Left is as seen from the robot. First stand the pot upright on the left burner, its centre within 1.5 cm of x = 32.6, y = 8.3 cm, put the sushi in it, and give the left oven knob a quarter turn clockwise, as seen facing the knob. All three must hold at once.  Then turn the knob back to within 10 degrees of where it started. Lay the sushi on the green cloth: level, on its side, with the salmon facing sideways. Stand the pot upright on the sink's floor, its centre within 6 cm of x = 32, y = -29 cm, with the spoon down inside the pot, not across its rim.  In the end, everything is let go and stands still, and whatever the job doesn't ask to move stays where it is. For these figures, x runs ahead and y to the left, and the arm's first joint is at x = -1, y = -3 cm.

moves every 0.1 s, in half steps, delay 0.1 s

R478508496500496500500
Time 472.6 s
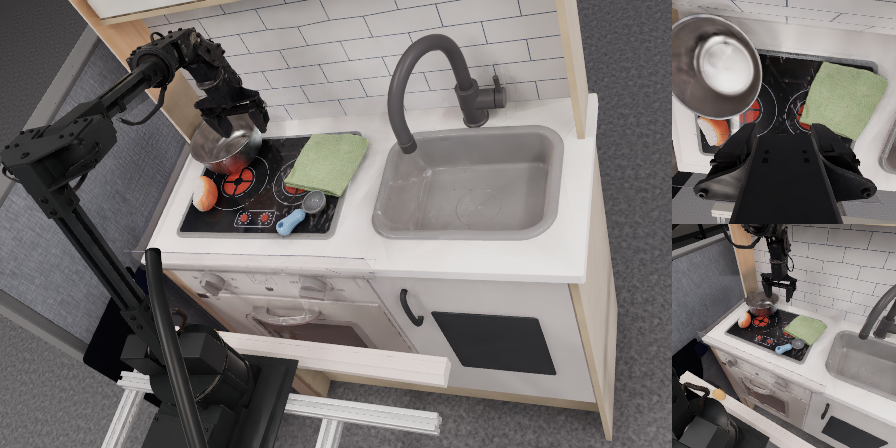C549 R404652417498600504401497515052

R449518490498490500500
R420530483496484497500
R392538479496480497500
R390536479496478497500
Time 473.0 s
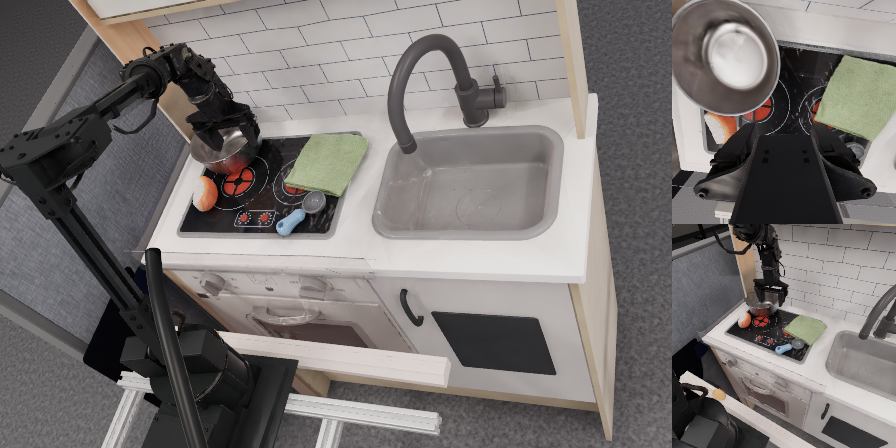C549 R396656416498600502401497511052

R401532477496478497500
R420532481496482497500
R436532484497484495500
R457530490499488496500
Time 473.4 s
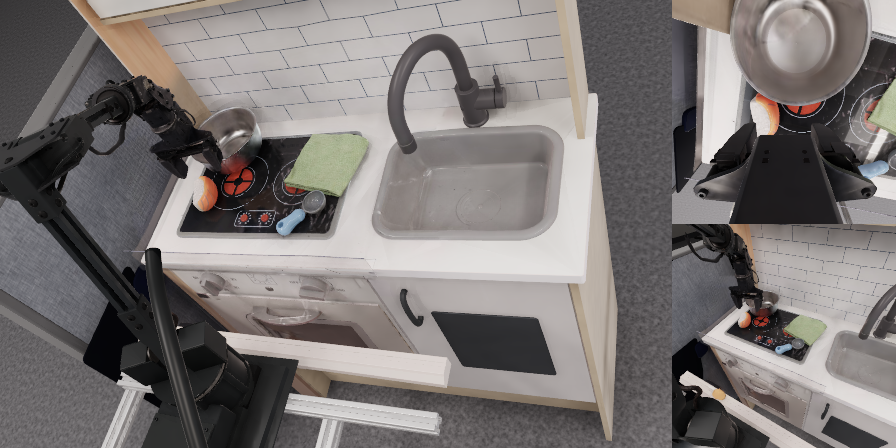C549 R380661413498600502400498501052

R472532488496490497500
R485520491496494497500
R491510494
R493506495
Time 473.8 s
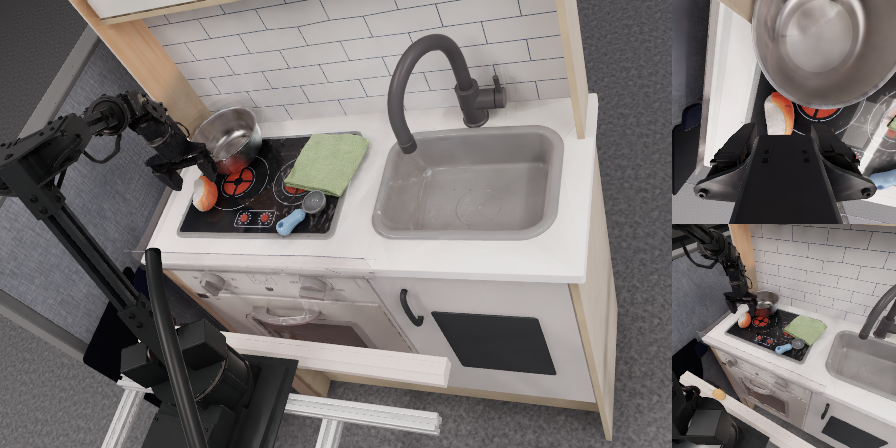C549 R376664412498600501400498498052

R493504495
R493506497
R493506497
R494504497
R496502497
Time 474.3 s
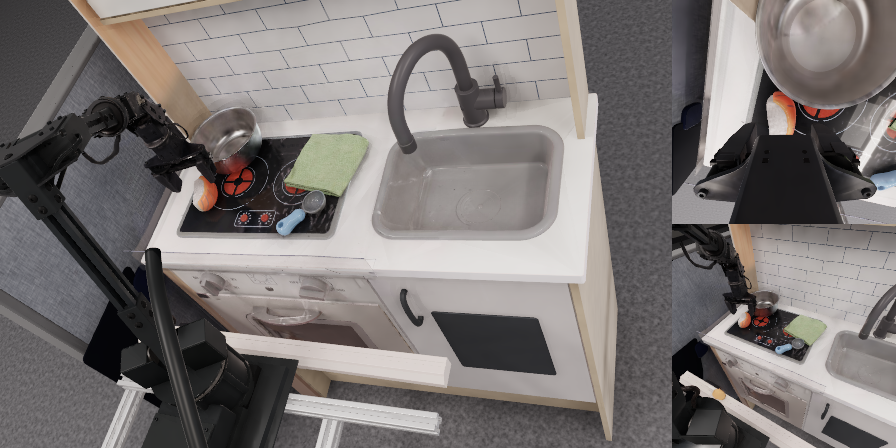C549 R376665412499600501400499497052

hold
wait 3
R502522500
R504540501500498500500
R505544497
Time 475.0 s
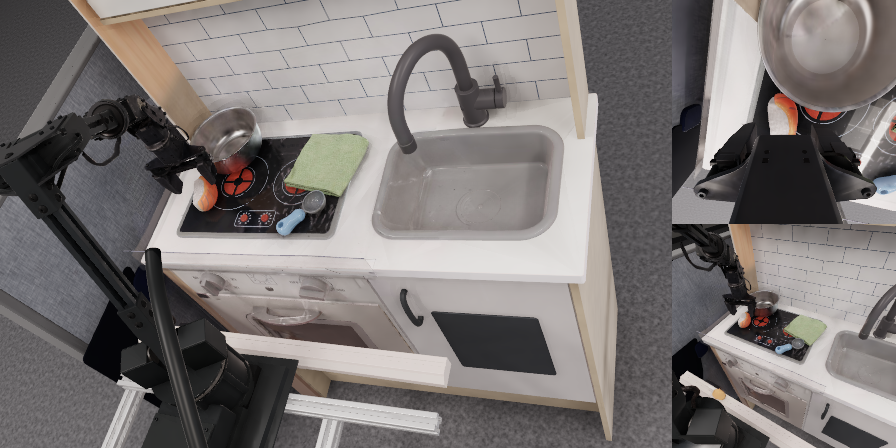C549 R375667412499600502400499496052

R505536497
R502518498
R502506500
hold
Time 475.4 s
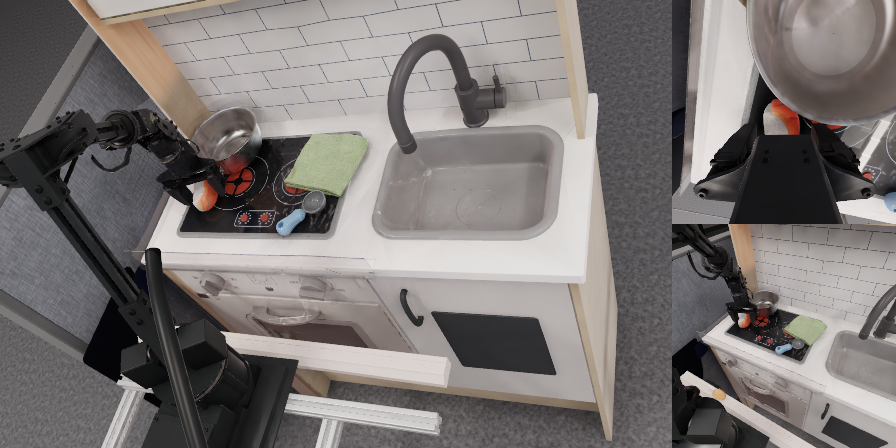C549 R376673412500600501400500496052

hold
hold
R502500500500498500469
R502500500500500500469
R502500500500500500482
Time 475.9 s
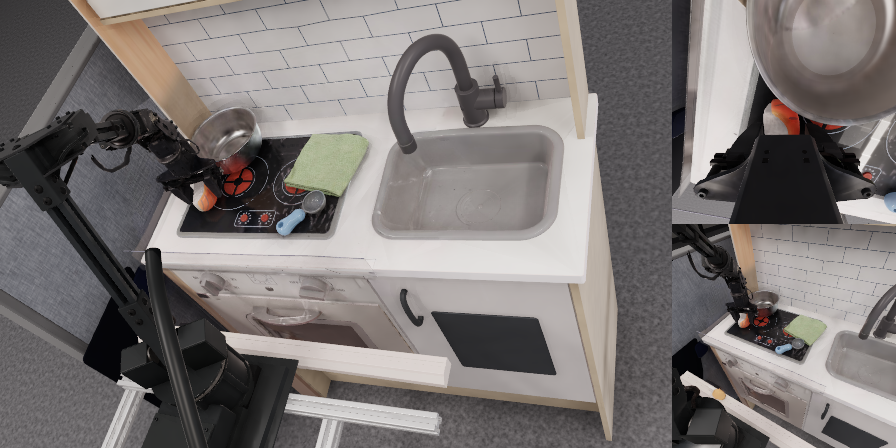C549 R376673411500600501400500496036

R502500500500500500491
R500500500500500500491
R500500500500500500491
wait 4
R502472500500490500490
R502442500500482500490
R503414505500454500490
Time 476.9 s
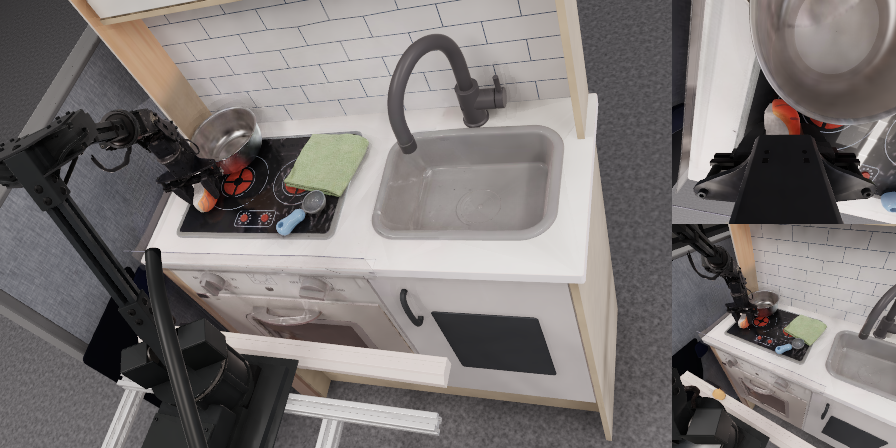C549 R376672410500600498400500492031

R503396515504428503490
R510416534506436503490
R516442546506450503490
R529480563502446502490
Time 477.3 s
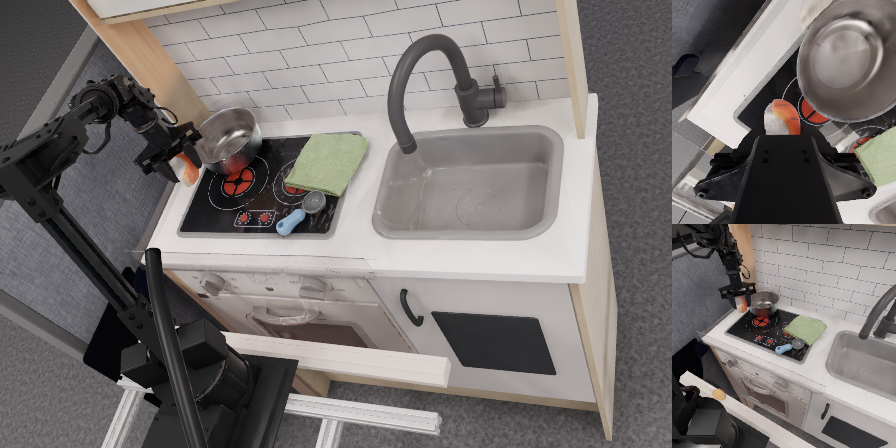C549 R377657413500600498414499449031

R536502576502436502490
R535520570500444500490
R533520561498452500490
R524514545498466502490
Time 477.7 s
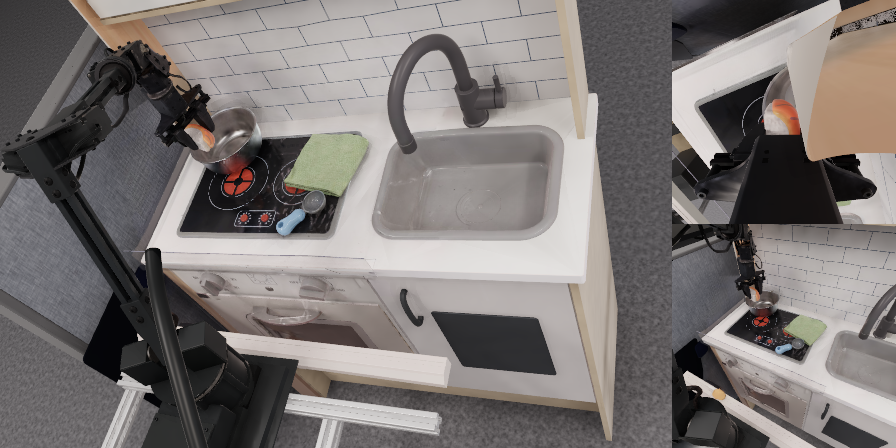C549 R383656426499600500444500417031

R518510534500476500490
R511504516500488500490
R505498505
R504496501
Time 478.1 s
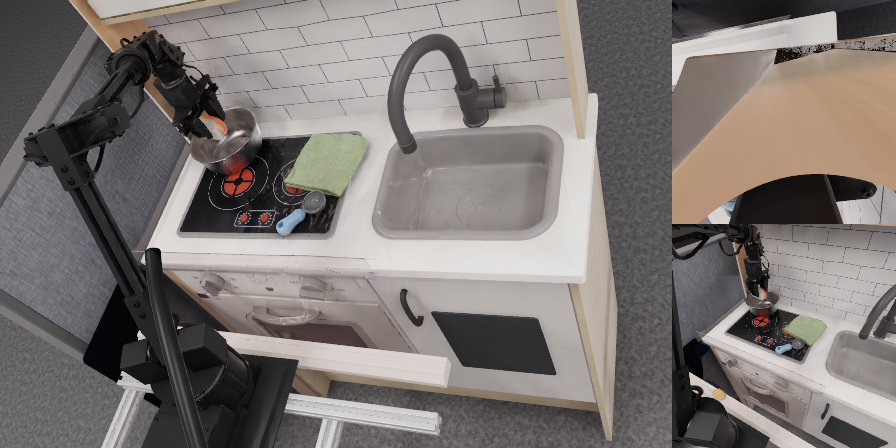C549 R385659432499600500458499409031

R504496503
R504494503
R504496501
R502496500
hold
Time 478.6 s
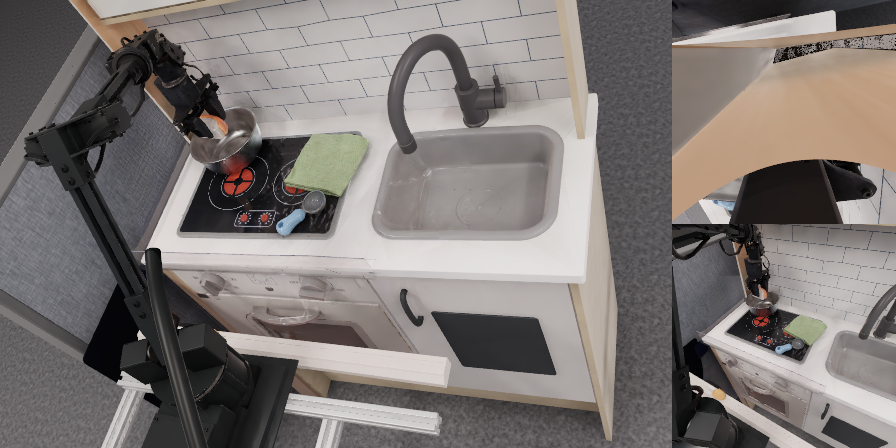C549 R386658432499600500458499409031

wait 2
R500524502
R500548502
R498564500
R499568496
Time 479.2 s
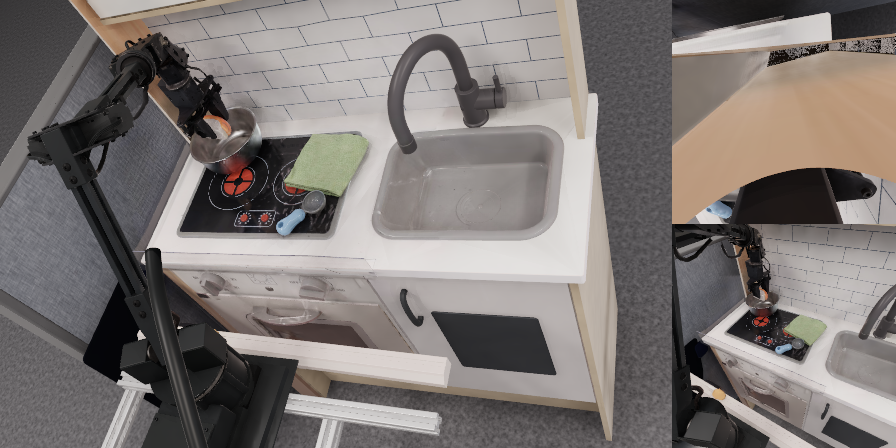C549 R386662433499600502458501409031

R500558492
R498544491
R499524494
R499512496
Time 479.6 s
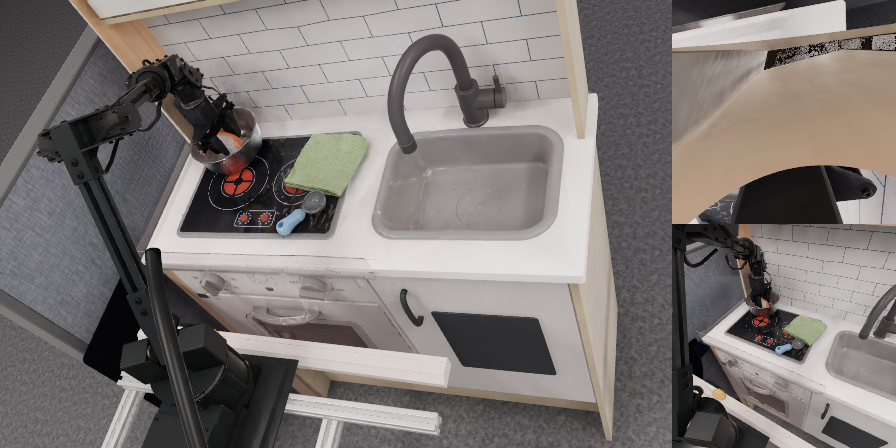C549 R386671433499600501458501409031

R498508498
R498506498
R499506496
R499506496
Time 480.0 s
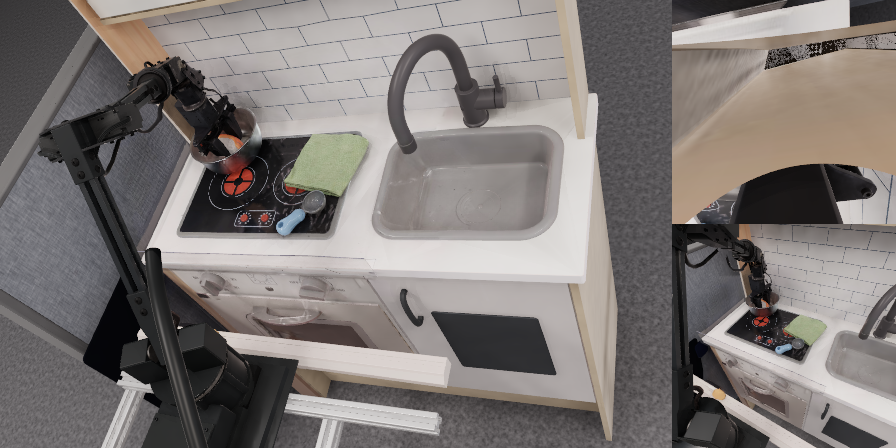C549 R386672433499600501458500409031

R498504498
hold
hold
R500502500500500500515
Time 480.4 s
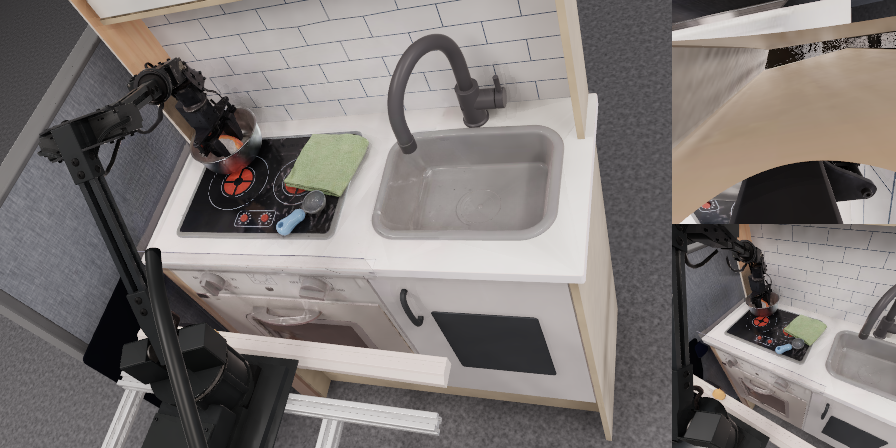C549 R386672432499600501458500409031

R500500500500500500515
R500500500500500500511
hold
hold
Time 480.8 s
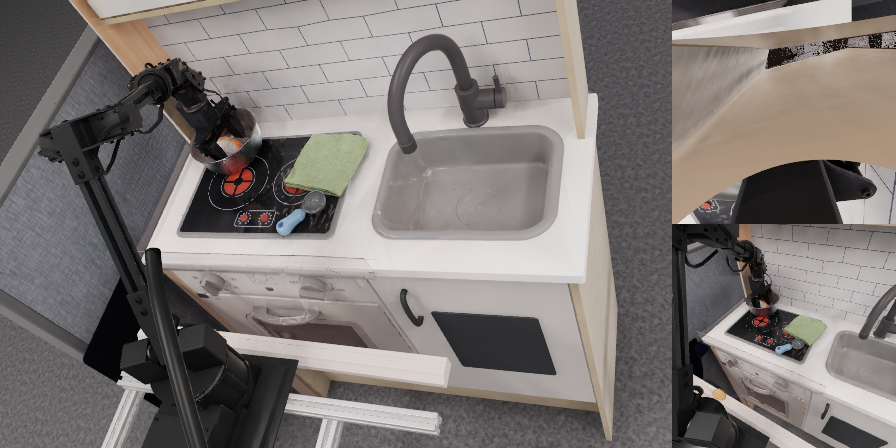C549 R386672432499600501458500409045

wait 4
R498472500
R496444497502498500500
R494428489506492499500
R489418482513484496500
R486438467513486496500
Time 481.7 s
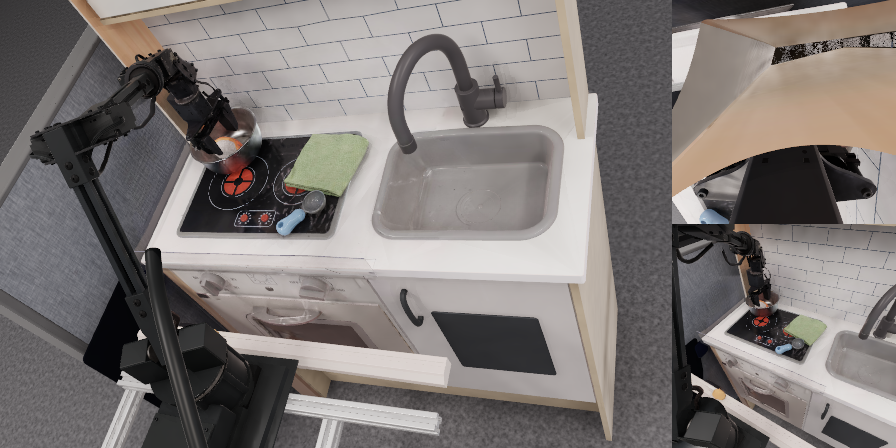C549 R386665431499600502460502408045

R484462456509488496500
R479482449509486496500
R478492447511484496500
R483500462509488496500
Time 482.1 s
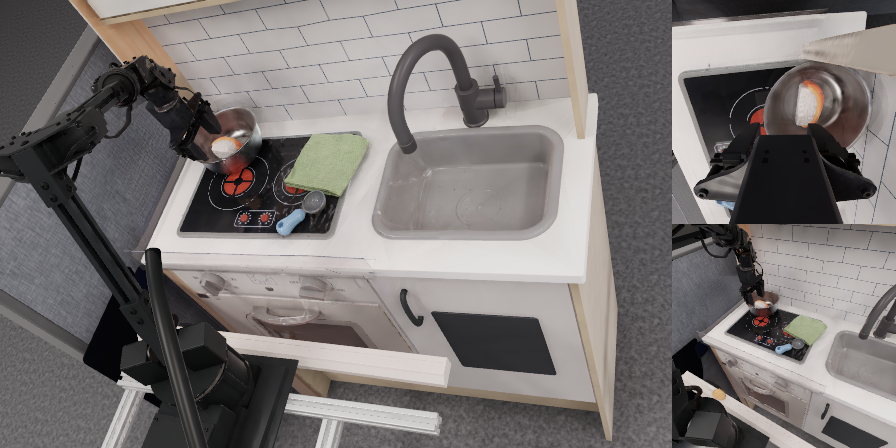C549 R384660422501600507467508406045

R490506480507490497500
R495504495504494499500
hold
R498494502
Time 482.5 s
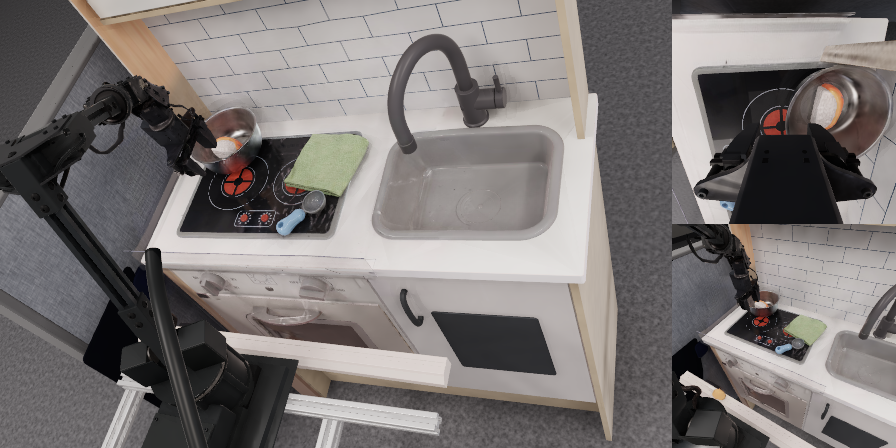C549 R382661418502599510472511405045

R498494502
R498494502
R498496500
hold
hold
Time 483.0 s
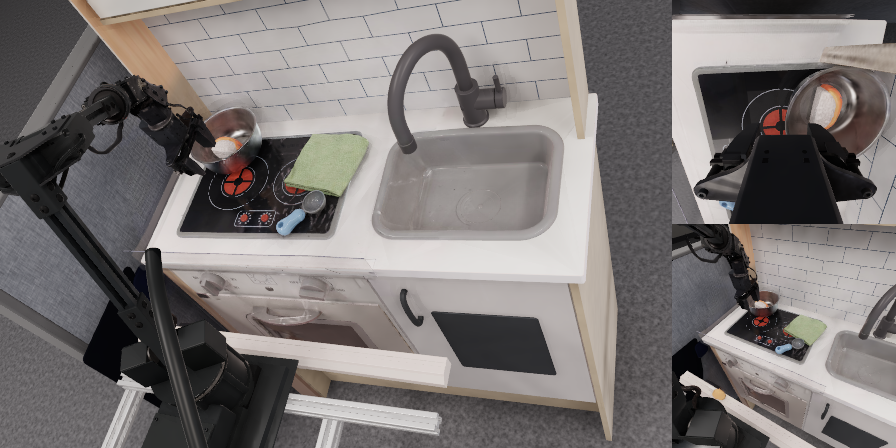C549 R382661418502599511473511404045

hold
hold
R504524501500500500488
R508548502500500500488
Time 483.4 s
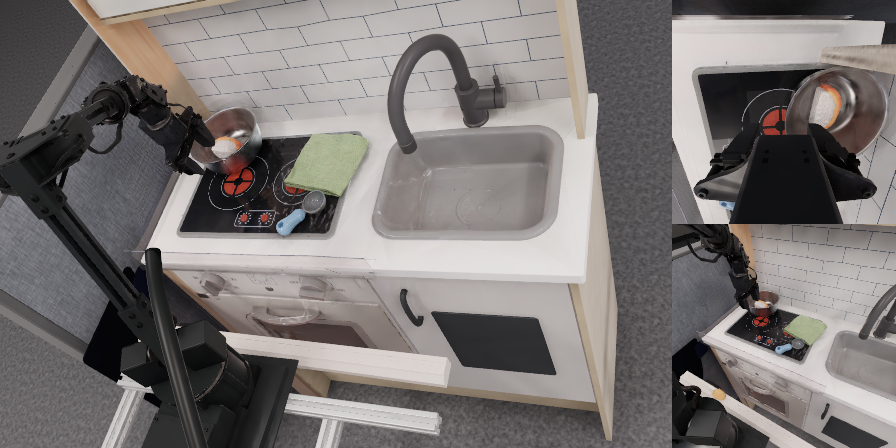C549 R382661419502599512473513405042

R510550502498502500493
R510546500
R507528497
R505514497
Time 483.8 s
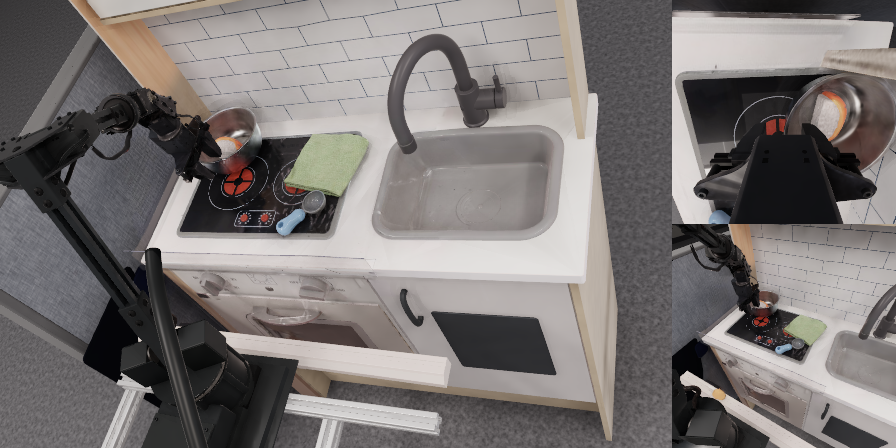C549 R382667419502599514474514404033

R504506499
R504506499
R504506499
R504506499
R504504499
hold
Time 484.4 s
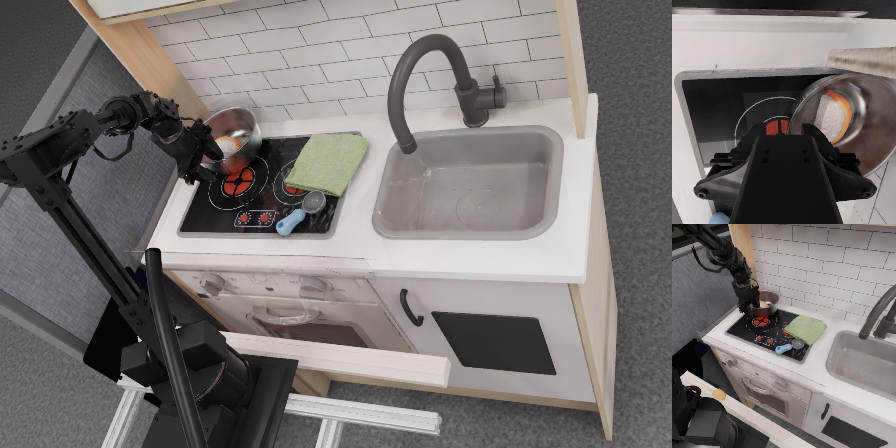C549 R382668419502599513474513404033

hold
hold
hold
hold
R498500500500500500467
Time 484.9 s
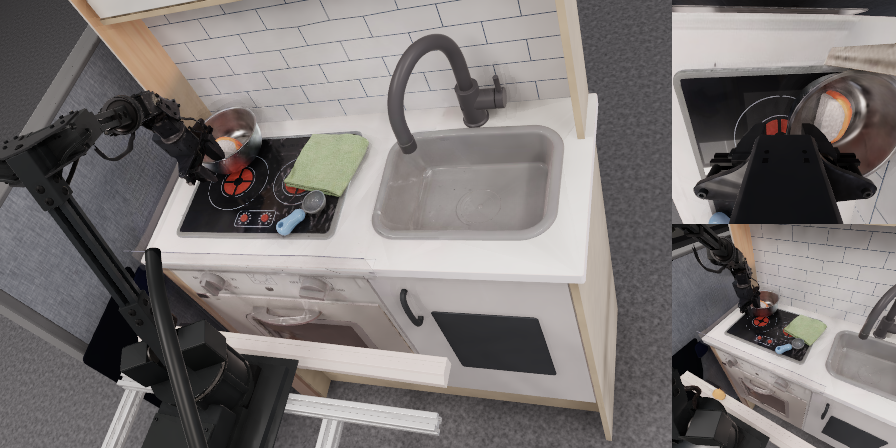C549 R382668419502599513474513404033

R498500500500500500467
R500500500500500500481
hold
hold
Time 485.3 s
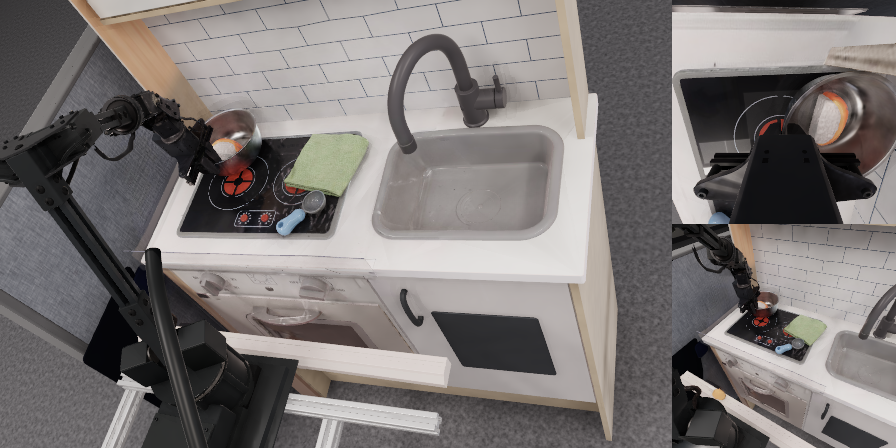C549 R382668419502599513474513404005

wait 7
R500482492
R501466482
R504472458
R507476442
R508490438
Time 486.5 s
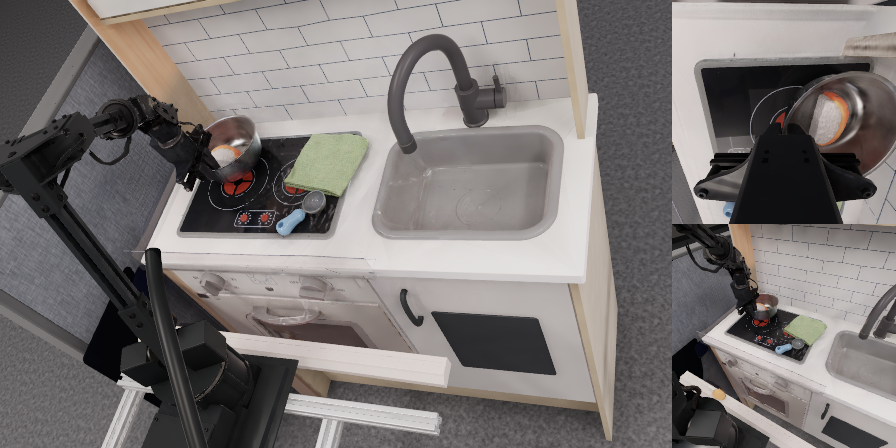C549 R383667412503600509474510404005

R509504441
R507514463
R503518486
R502512498
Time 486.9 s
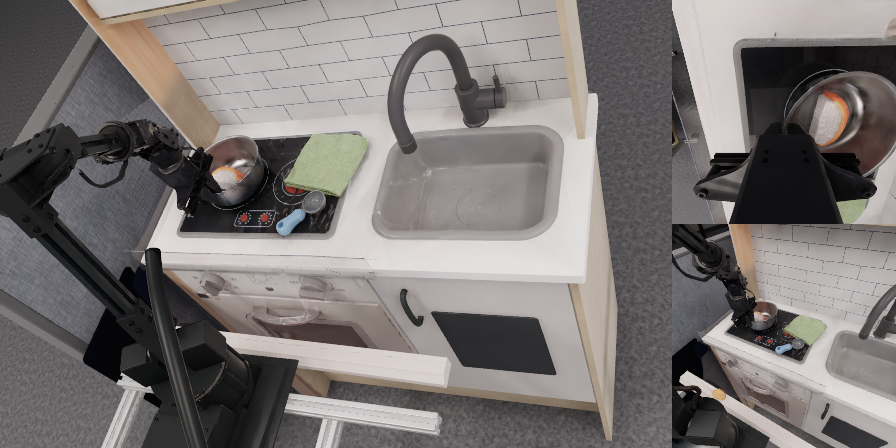C549 R385668403503599512474512404005

R502504498
hold
hold
R500500500500500500540
R500500498500500500540
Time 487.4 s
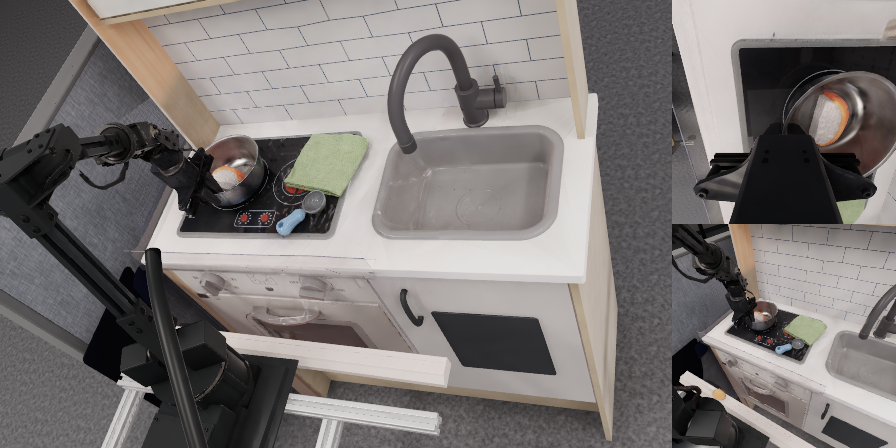C549 R385668403503599513474513404010

R500500500500500500538
R500500500500500500518
R500498502502500500505
hold
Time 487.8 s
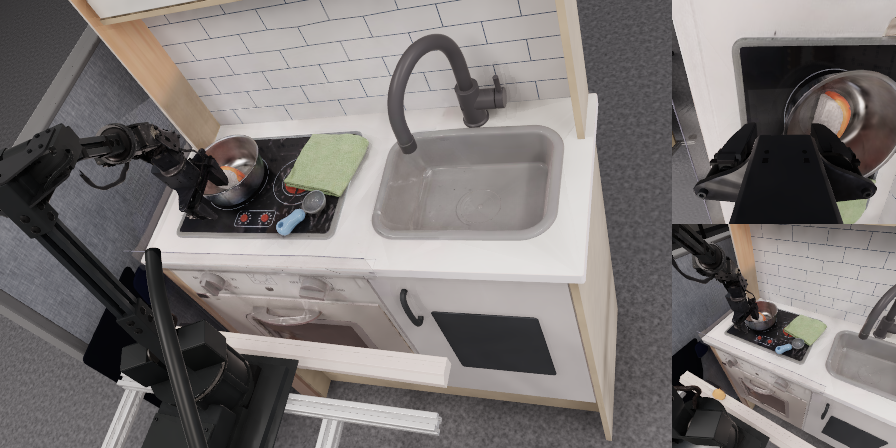C549 R385669403503599512474513404051

hold
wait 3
R500474498
R498448498
R489440486493482495500
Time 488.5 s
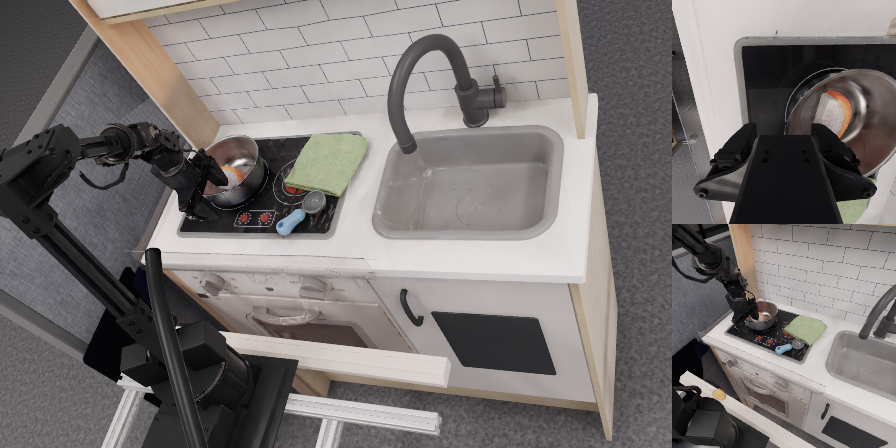C549 R385667402503599511474511404052

R482442476488462490500
R467458459483442484500
R450476440477428483500
R441488426471418480500
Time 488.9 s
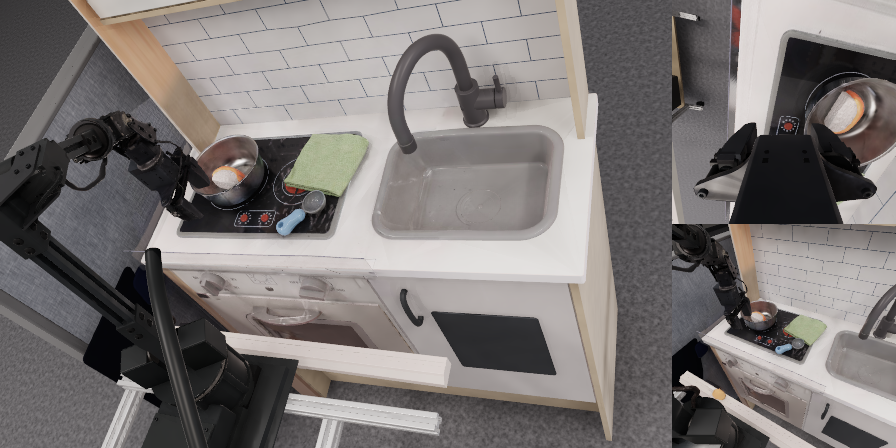C549 R383659395509600500501500400052

R439492417470412478500
R441504417470414478500
R445514424472418478500
R460534441471426460500
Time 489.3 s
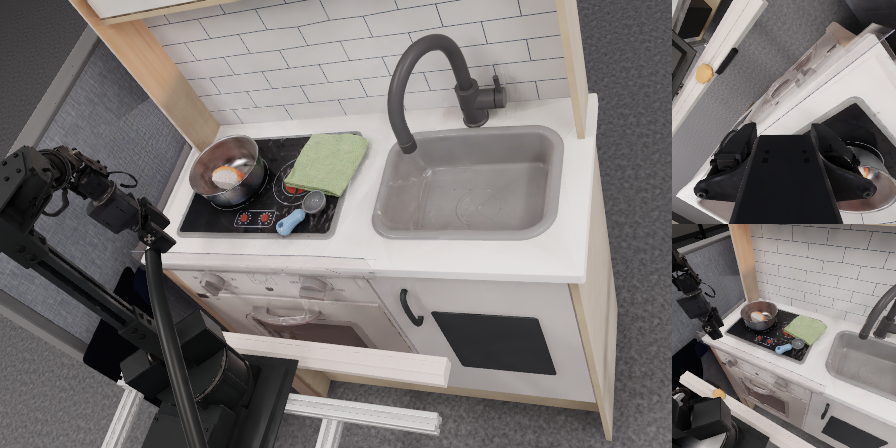C549 R373658381526596490553478418052

R471548458474432444500
R480564476474436434500
R488568490475436430500
R490570498475436428500
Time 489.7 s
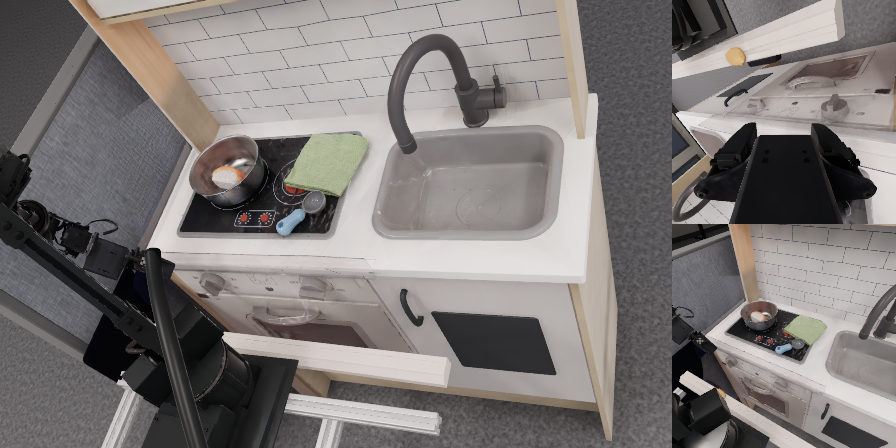C549 R372666374564576494566441455052

R492570500475438430500
R492578500478452437500
R492584500482468444500
R494576501488480455500
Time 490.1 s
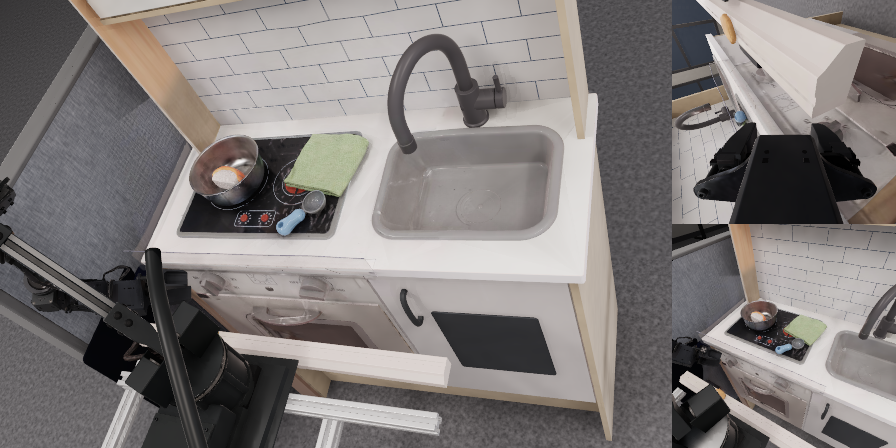C549 R372679376590541513543411486052

R498570502491488464500
R504544509494492478500
R510524514498496491500
R504508509
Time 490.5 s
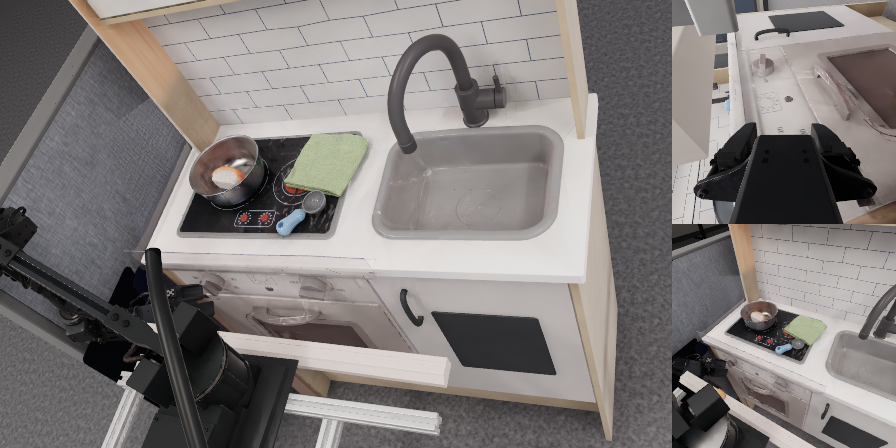C549 R372690377596523519524403494052

R499504506
hold
R495500503
R495500503
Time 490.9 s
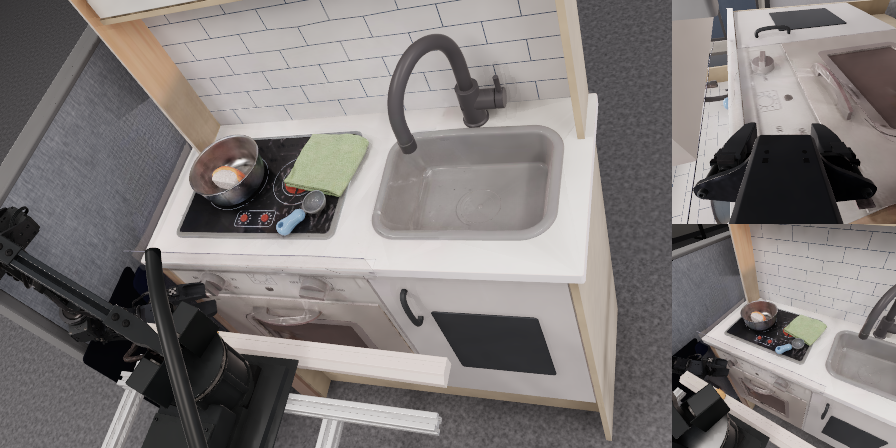C549 R373690377596522519524403495052

R495500503
hold
hold
hold
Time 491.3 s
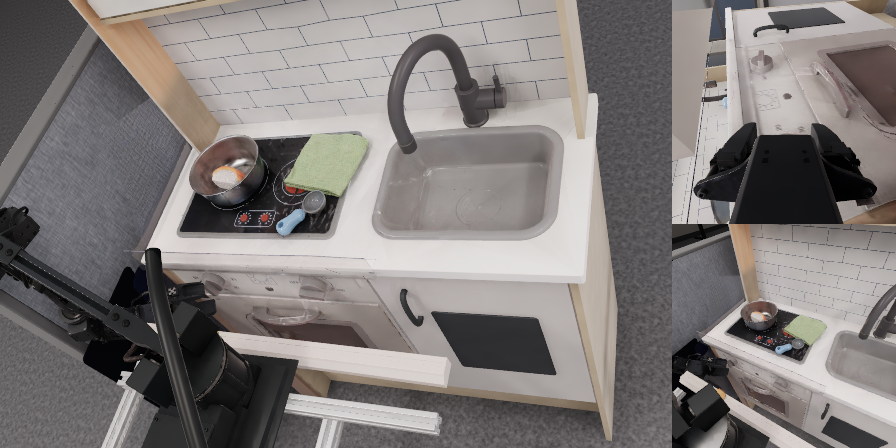C549 R372690378595523519524403494052

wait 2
R506502509
R513502519
R517502519
R515502517
R508502510
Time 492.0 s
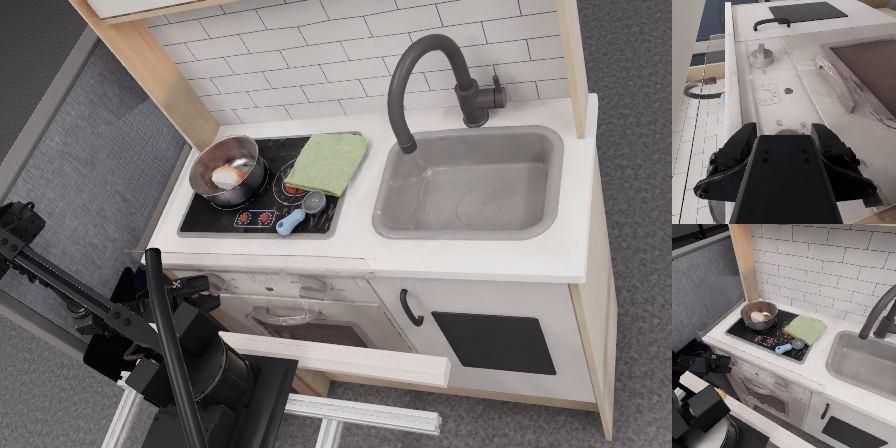C549 R374690381596522520523403494052

hold
hold
hold
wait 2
R498500500500500500477
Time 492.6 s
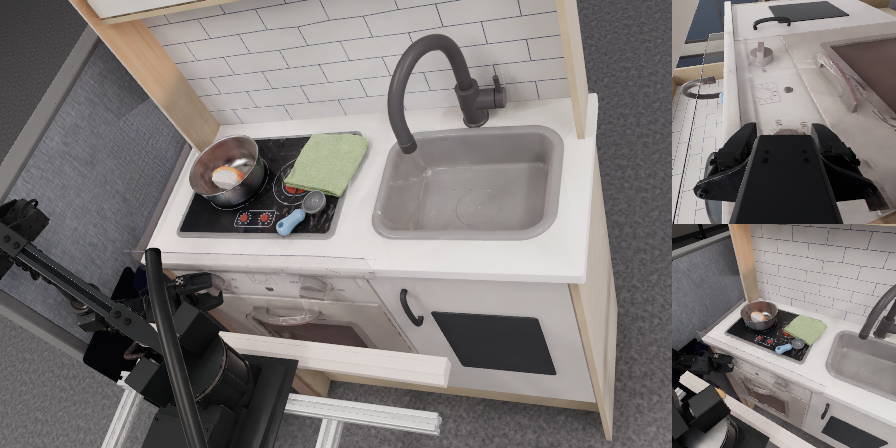C549 R375690382596522519523403494052

R498500500500500500477
R500498500500500500486
R500496500500500498489
R500496498500500498489
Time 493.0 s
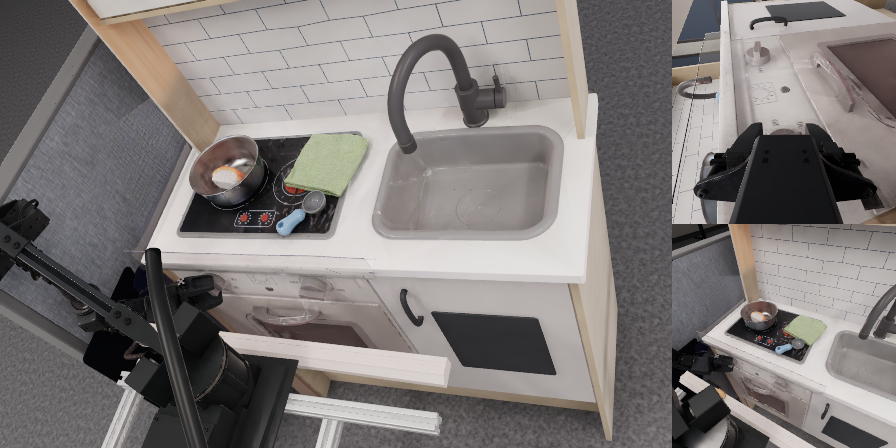C549 R375691382595523519525403495040

R502498498500500500489
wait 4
R500500500504500513490
R498502500507500528490
R496504499513500549490
R498504500517500562490
R496502501517500569490
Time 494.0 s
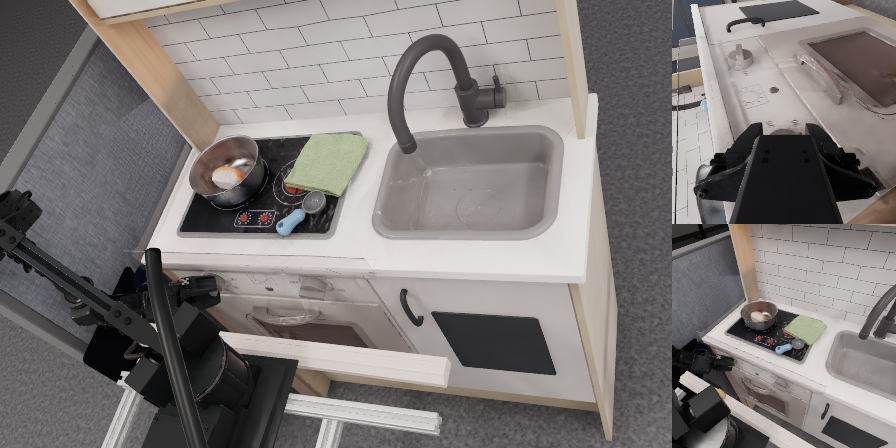C549 R374692382588542522545411489040

R496502499518500567490
R496502499518500567490
R496500499518500567490
R496500499515502568490
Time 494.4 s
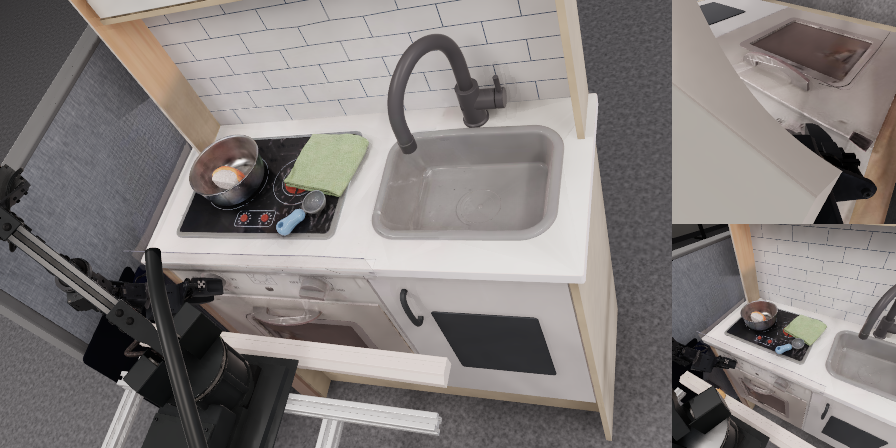C549 R373694382560574530580444479040

R496500497516502566490
R498498498516502566490
R498498498514500566490
R501498496511500557490
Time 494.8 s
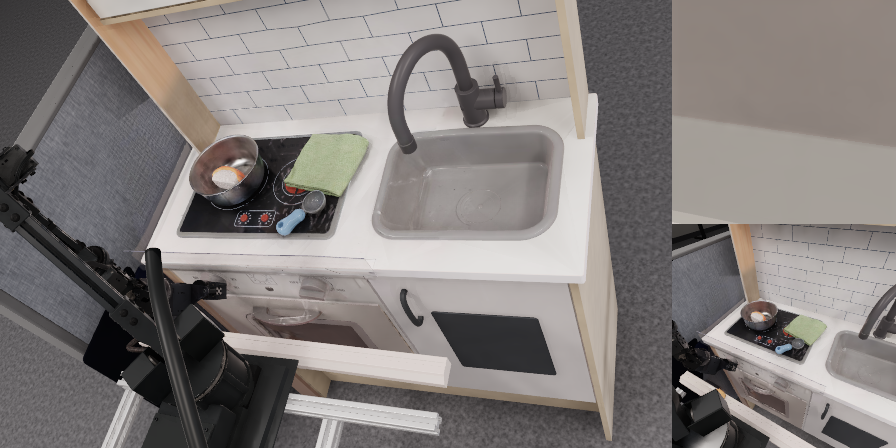C549 R372695383521588542596489475040

R501498496512500553490
R501498496508500542490
R505498495505502529490
R507498497502502513490
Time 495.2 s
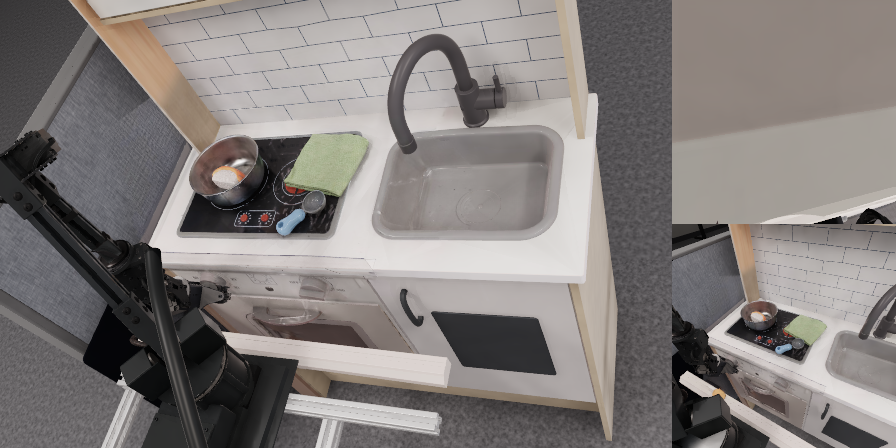C549 R370695383492587549594523475040

R507500497
R503500496
R503498496
R505500495
R505500495
R503498496
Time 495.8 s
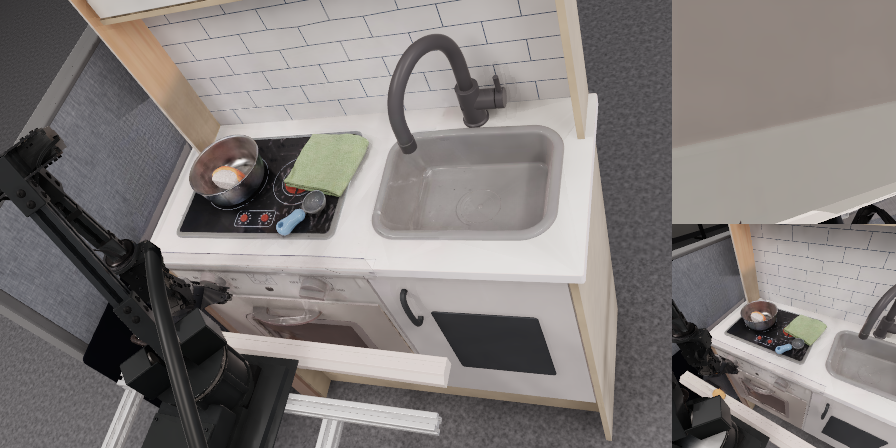C549 R370695383489586549593526476040

hold
R503500496
R502500498495500485490
R504500499492500470490
R500498498486500455490
R502498498484500444490
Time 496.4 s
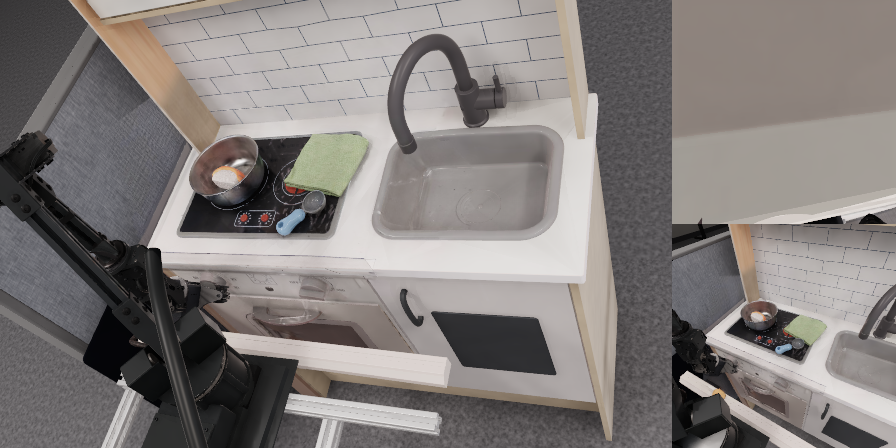C549 R371695383501589546596512475040

R501498496480500433490
R501498494478500424490
R501498494475500416490
R499498494472500413490
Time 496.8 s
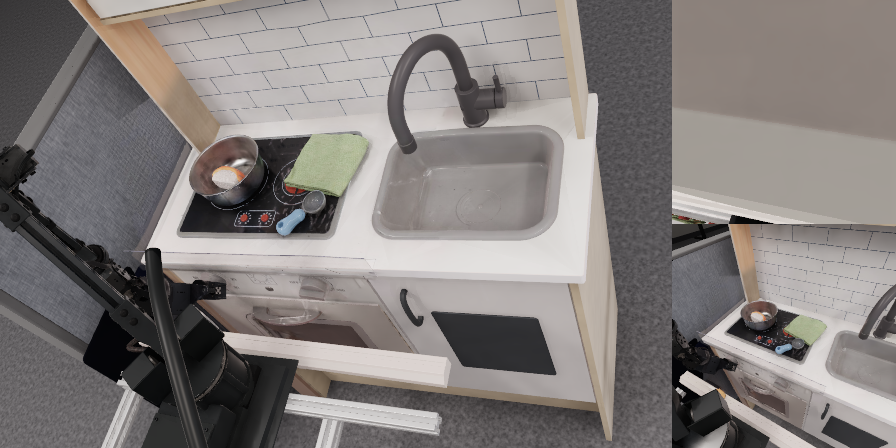C549 R372695382533587537594475476040

R497496495475500420490
R496496497481500429490
R496496499485498432490
R498496500482498433490
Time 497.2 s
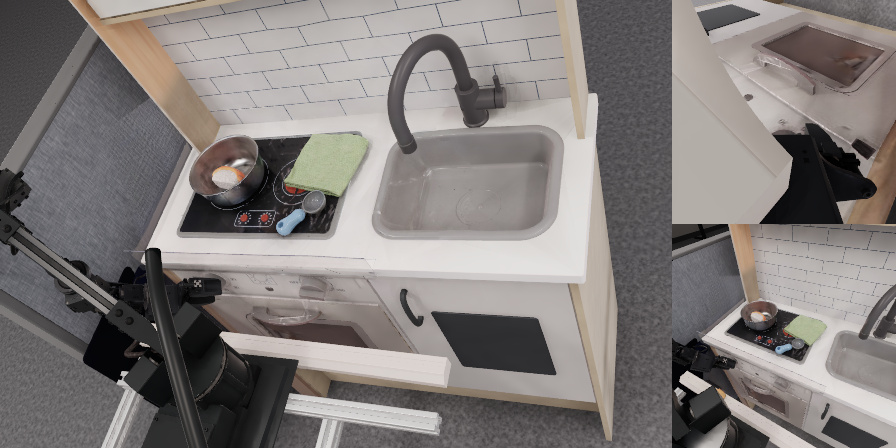C549 R374693382574562525567427484039

R498496500485500440490
R496498499486500446490
R496498499489500461490
R496500499493500474490
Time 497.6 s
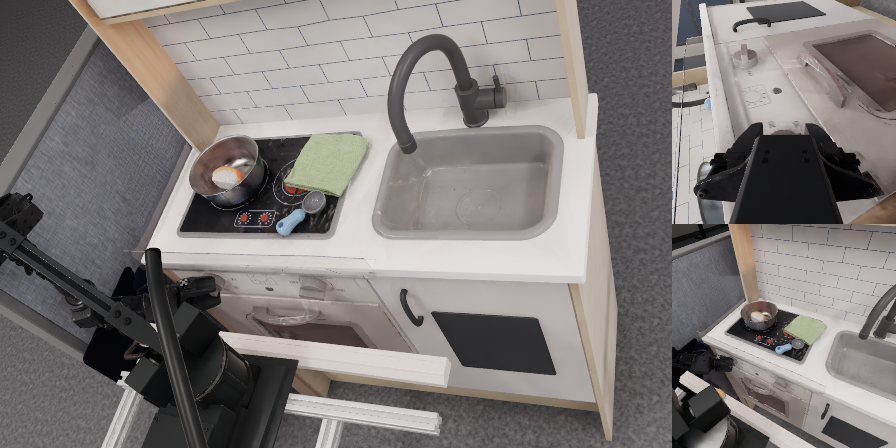C549 R374692381593531520533406493039

R496500499496500487490
hold
R496500499
R494500499
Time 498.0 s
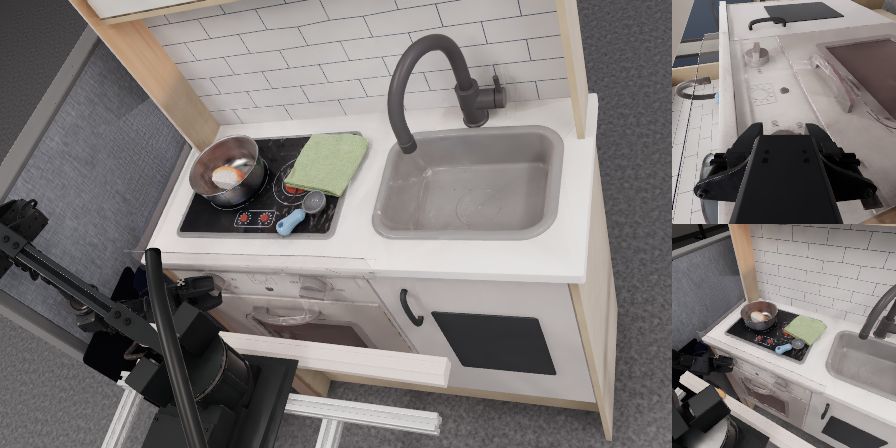C549 R375691381595524520526404495039

R494500501
hold
hold
hold
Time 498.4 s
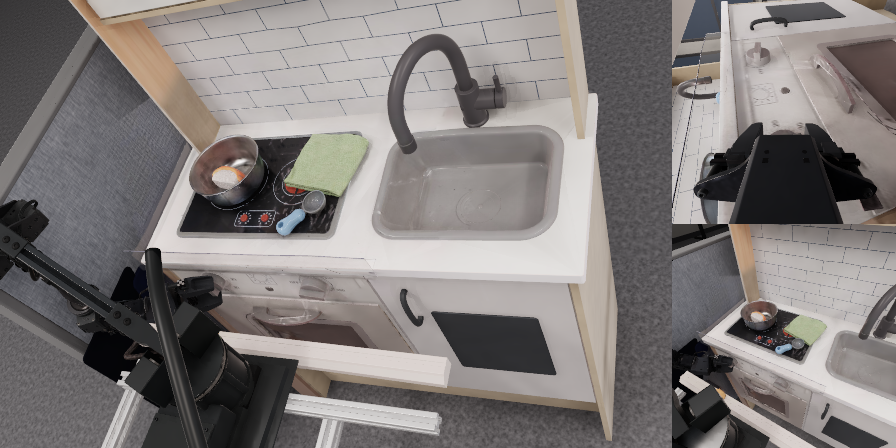C549 R375691381595523519525403495039

R500498500500500500514
R500500500500500500514
R498502500502500500510
R498506500
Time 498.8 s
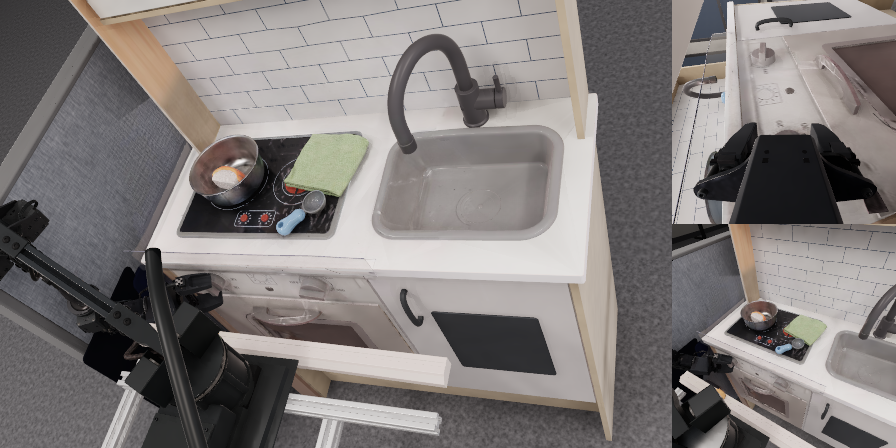C549 R375690381596521519522403495051

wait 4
R485498483
R470496464
R472478464500500508500
R478462475503498515500
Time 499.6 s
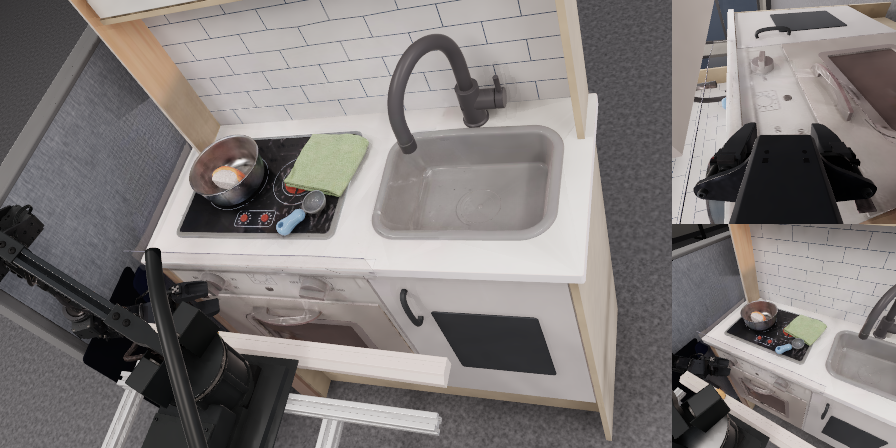C549 R372690378596523518524403496052

R488426490511512539500
R498400491515524560500
R497398495523542570500
R498414498527560572500
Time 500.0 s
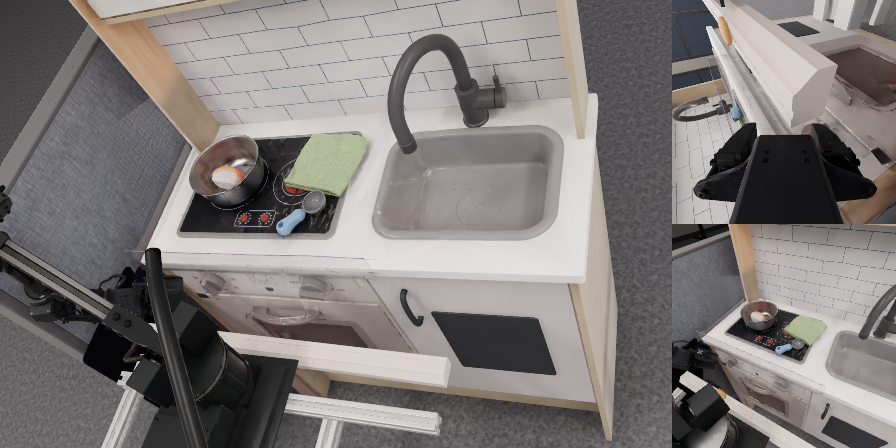C549 R369677374587548512550414486052

R504426503525564572500
R505426507525564572500
R513432519524566566500
R523436531525566560500
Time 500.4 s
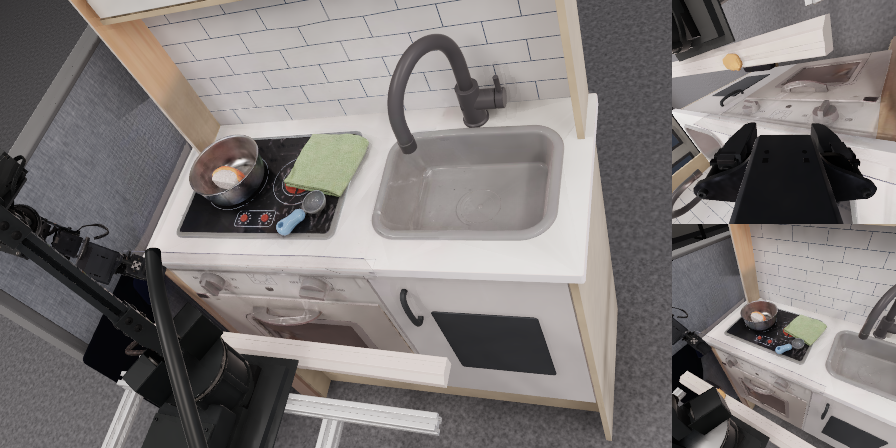C549 R368664374553584492570450449052

R537456554527576542500
R546472568524584525500
R550488579521592518500
R549496587521594518500
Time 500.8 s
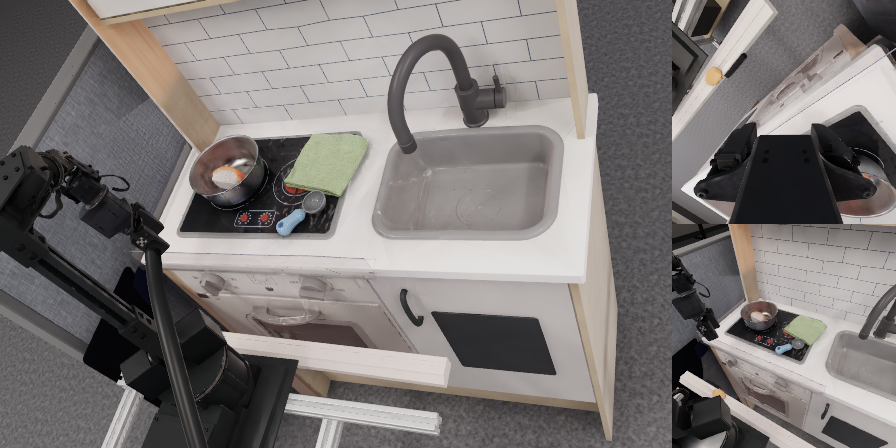C549 R374656382524596488543479412052

R552502587521596518500
R553504585521594516500
R550504579517584516500
R545506572513572515500
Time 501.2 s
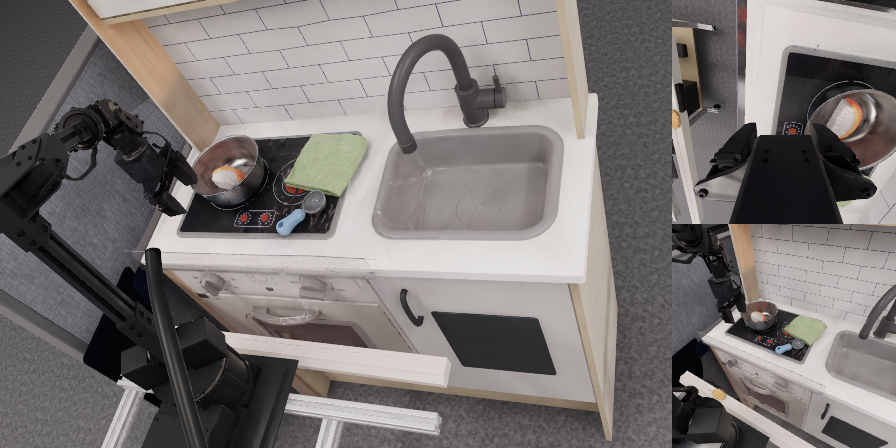C549 R381656398506600494483495402052

R538512568509542508500
R534518566502516502500
R521518551
R516516536
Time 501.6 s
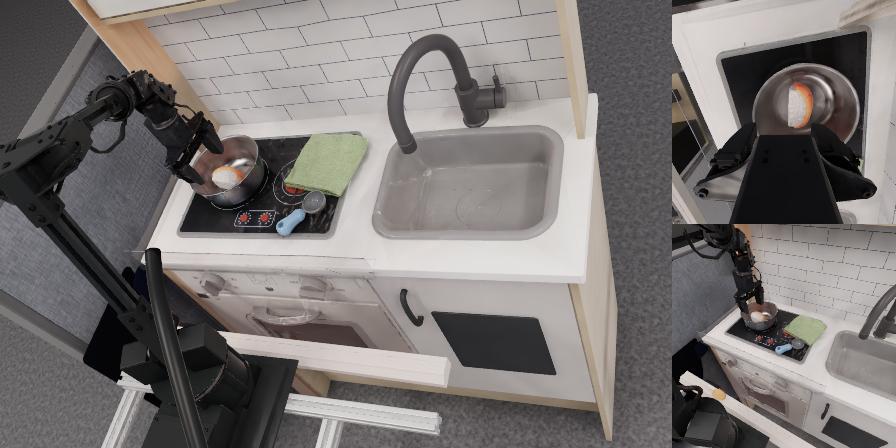C549 R387658412500600500458500409052

R507510516
R505506505
hold
hold
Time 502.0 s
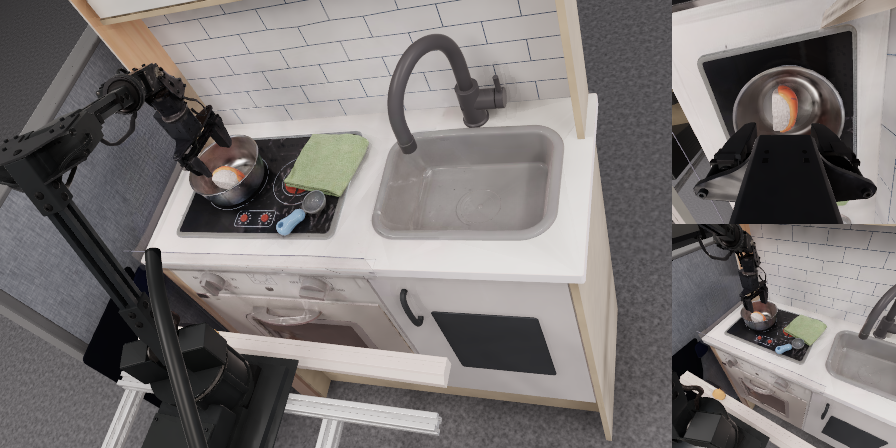C549 R388660415500600500457500410052

hold
R502522498500500500496
R502544498500502500500
R501556496
R502560490
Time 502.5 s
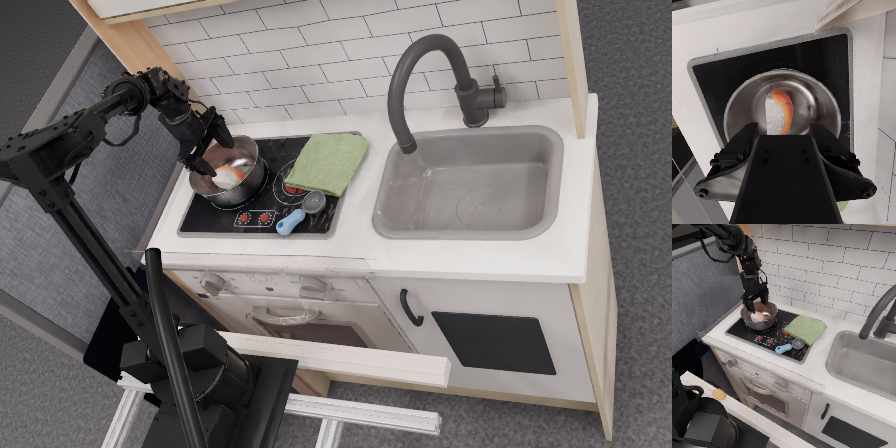C549 R388663416500600502457502410048

R502548492
R502536492
R501520494
R501510494
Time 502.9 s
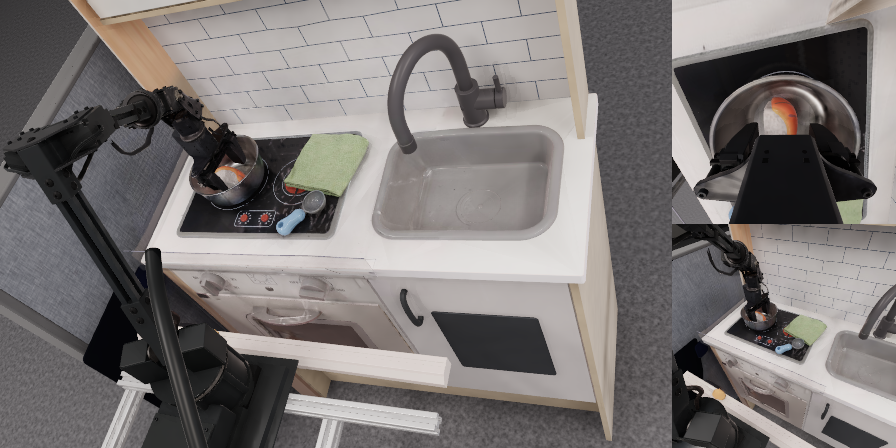C549 R388671416500600501457501410048

R501504496
R501504496
hold
hold
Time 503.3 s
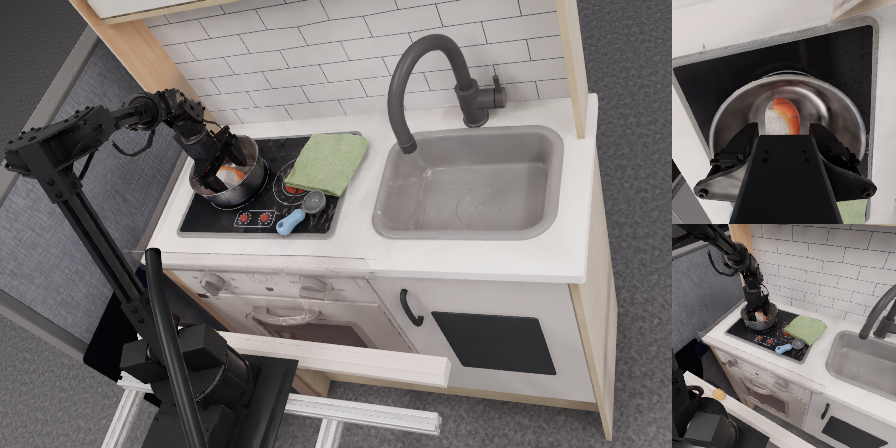C549 R388672415500600501457501410048

hold
hold
R500500500500500500473
R500500500500500500473
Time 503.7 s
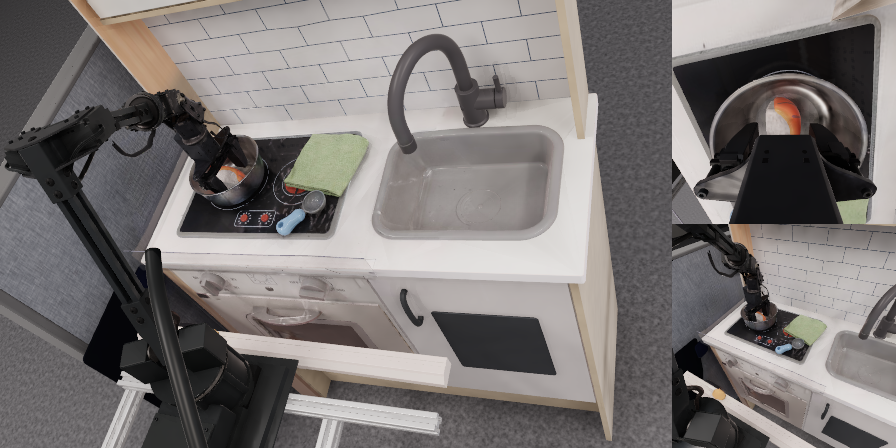C549 R388672415500600501457501410043

R500500500500500500485
R500500500500500500491
R500500500500500500491
R500500500500500500491
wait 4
R500472500
R500444500
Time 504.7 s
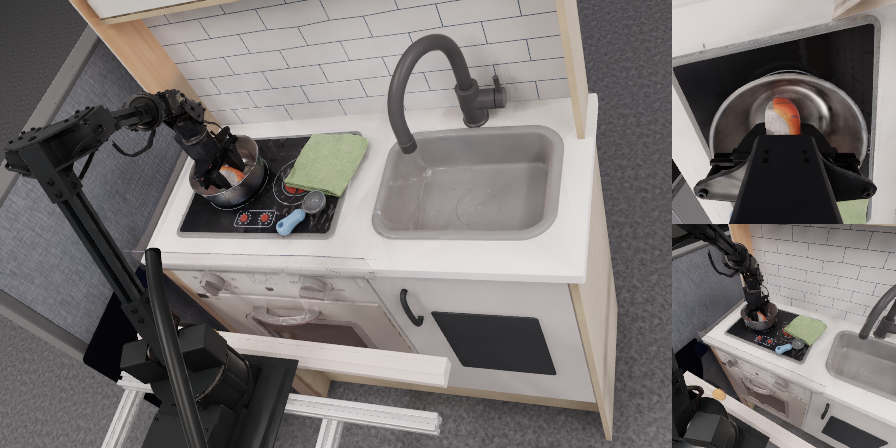C549 R388672415500600500457500410031

R508426500500518500490
R518418503504536501490
R538432505506546499490
R555454502504550499490
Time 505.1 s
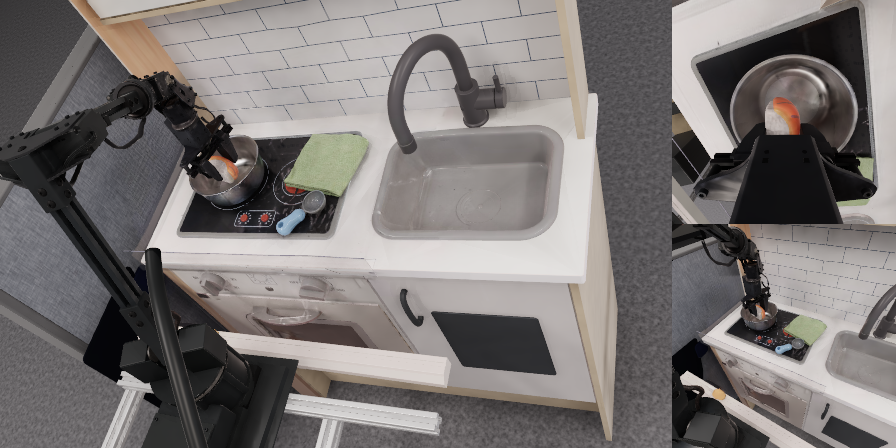C549 R390662413500600497444497417031

R586478498502566498490
R611494495502580498490
R624504493502588498490
R626510492502590498490
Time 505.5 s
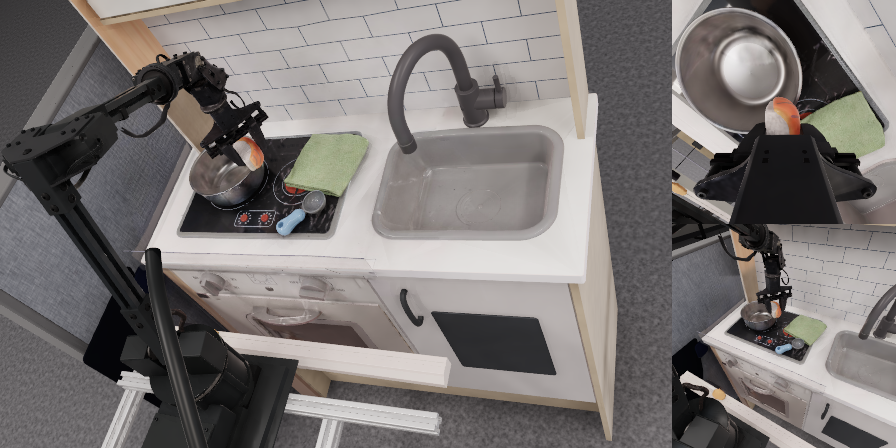C549 R406659412500600497412498453031

R603522493502578500490
R582534495502564498490
R549548497500552500490
R531552500500544500490
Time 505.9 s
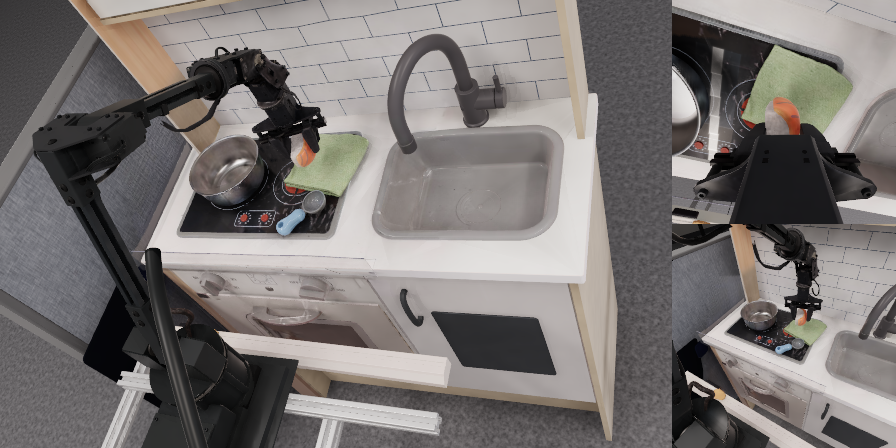C549 R424664411500600499400500503031

R512544500500524500490
R504536501500506500490
R500516502
R498506500
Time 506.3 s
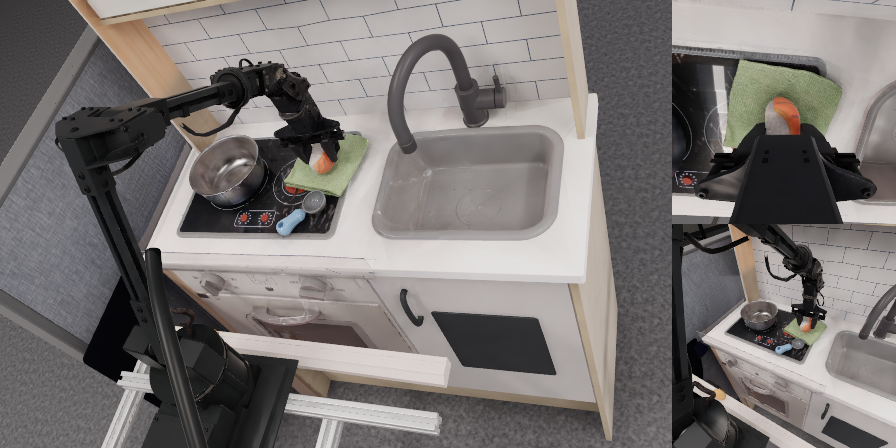C549 R427671412501600501401500517031

hold
hold
R498500500500500500517
R498500500500500500517
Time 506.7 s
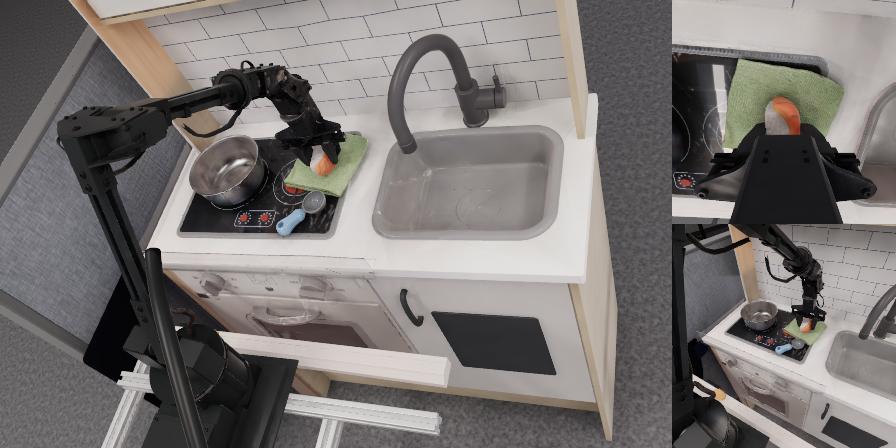C549 R427672412501600501401500517032

R500500500500502500512
hold
hold
hold
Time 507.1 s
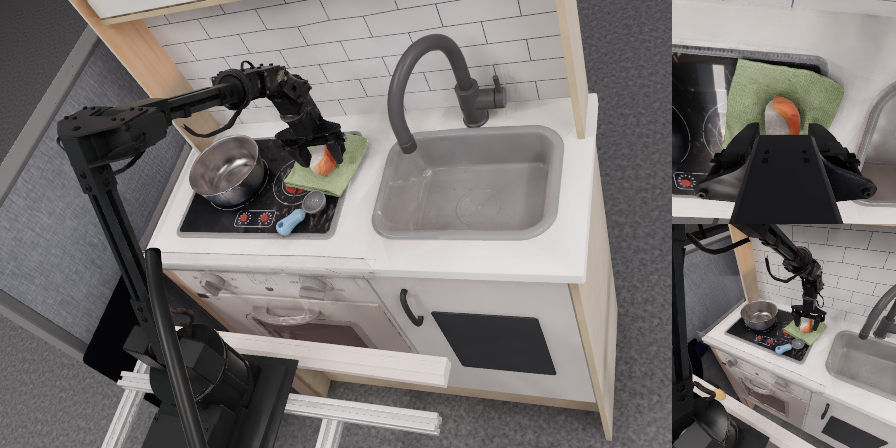C549 R427672412501600501402500517046

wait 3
R498476500
R496454497500502500500
R490452486498520500500
R488450479502536498500
R476470457502546498500
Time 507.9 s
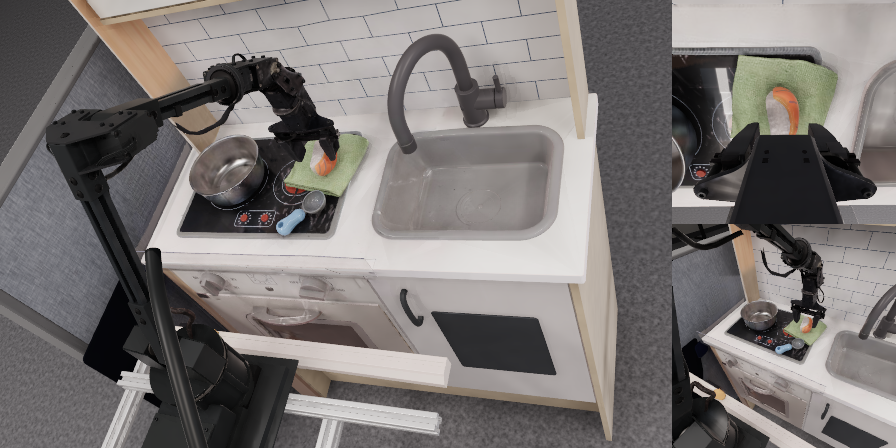C549 R426666410500600500404500529046

R465488438500556500500
R462502434500558500500
R461506436500558498500
R466508443500548498500
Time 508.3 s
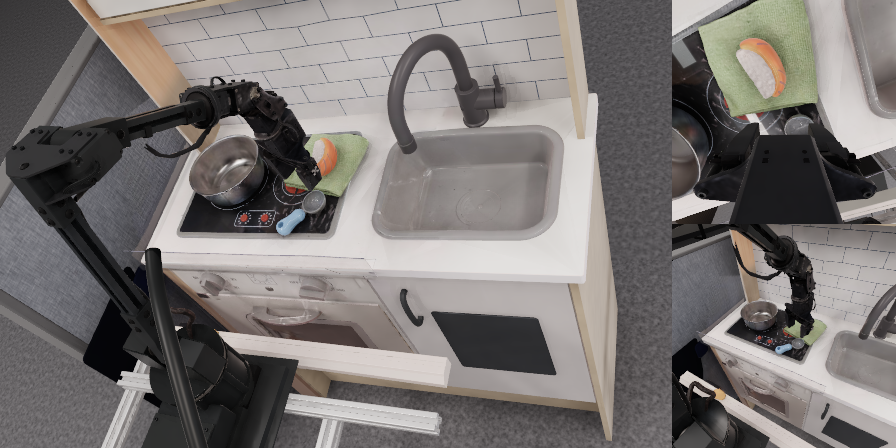C549 R420665398499600499426500568046

R470506454500538498500
R479504470502526498500
R484502479502516498500
R490498490500508498500
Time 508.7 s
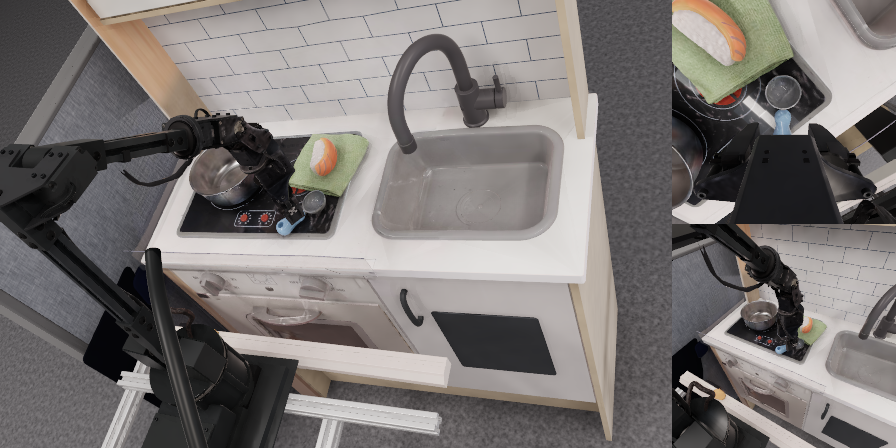C549 R415667390499600499448500585046

R494496497
R498496502
R498496502
hold
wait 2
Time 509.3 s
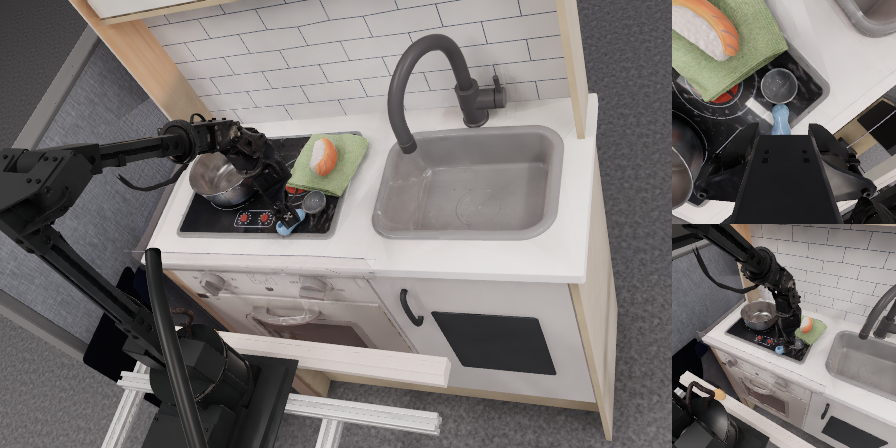C549 R414667389499600499451500587046

hold
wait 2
R502522500500498500494
R502544500500498500494
R500544498
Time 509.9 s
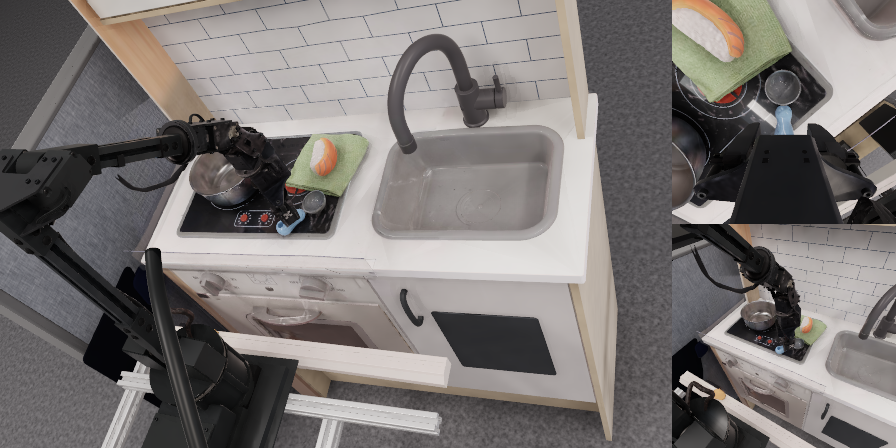C549 R414668390500600502450498587043

R499542494
R499526496
R499512496
R499506496
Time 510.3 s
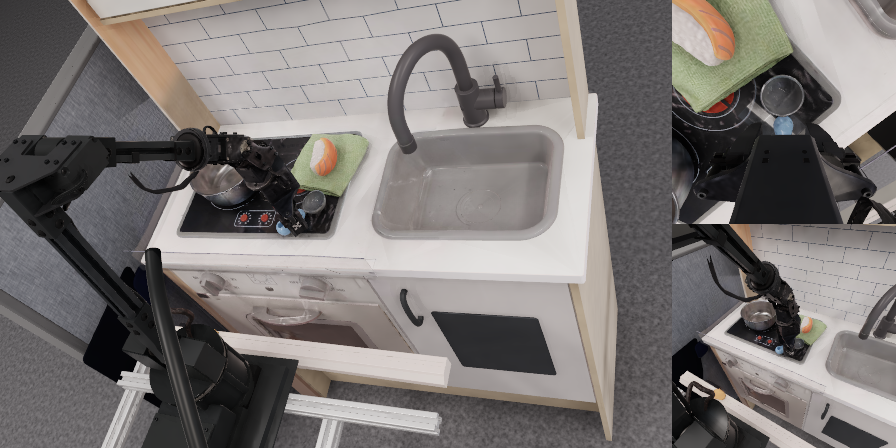C549 R414674390500600501450499587041

R500504498
R500504498
hold
hold
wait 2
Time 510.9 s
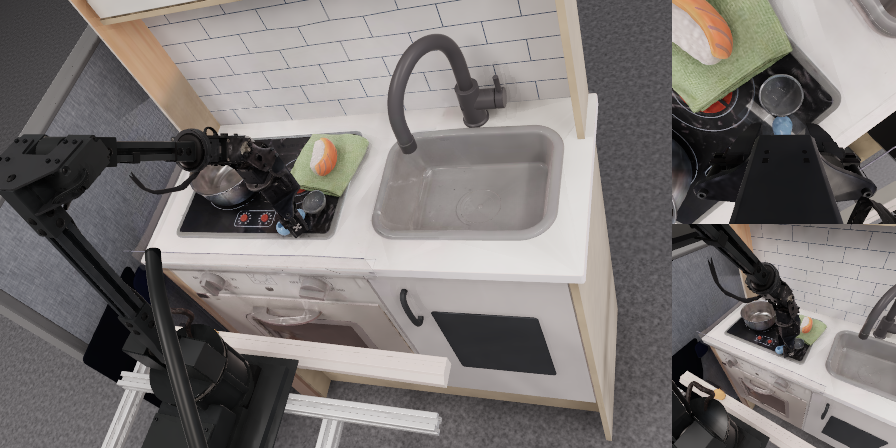C549 R414675389500600501450499587041

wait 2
R500500500500500500460
R500500500500502500460
R500500500500500500474
R500500500500500500480
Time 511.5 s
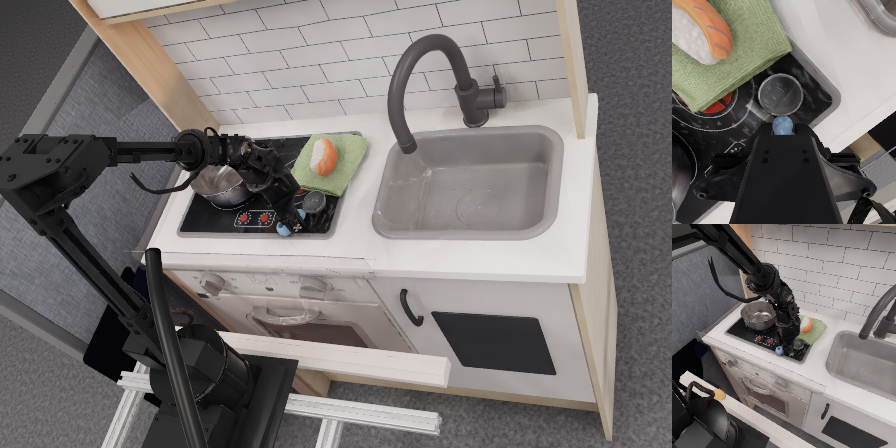C549 R414675389500600501450499587021

R500500500500500500480
R500500500500500500480
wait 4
R497476504
R493450505500502500490
R478440520499508504490
R464434540503512505490
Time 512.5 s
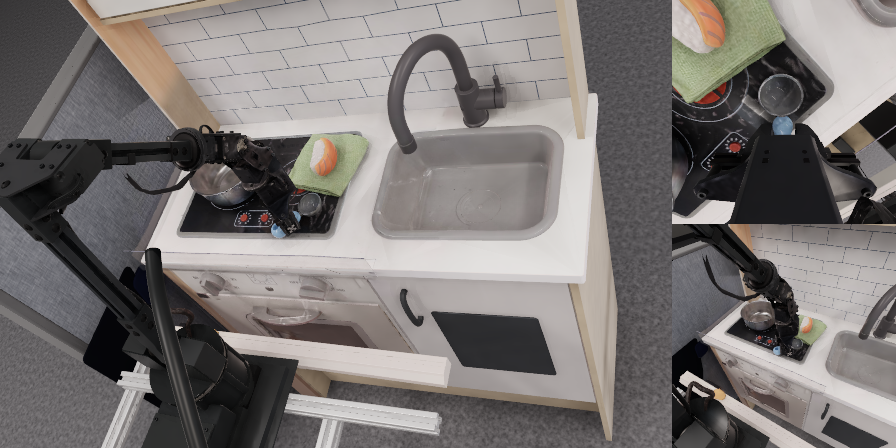C549 R412671387498600496451502587021

R438444568503514505490
R414454585500518508490
R403462589500514510490
R405472584498514510490
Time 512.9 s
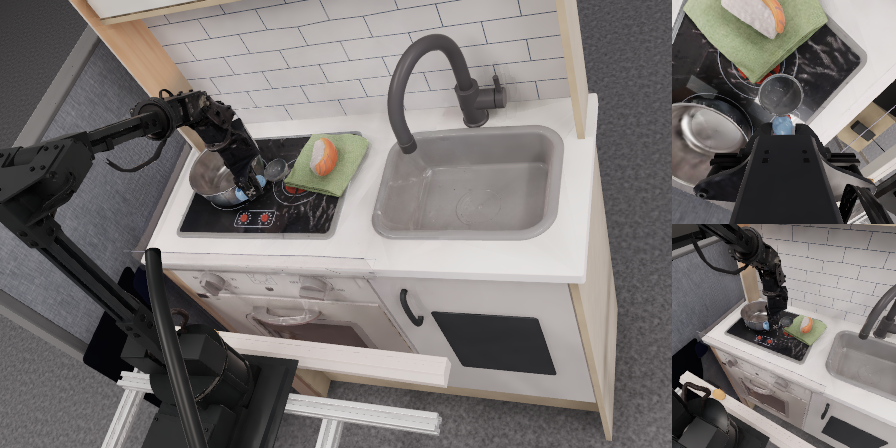C549 R402661401495600498463500593021

R420478568498512508490
R432480556499510506490
R450484539499508506490
R461486531499504506490
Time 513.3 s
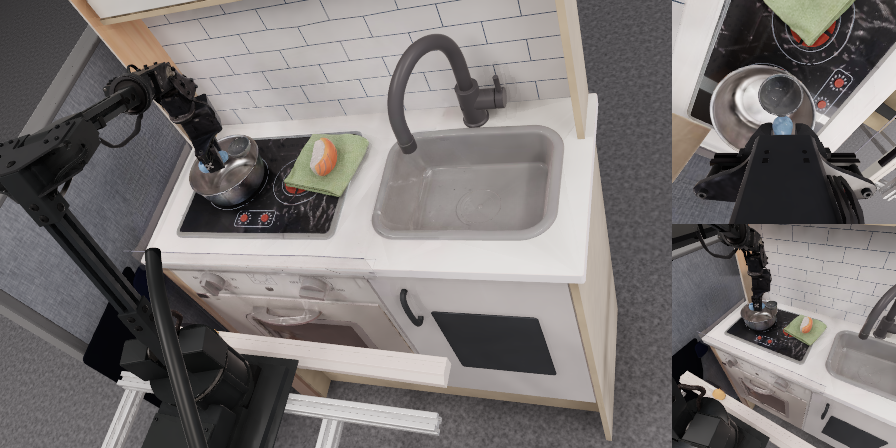C549 R388657413491600497472500596021

R479492516
R488494508
R493494503
R495494503
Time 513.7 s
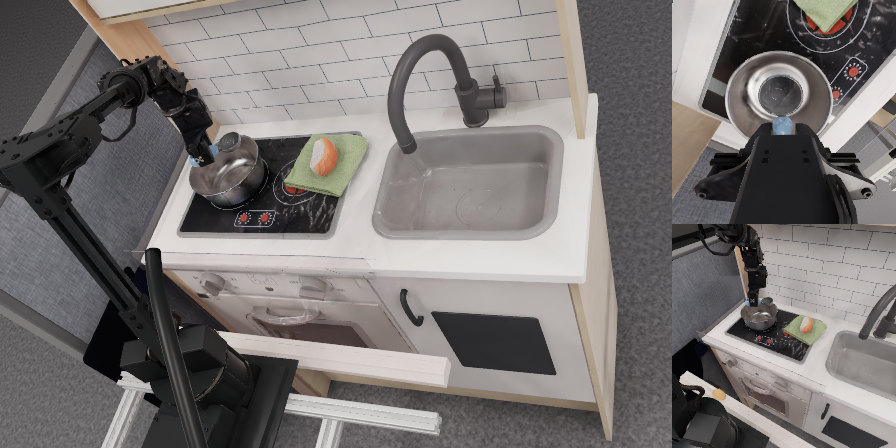C549 R385656416490599496472501596021

R495494503
R496496501
R498496502
hold
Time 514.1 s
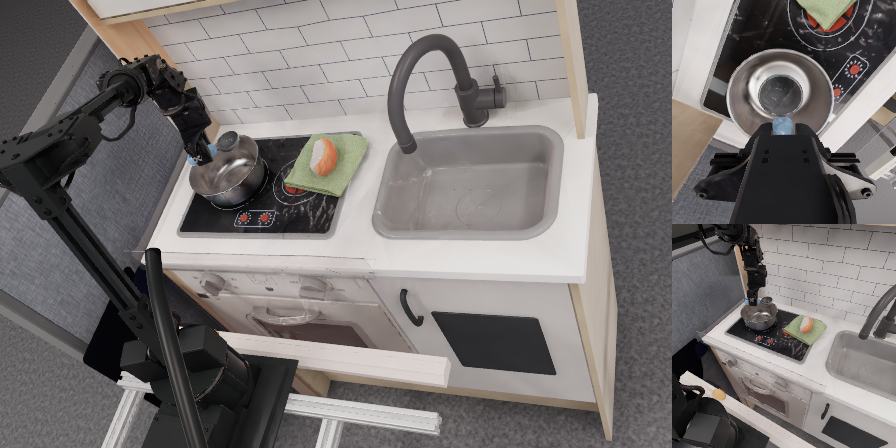C549 R385656416489599496473501596021

hold
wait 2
R502530498
R502560498
R505576497
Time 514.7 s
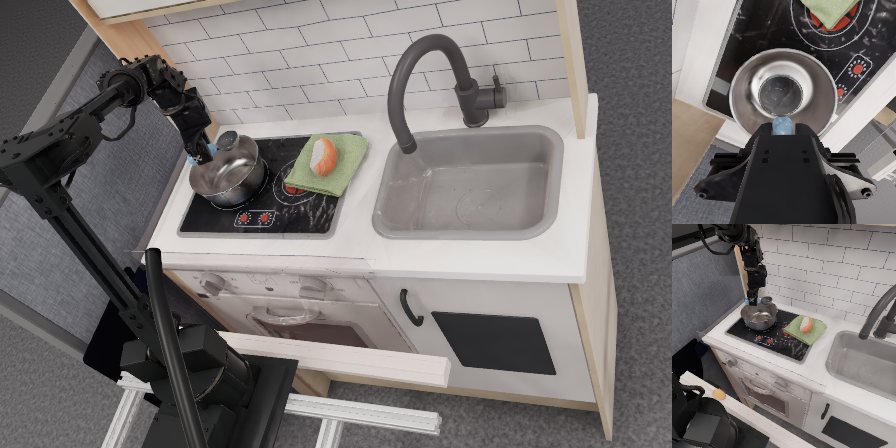C549 R385657417489599498473499596021

R506582491
R503566493
R505548493
R505526495
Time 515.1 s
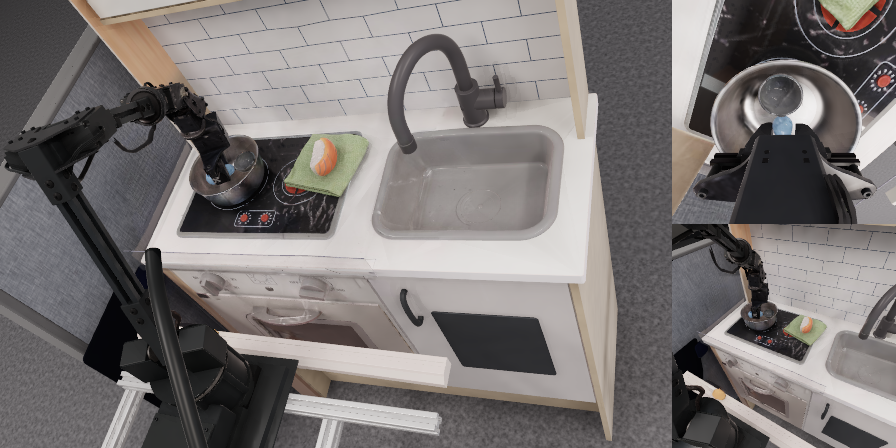C549 R385670417489599498475499597021

R503514494
R503506494
R503504494
R503504496
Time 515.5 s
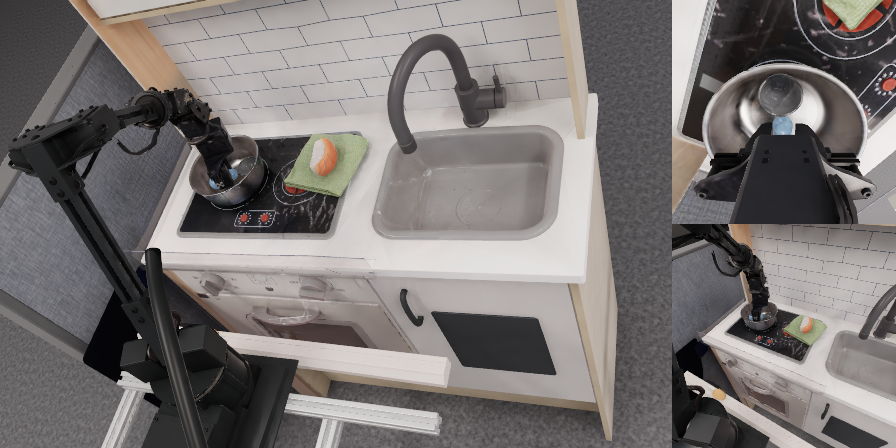C549 R385672417489599497475500597021

R503504496
R502502498
hold
hold
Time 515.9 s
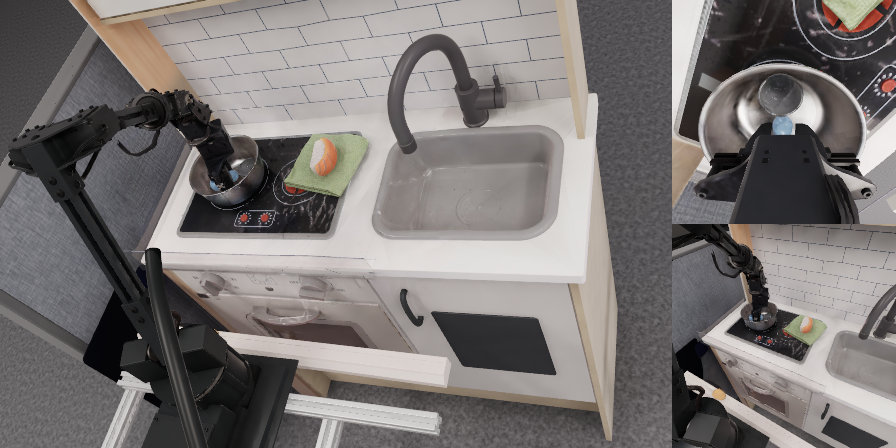C549 R385673417489599497474500597021

hold
R500502500500500500514
R500500500500500500513
R500500500500500500511
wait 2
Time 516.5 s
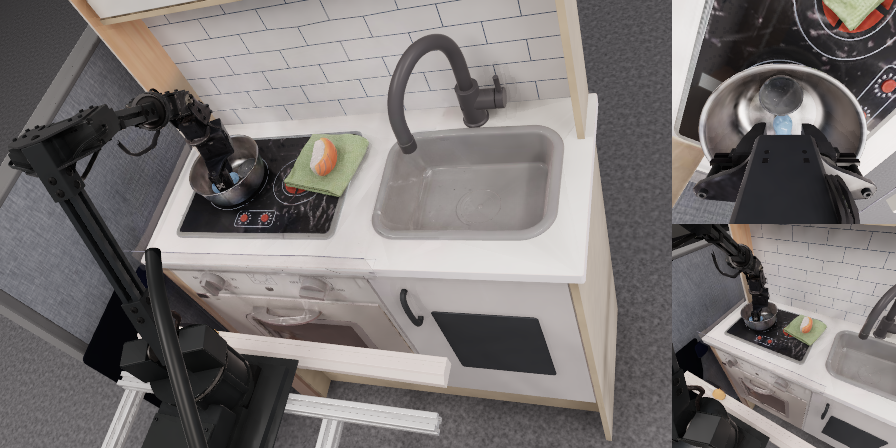C549 R385673417489599497474500597033

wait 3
R505474497502500498500
R509446498
R516430483509502496500
R524422472516502493500
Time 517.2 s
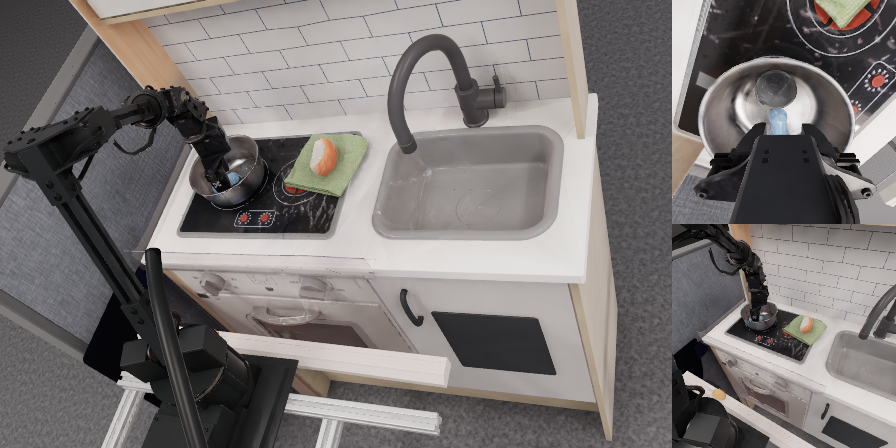C549 R385668415489599497473500596033

R529438457516502491500
R530456451516502491500
R526480452514502492500
R522492461512502492500
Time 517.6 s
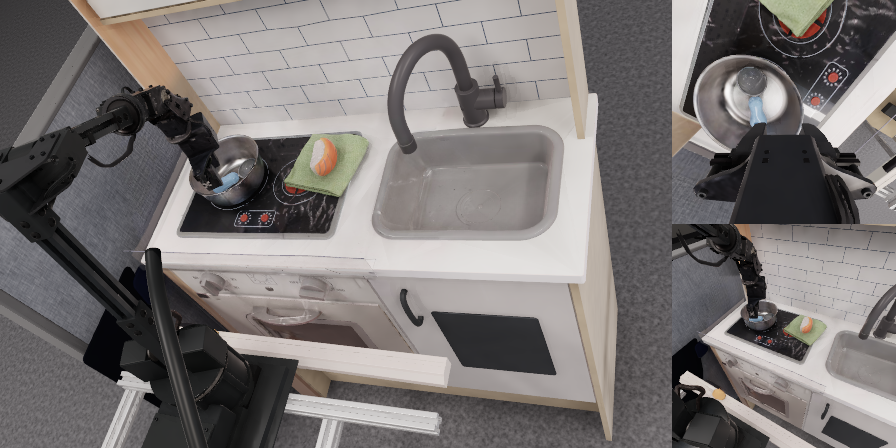C549 R388659407493600506473492596033

R516510479507502493500
R509518496507502495500
R506512501
R506504499
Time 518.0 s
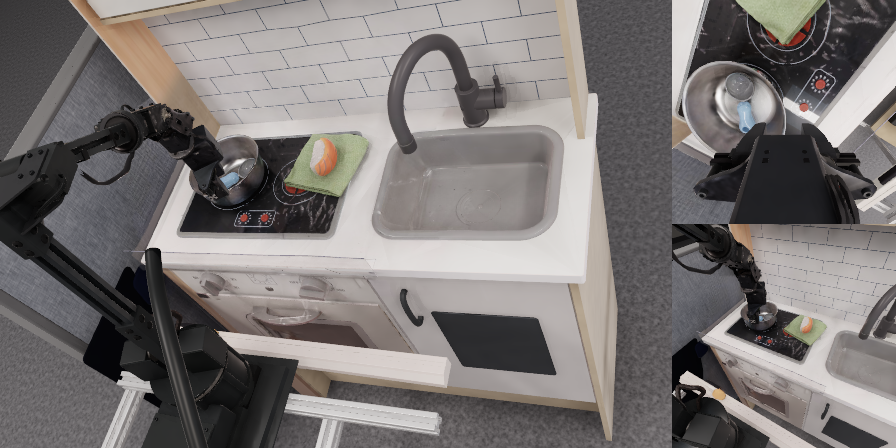C549 R390660403496599512473487595033

R504500501
R504500501
R504498499
R504498499
hold
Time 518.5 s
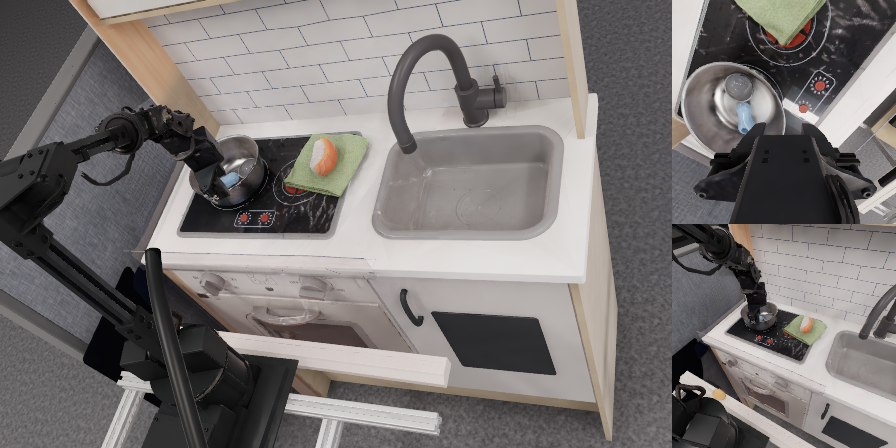C549 R391660403496599512473487595033

hold
hold
R500522502
R497544504
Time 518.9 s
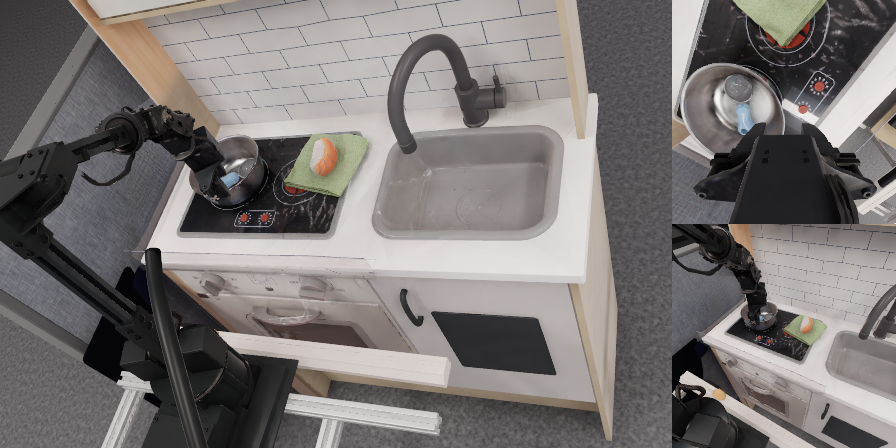C549 R391661404497599513473486595033

R496546499
R496540499
R496522499
R496510497
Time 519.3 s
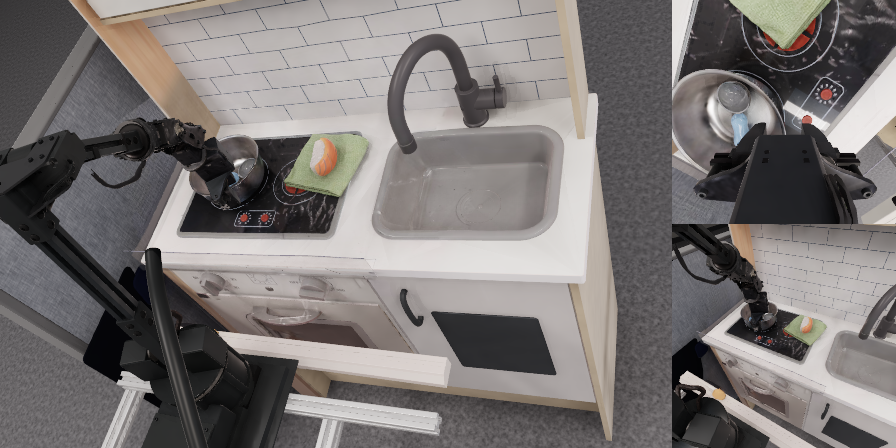C549 R391667404497599514474486595033

R496504499
hold
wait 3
R500502500500500500467
R500500500500500500467
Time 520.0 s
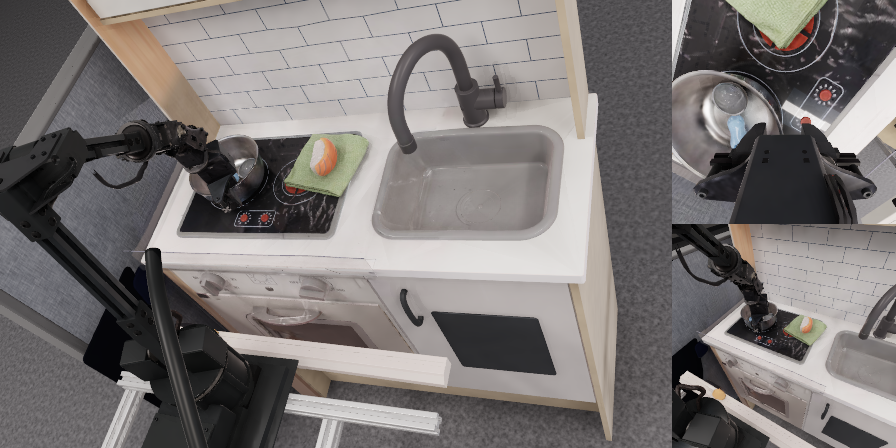C549 R391668404497599513474487596026

R500500498500500500481
hold
hold
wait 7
R498472500500504500496
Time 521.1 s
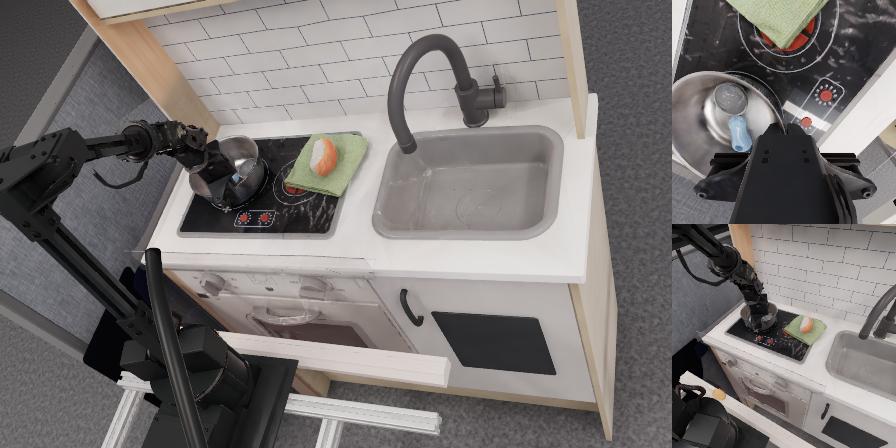C549 R391668404497599514474486596005

R496444499500508500496
R502436490500514500496
R509432487504520499496
R528448473506524499496
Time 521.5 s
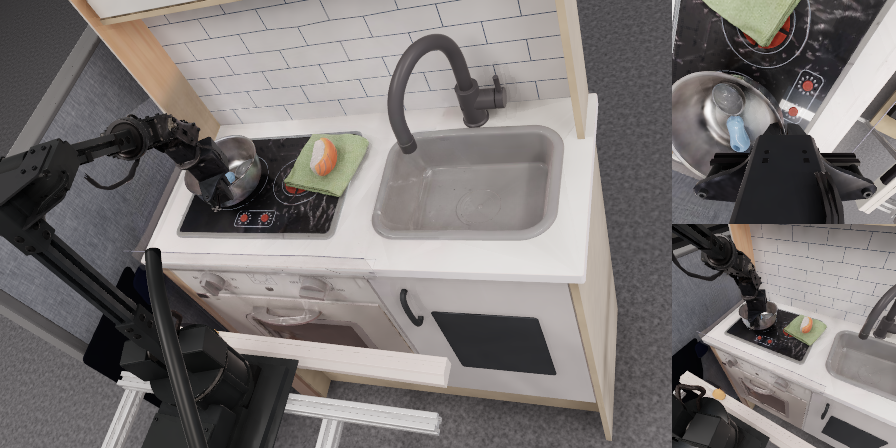C549 R391662400498600508483491598005

R545466458506528499496
R565480439504538499496
R579488428502544498496
R584488424504548499496
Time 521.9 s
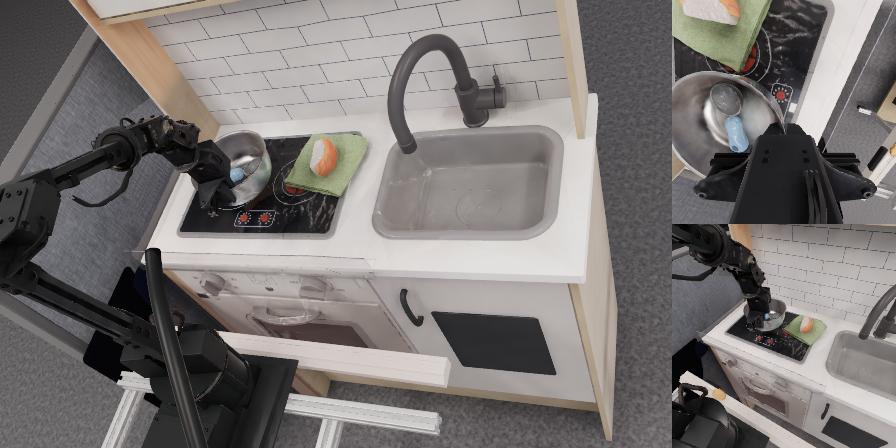C549 R399657391500599511501489599005

R584488424504548499496
R586490425502548498496
R587490427502550498496
R590492434502548500496
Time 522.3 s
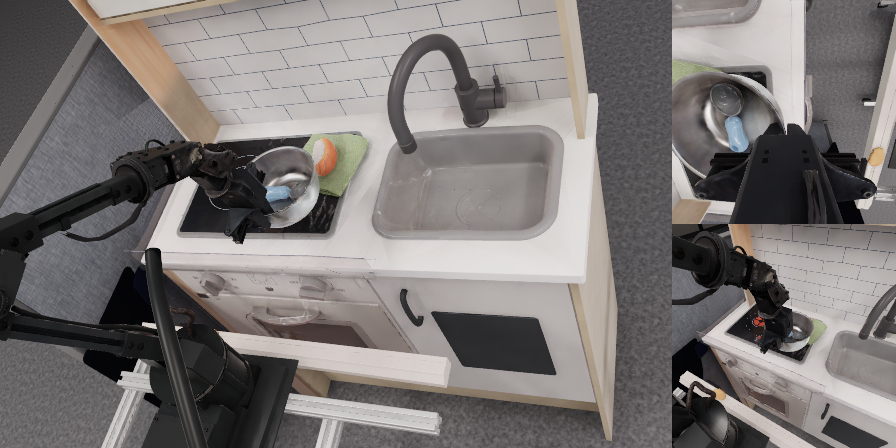C549 R415656376504599511533488594005

R595494439502548498496
R602498448502550498496
R606502455502550500496
R612504469502548500496
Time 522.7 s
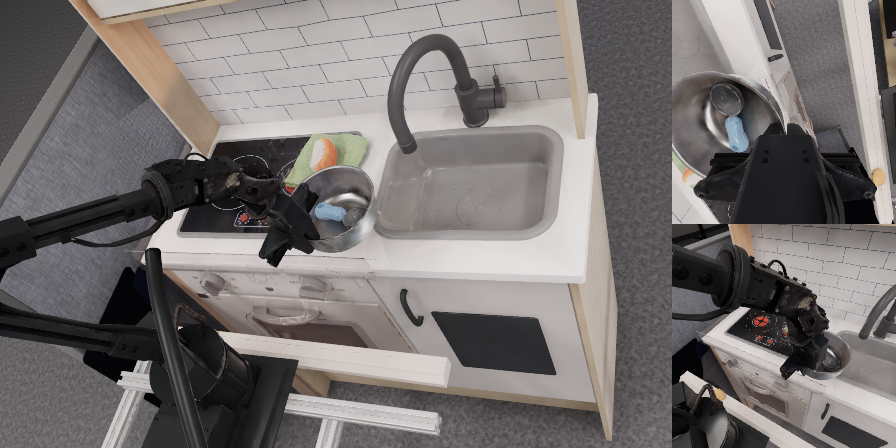C549 R432656364508599507559490580005

R618504480504548499496
R611506493502544498496
R605508504502542498496
R591510534502536498496
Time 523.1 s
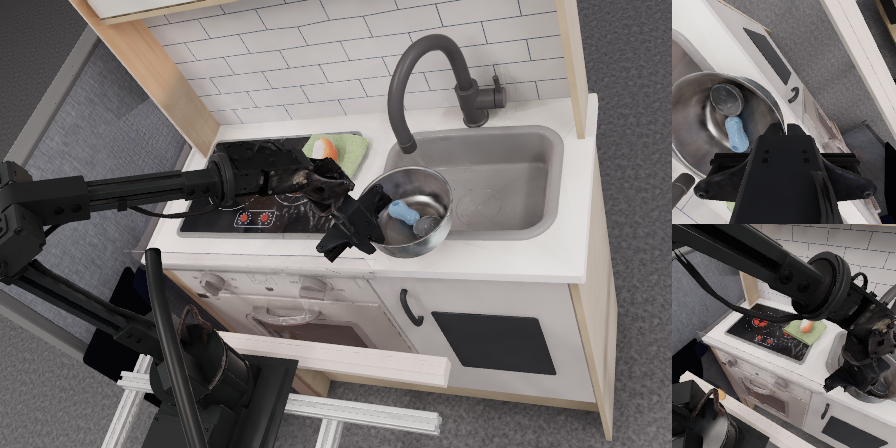C549 R452658361509599506580489559005

R581514554500532498496
R567518586500530498496
R555522608500532500496
R534534596500520500496
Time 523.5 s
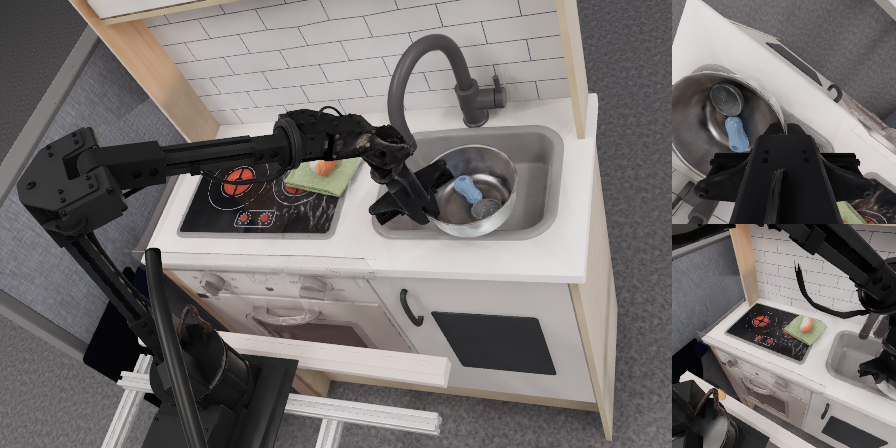C549 R469661371512599504594488532005

R523542572500508498496
R513564539
R510578524
R503578515
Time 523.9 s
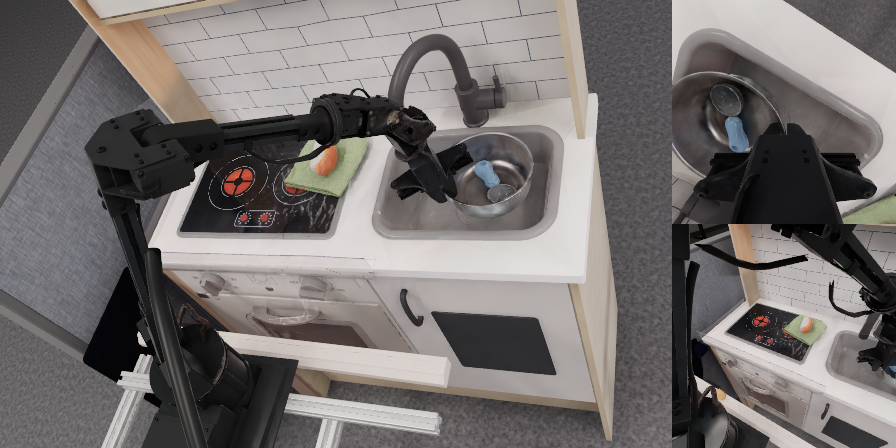C549 R472672382511599503596488525005

R500574508
R499556506
R501538506
R503516507
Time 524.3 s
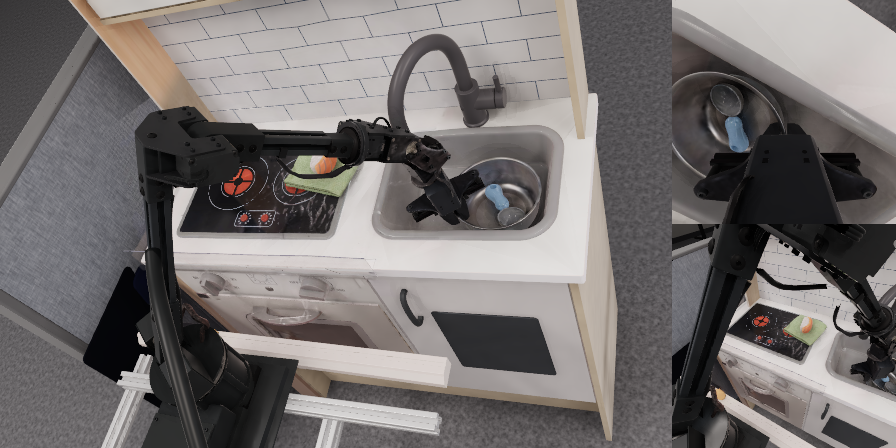C549 R473685384511599502596488525005

R503502507
R501500506
R501500506
R503500505
R503500505
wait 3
R500500502500500500530
R500500502500500502530
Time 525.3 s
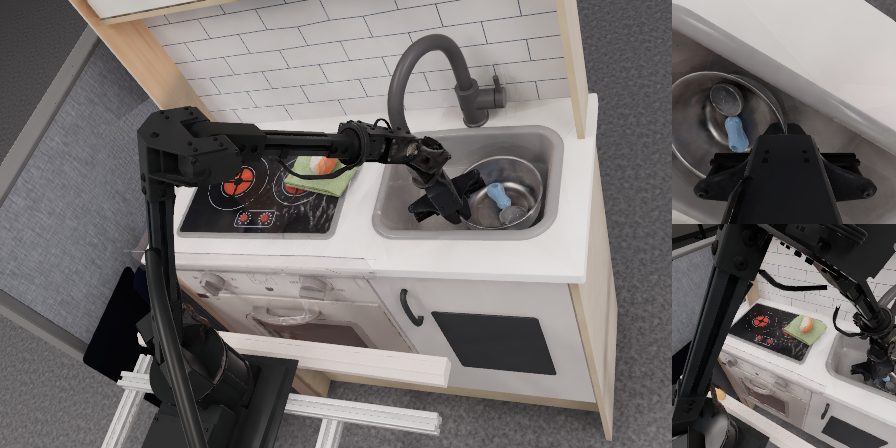C549 R473686384512599503596487525009

R500500500500500502522
hold
R502496500
hold
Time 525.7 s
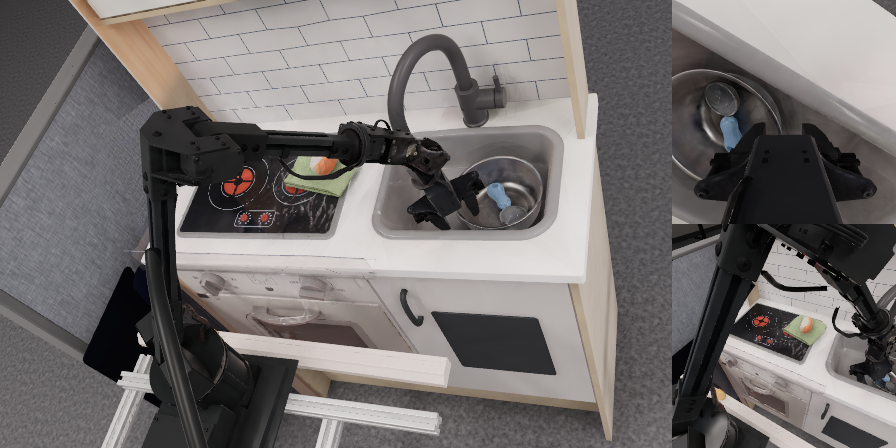C549 R472687384512599502596488526034

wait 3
R498468500
R496434497
R502408488
R510394478
R517410465
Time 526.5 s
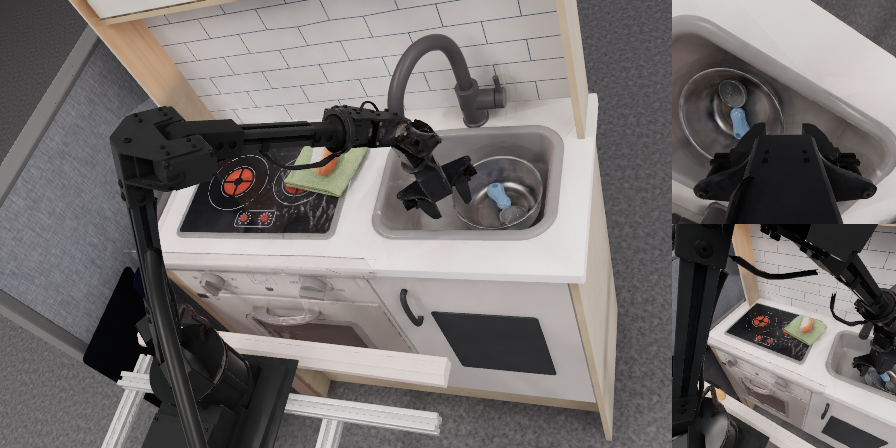C549 R471675383510599500596490527034

R529426455
R526448458
R522462468
R511480484
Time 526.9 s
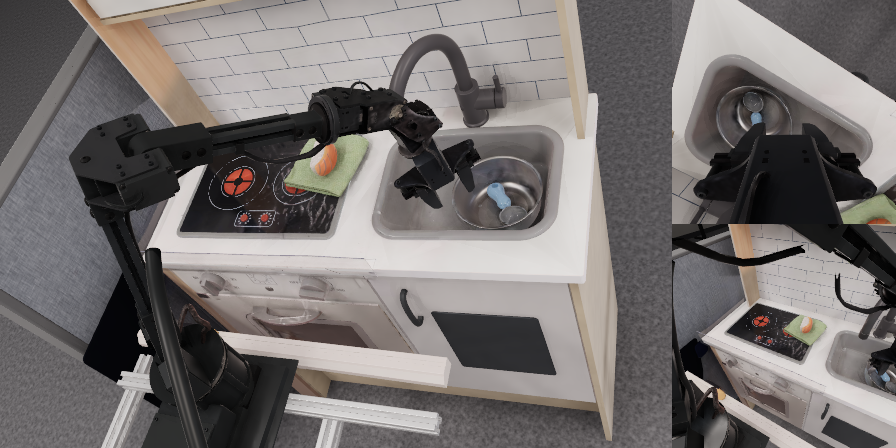C549 R475663376511599501596489527034

R505492493
hold
hold
hold
hold
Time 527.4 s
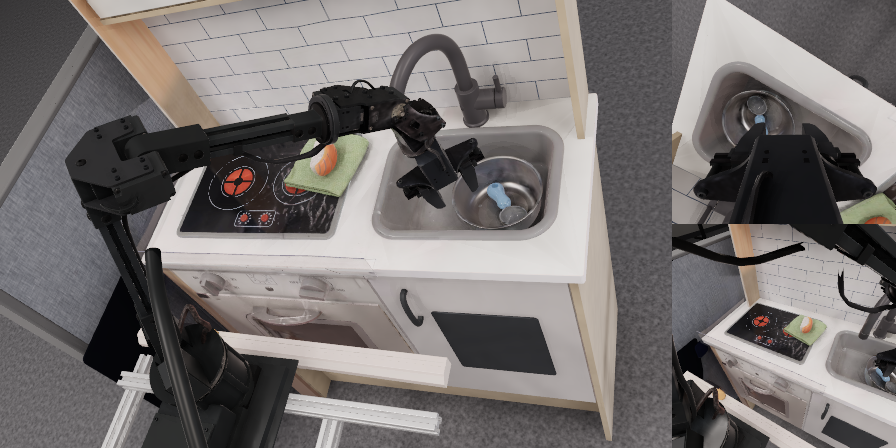C549 R476661375511599501596489526034

hold
hold
hold
hold
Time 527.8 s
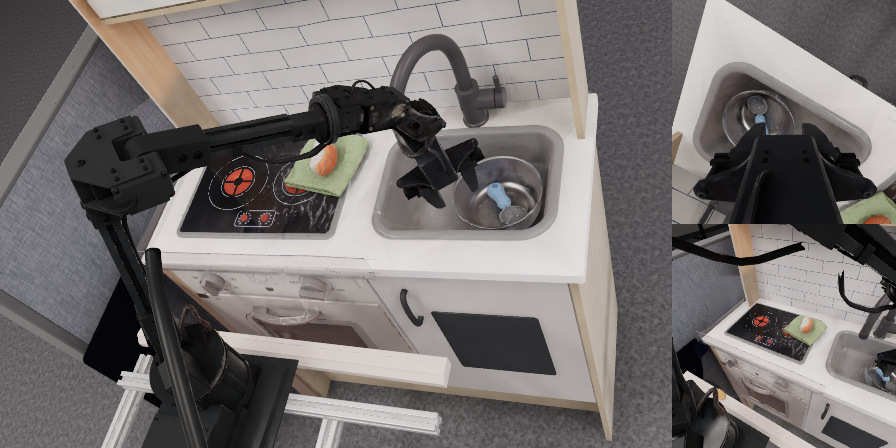C549 R476661374511599502596489526034

hold
hold
hold
hold
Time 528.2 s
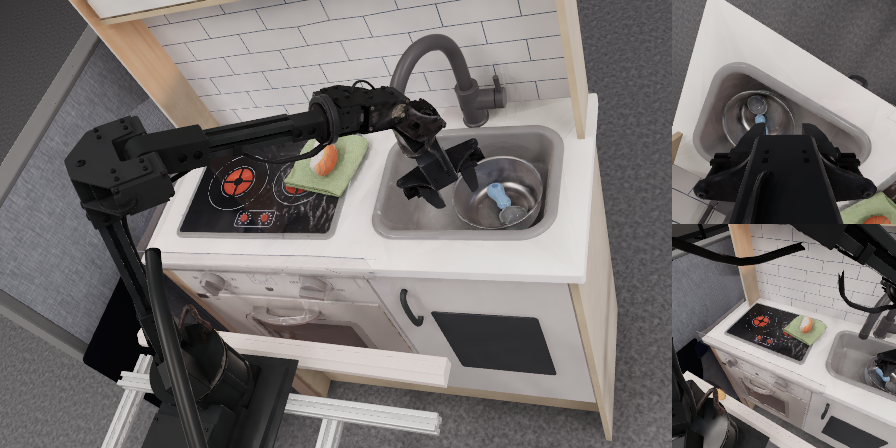C549 R476661374511599502596489526034

hold
hold
hold
hold
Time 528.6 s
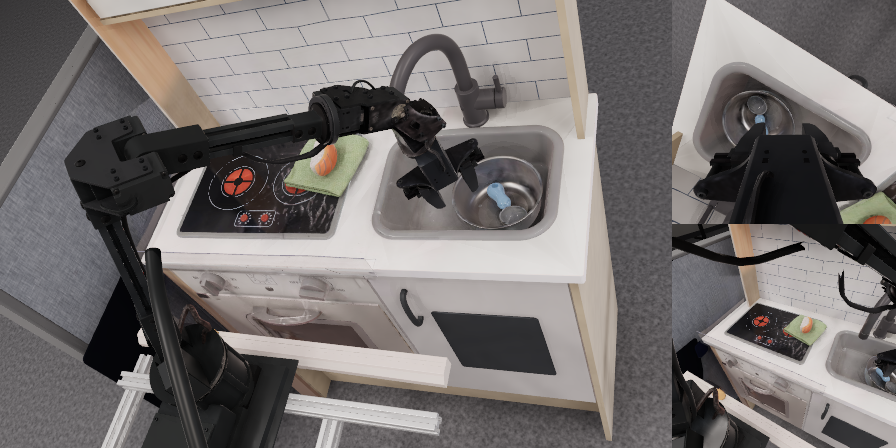C549 R476661374511599502596489526034

done
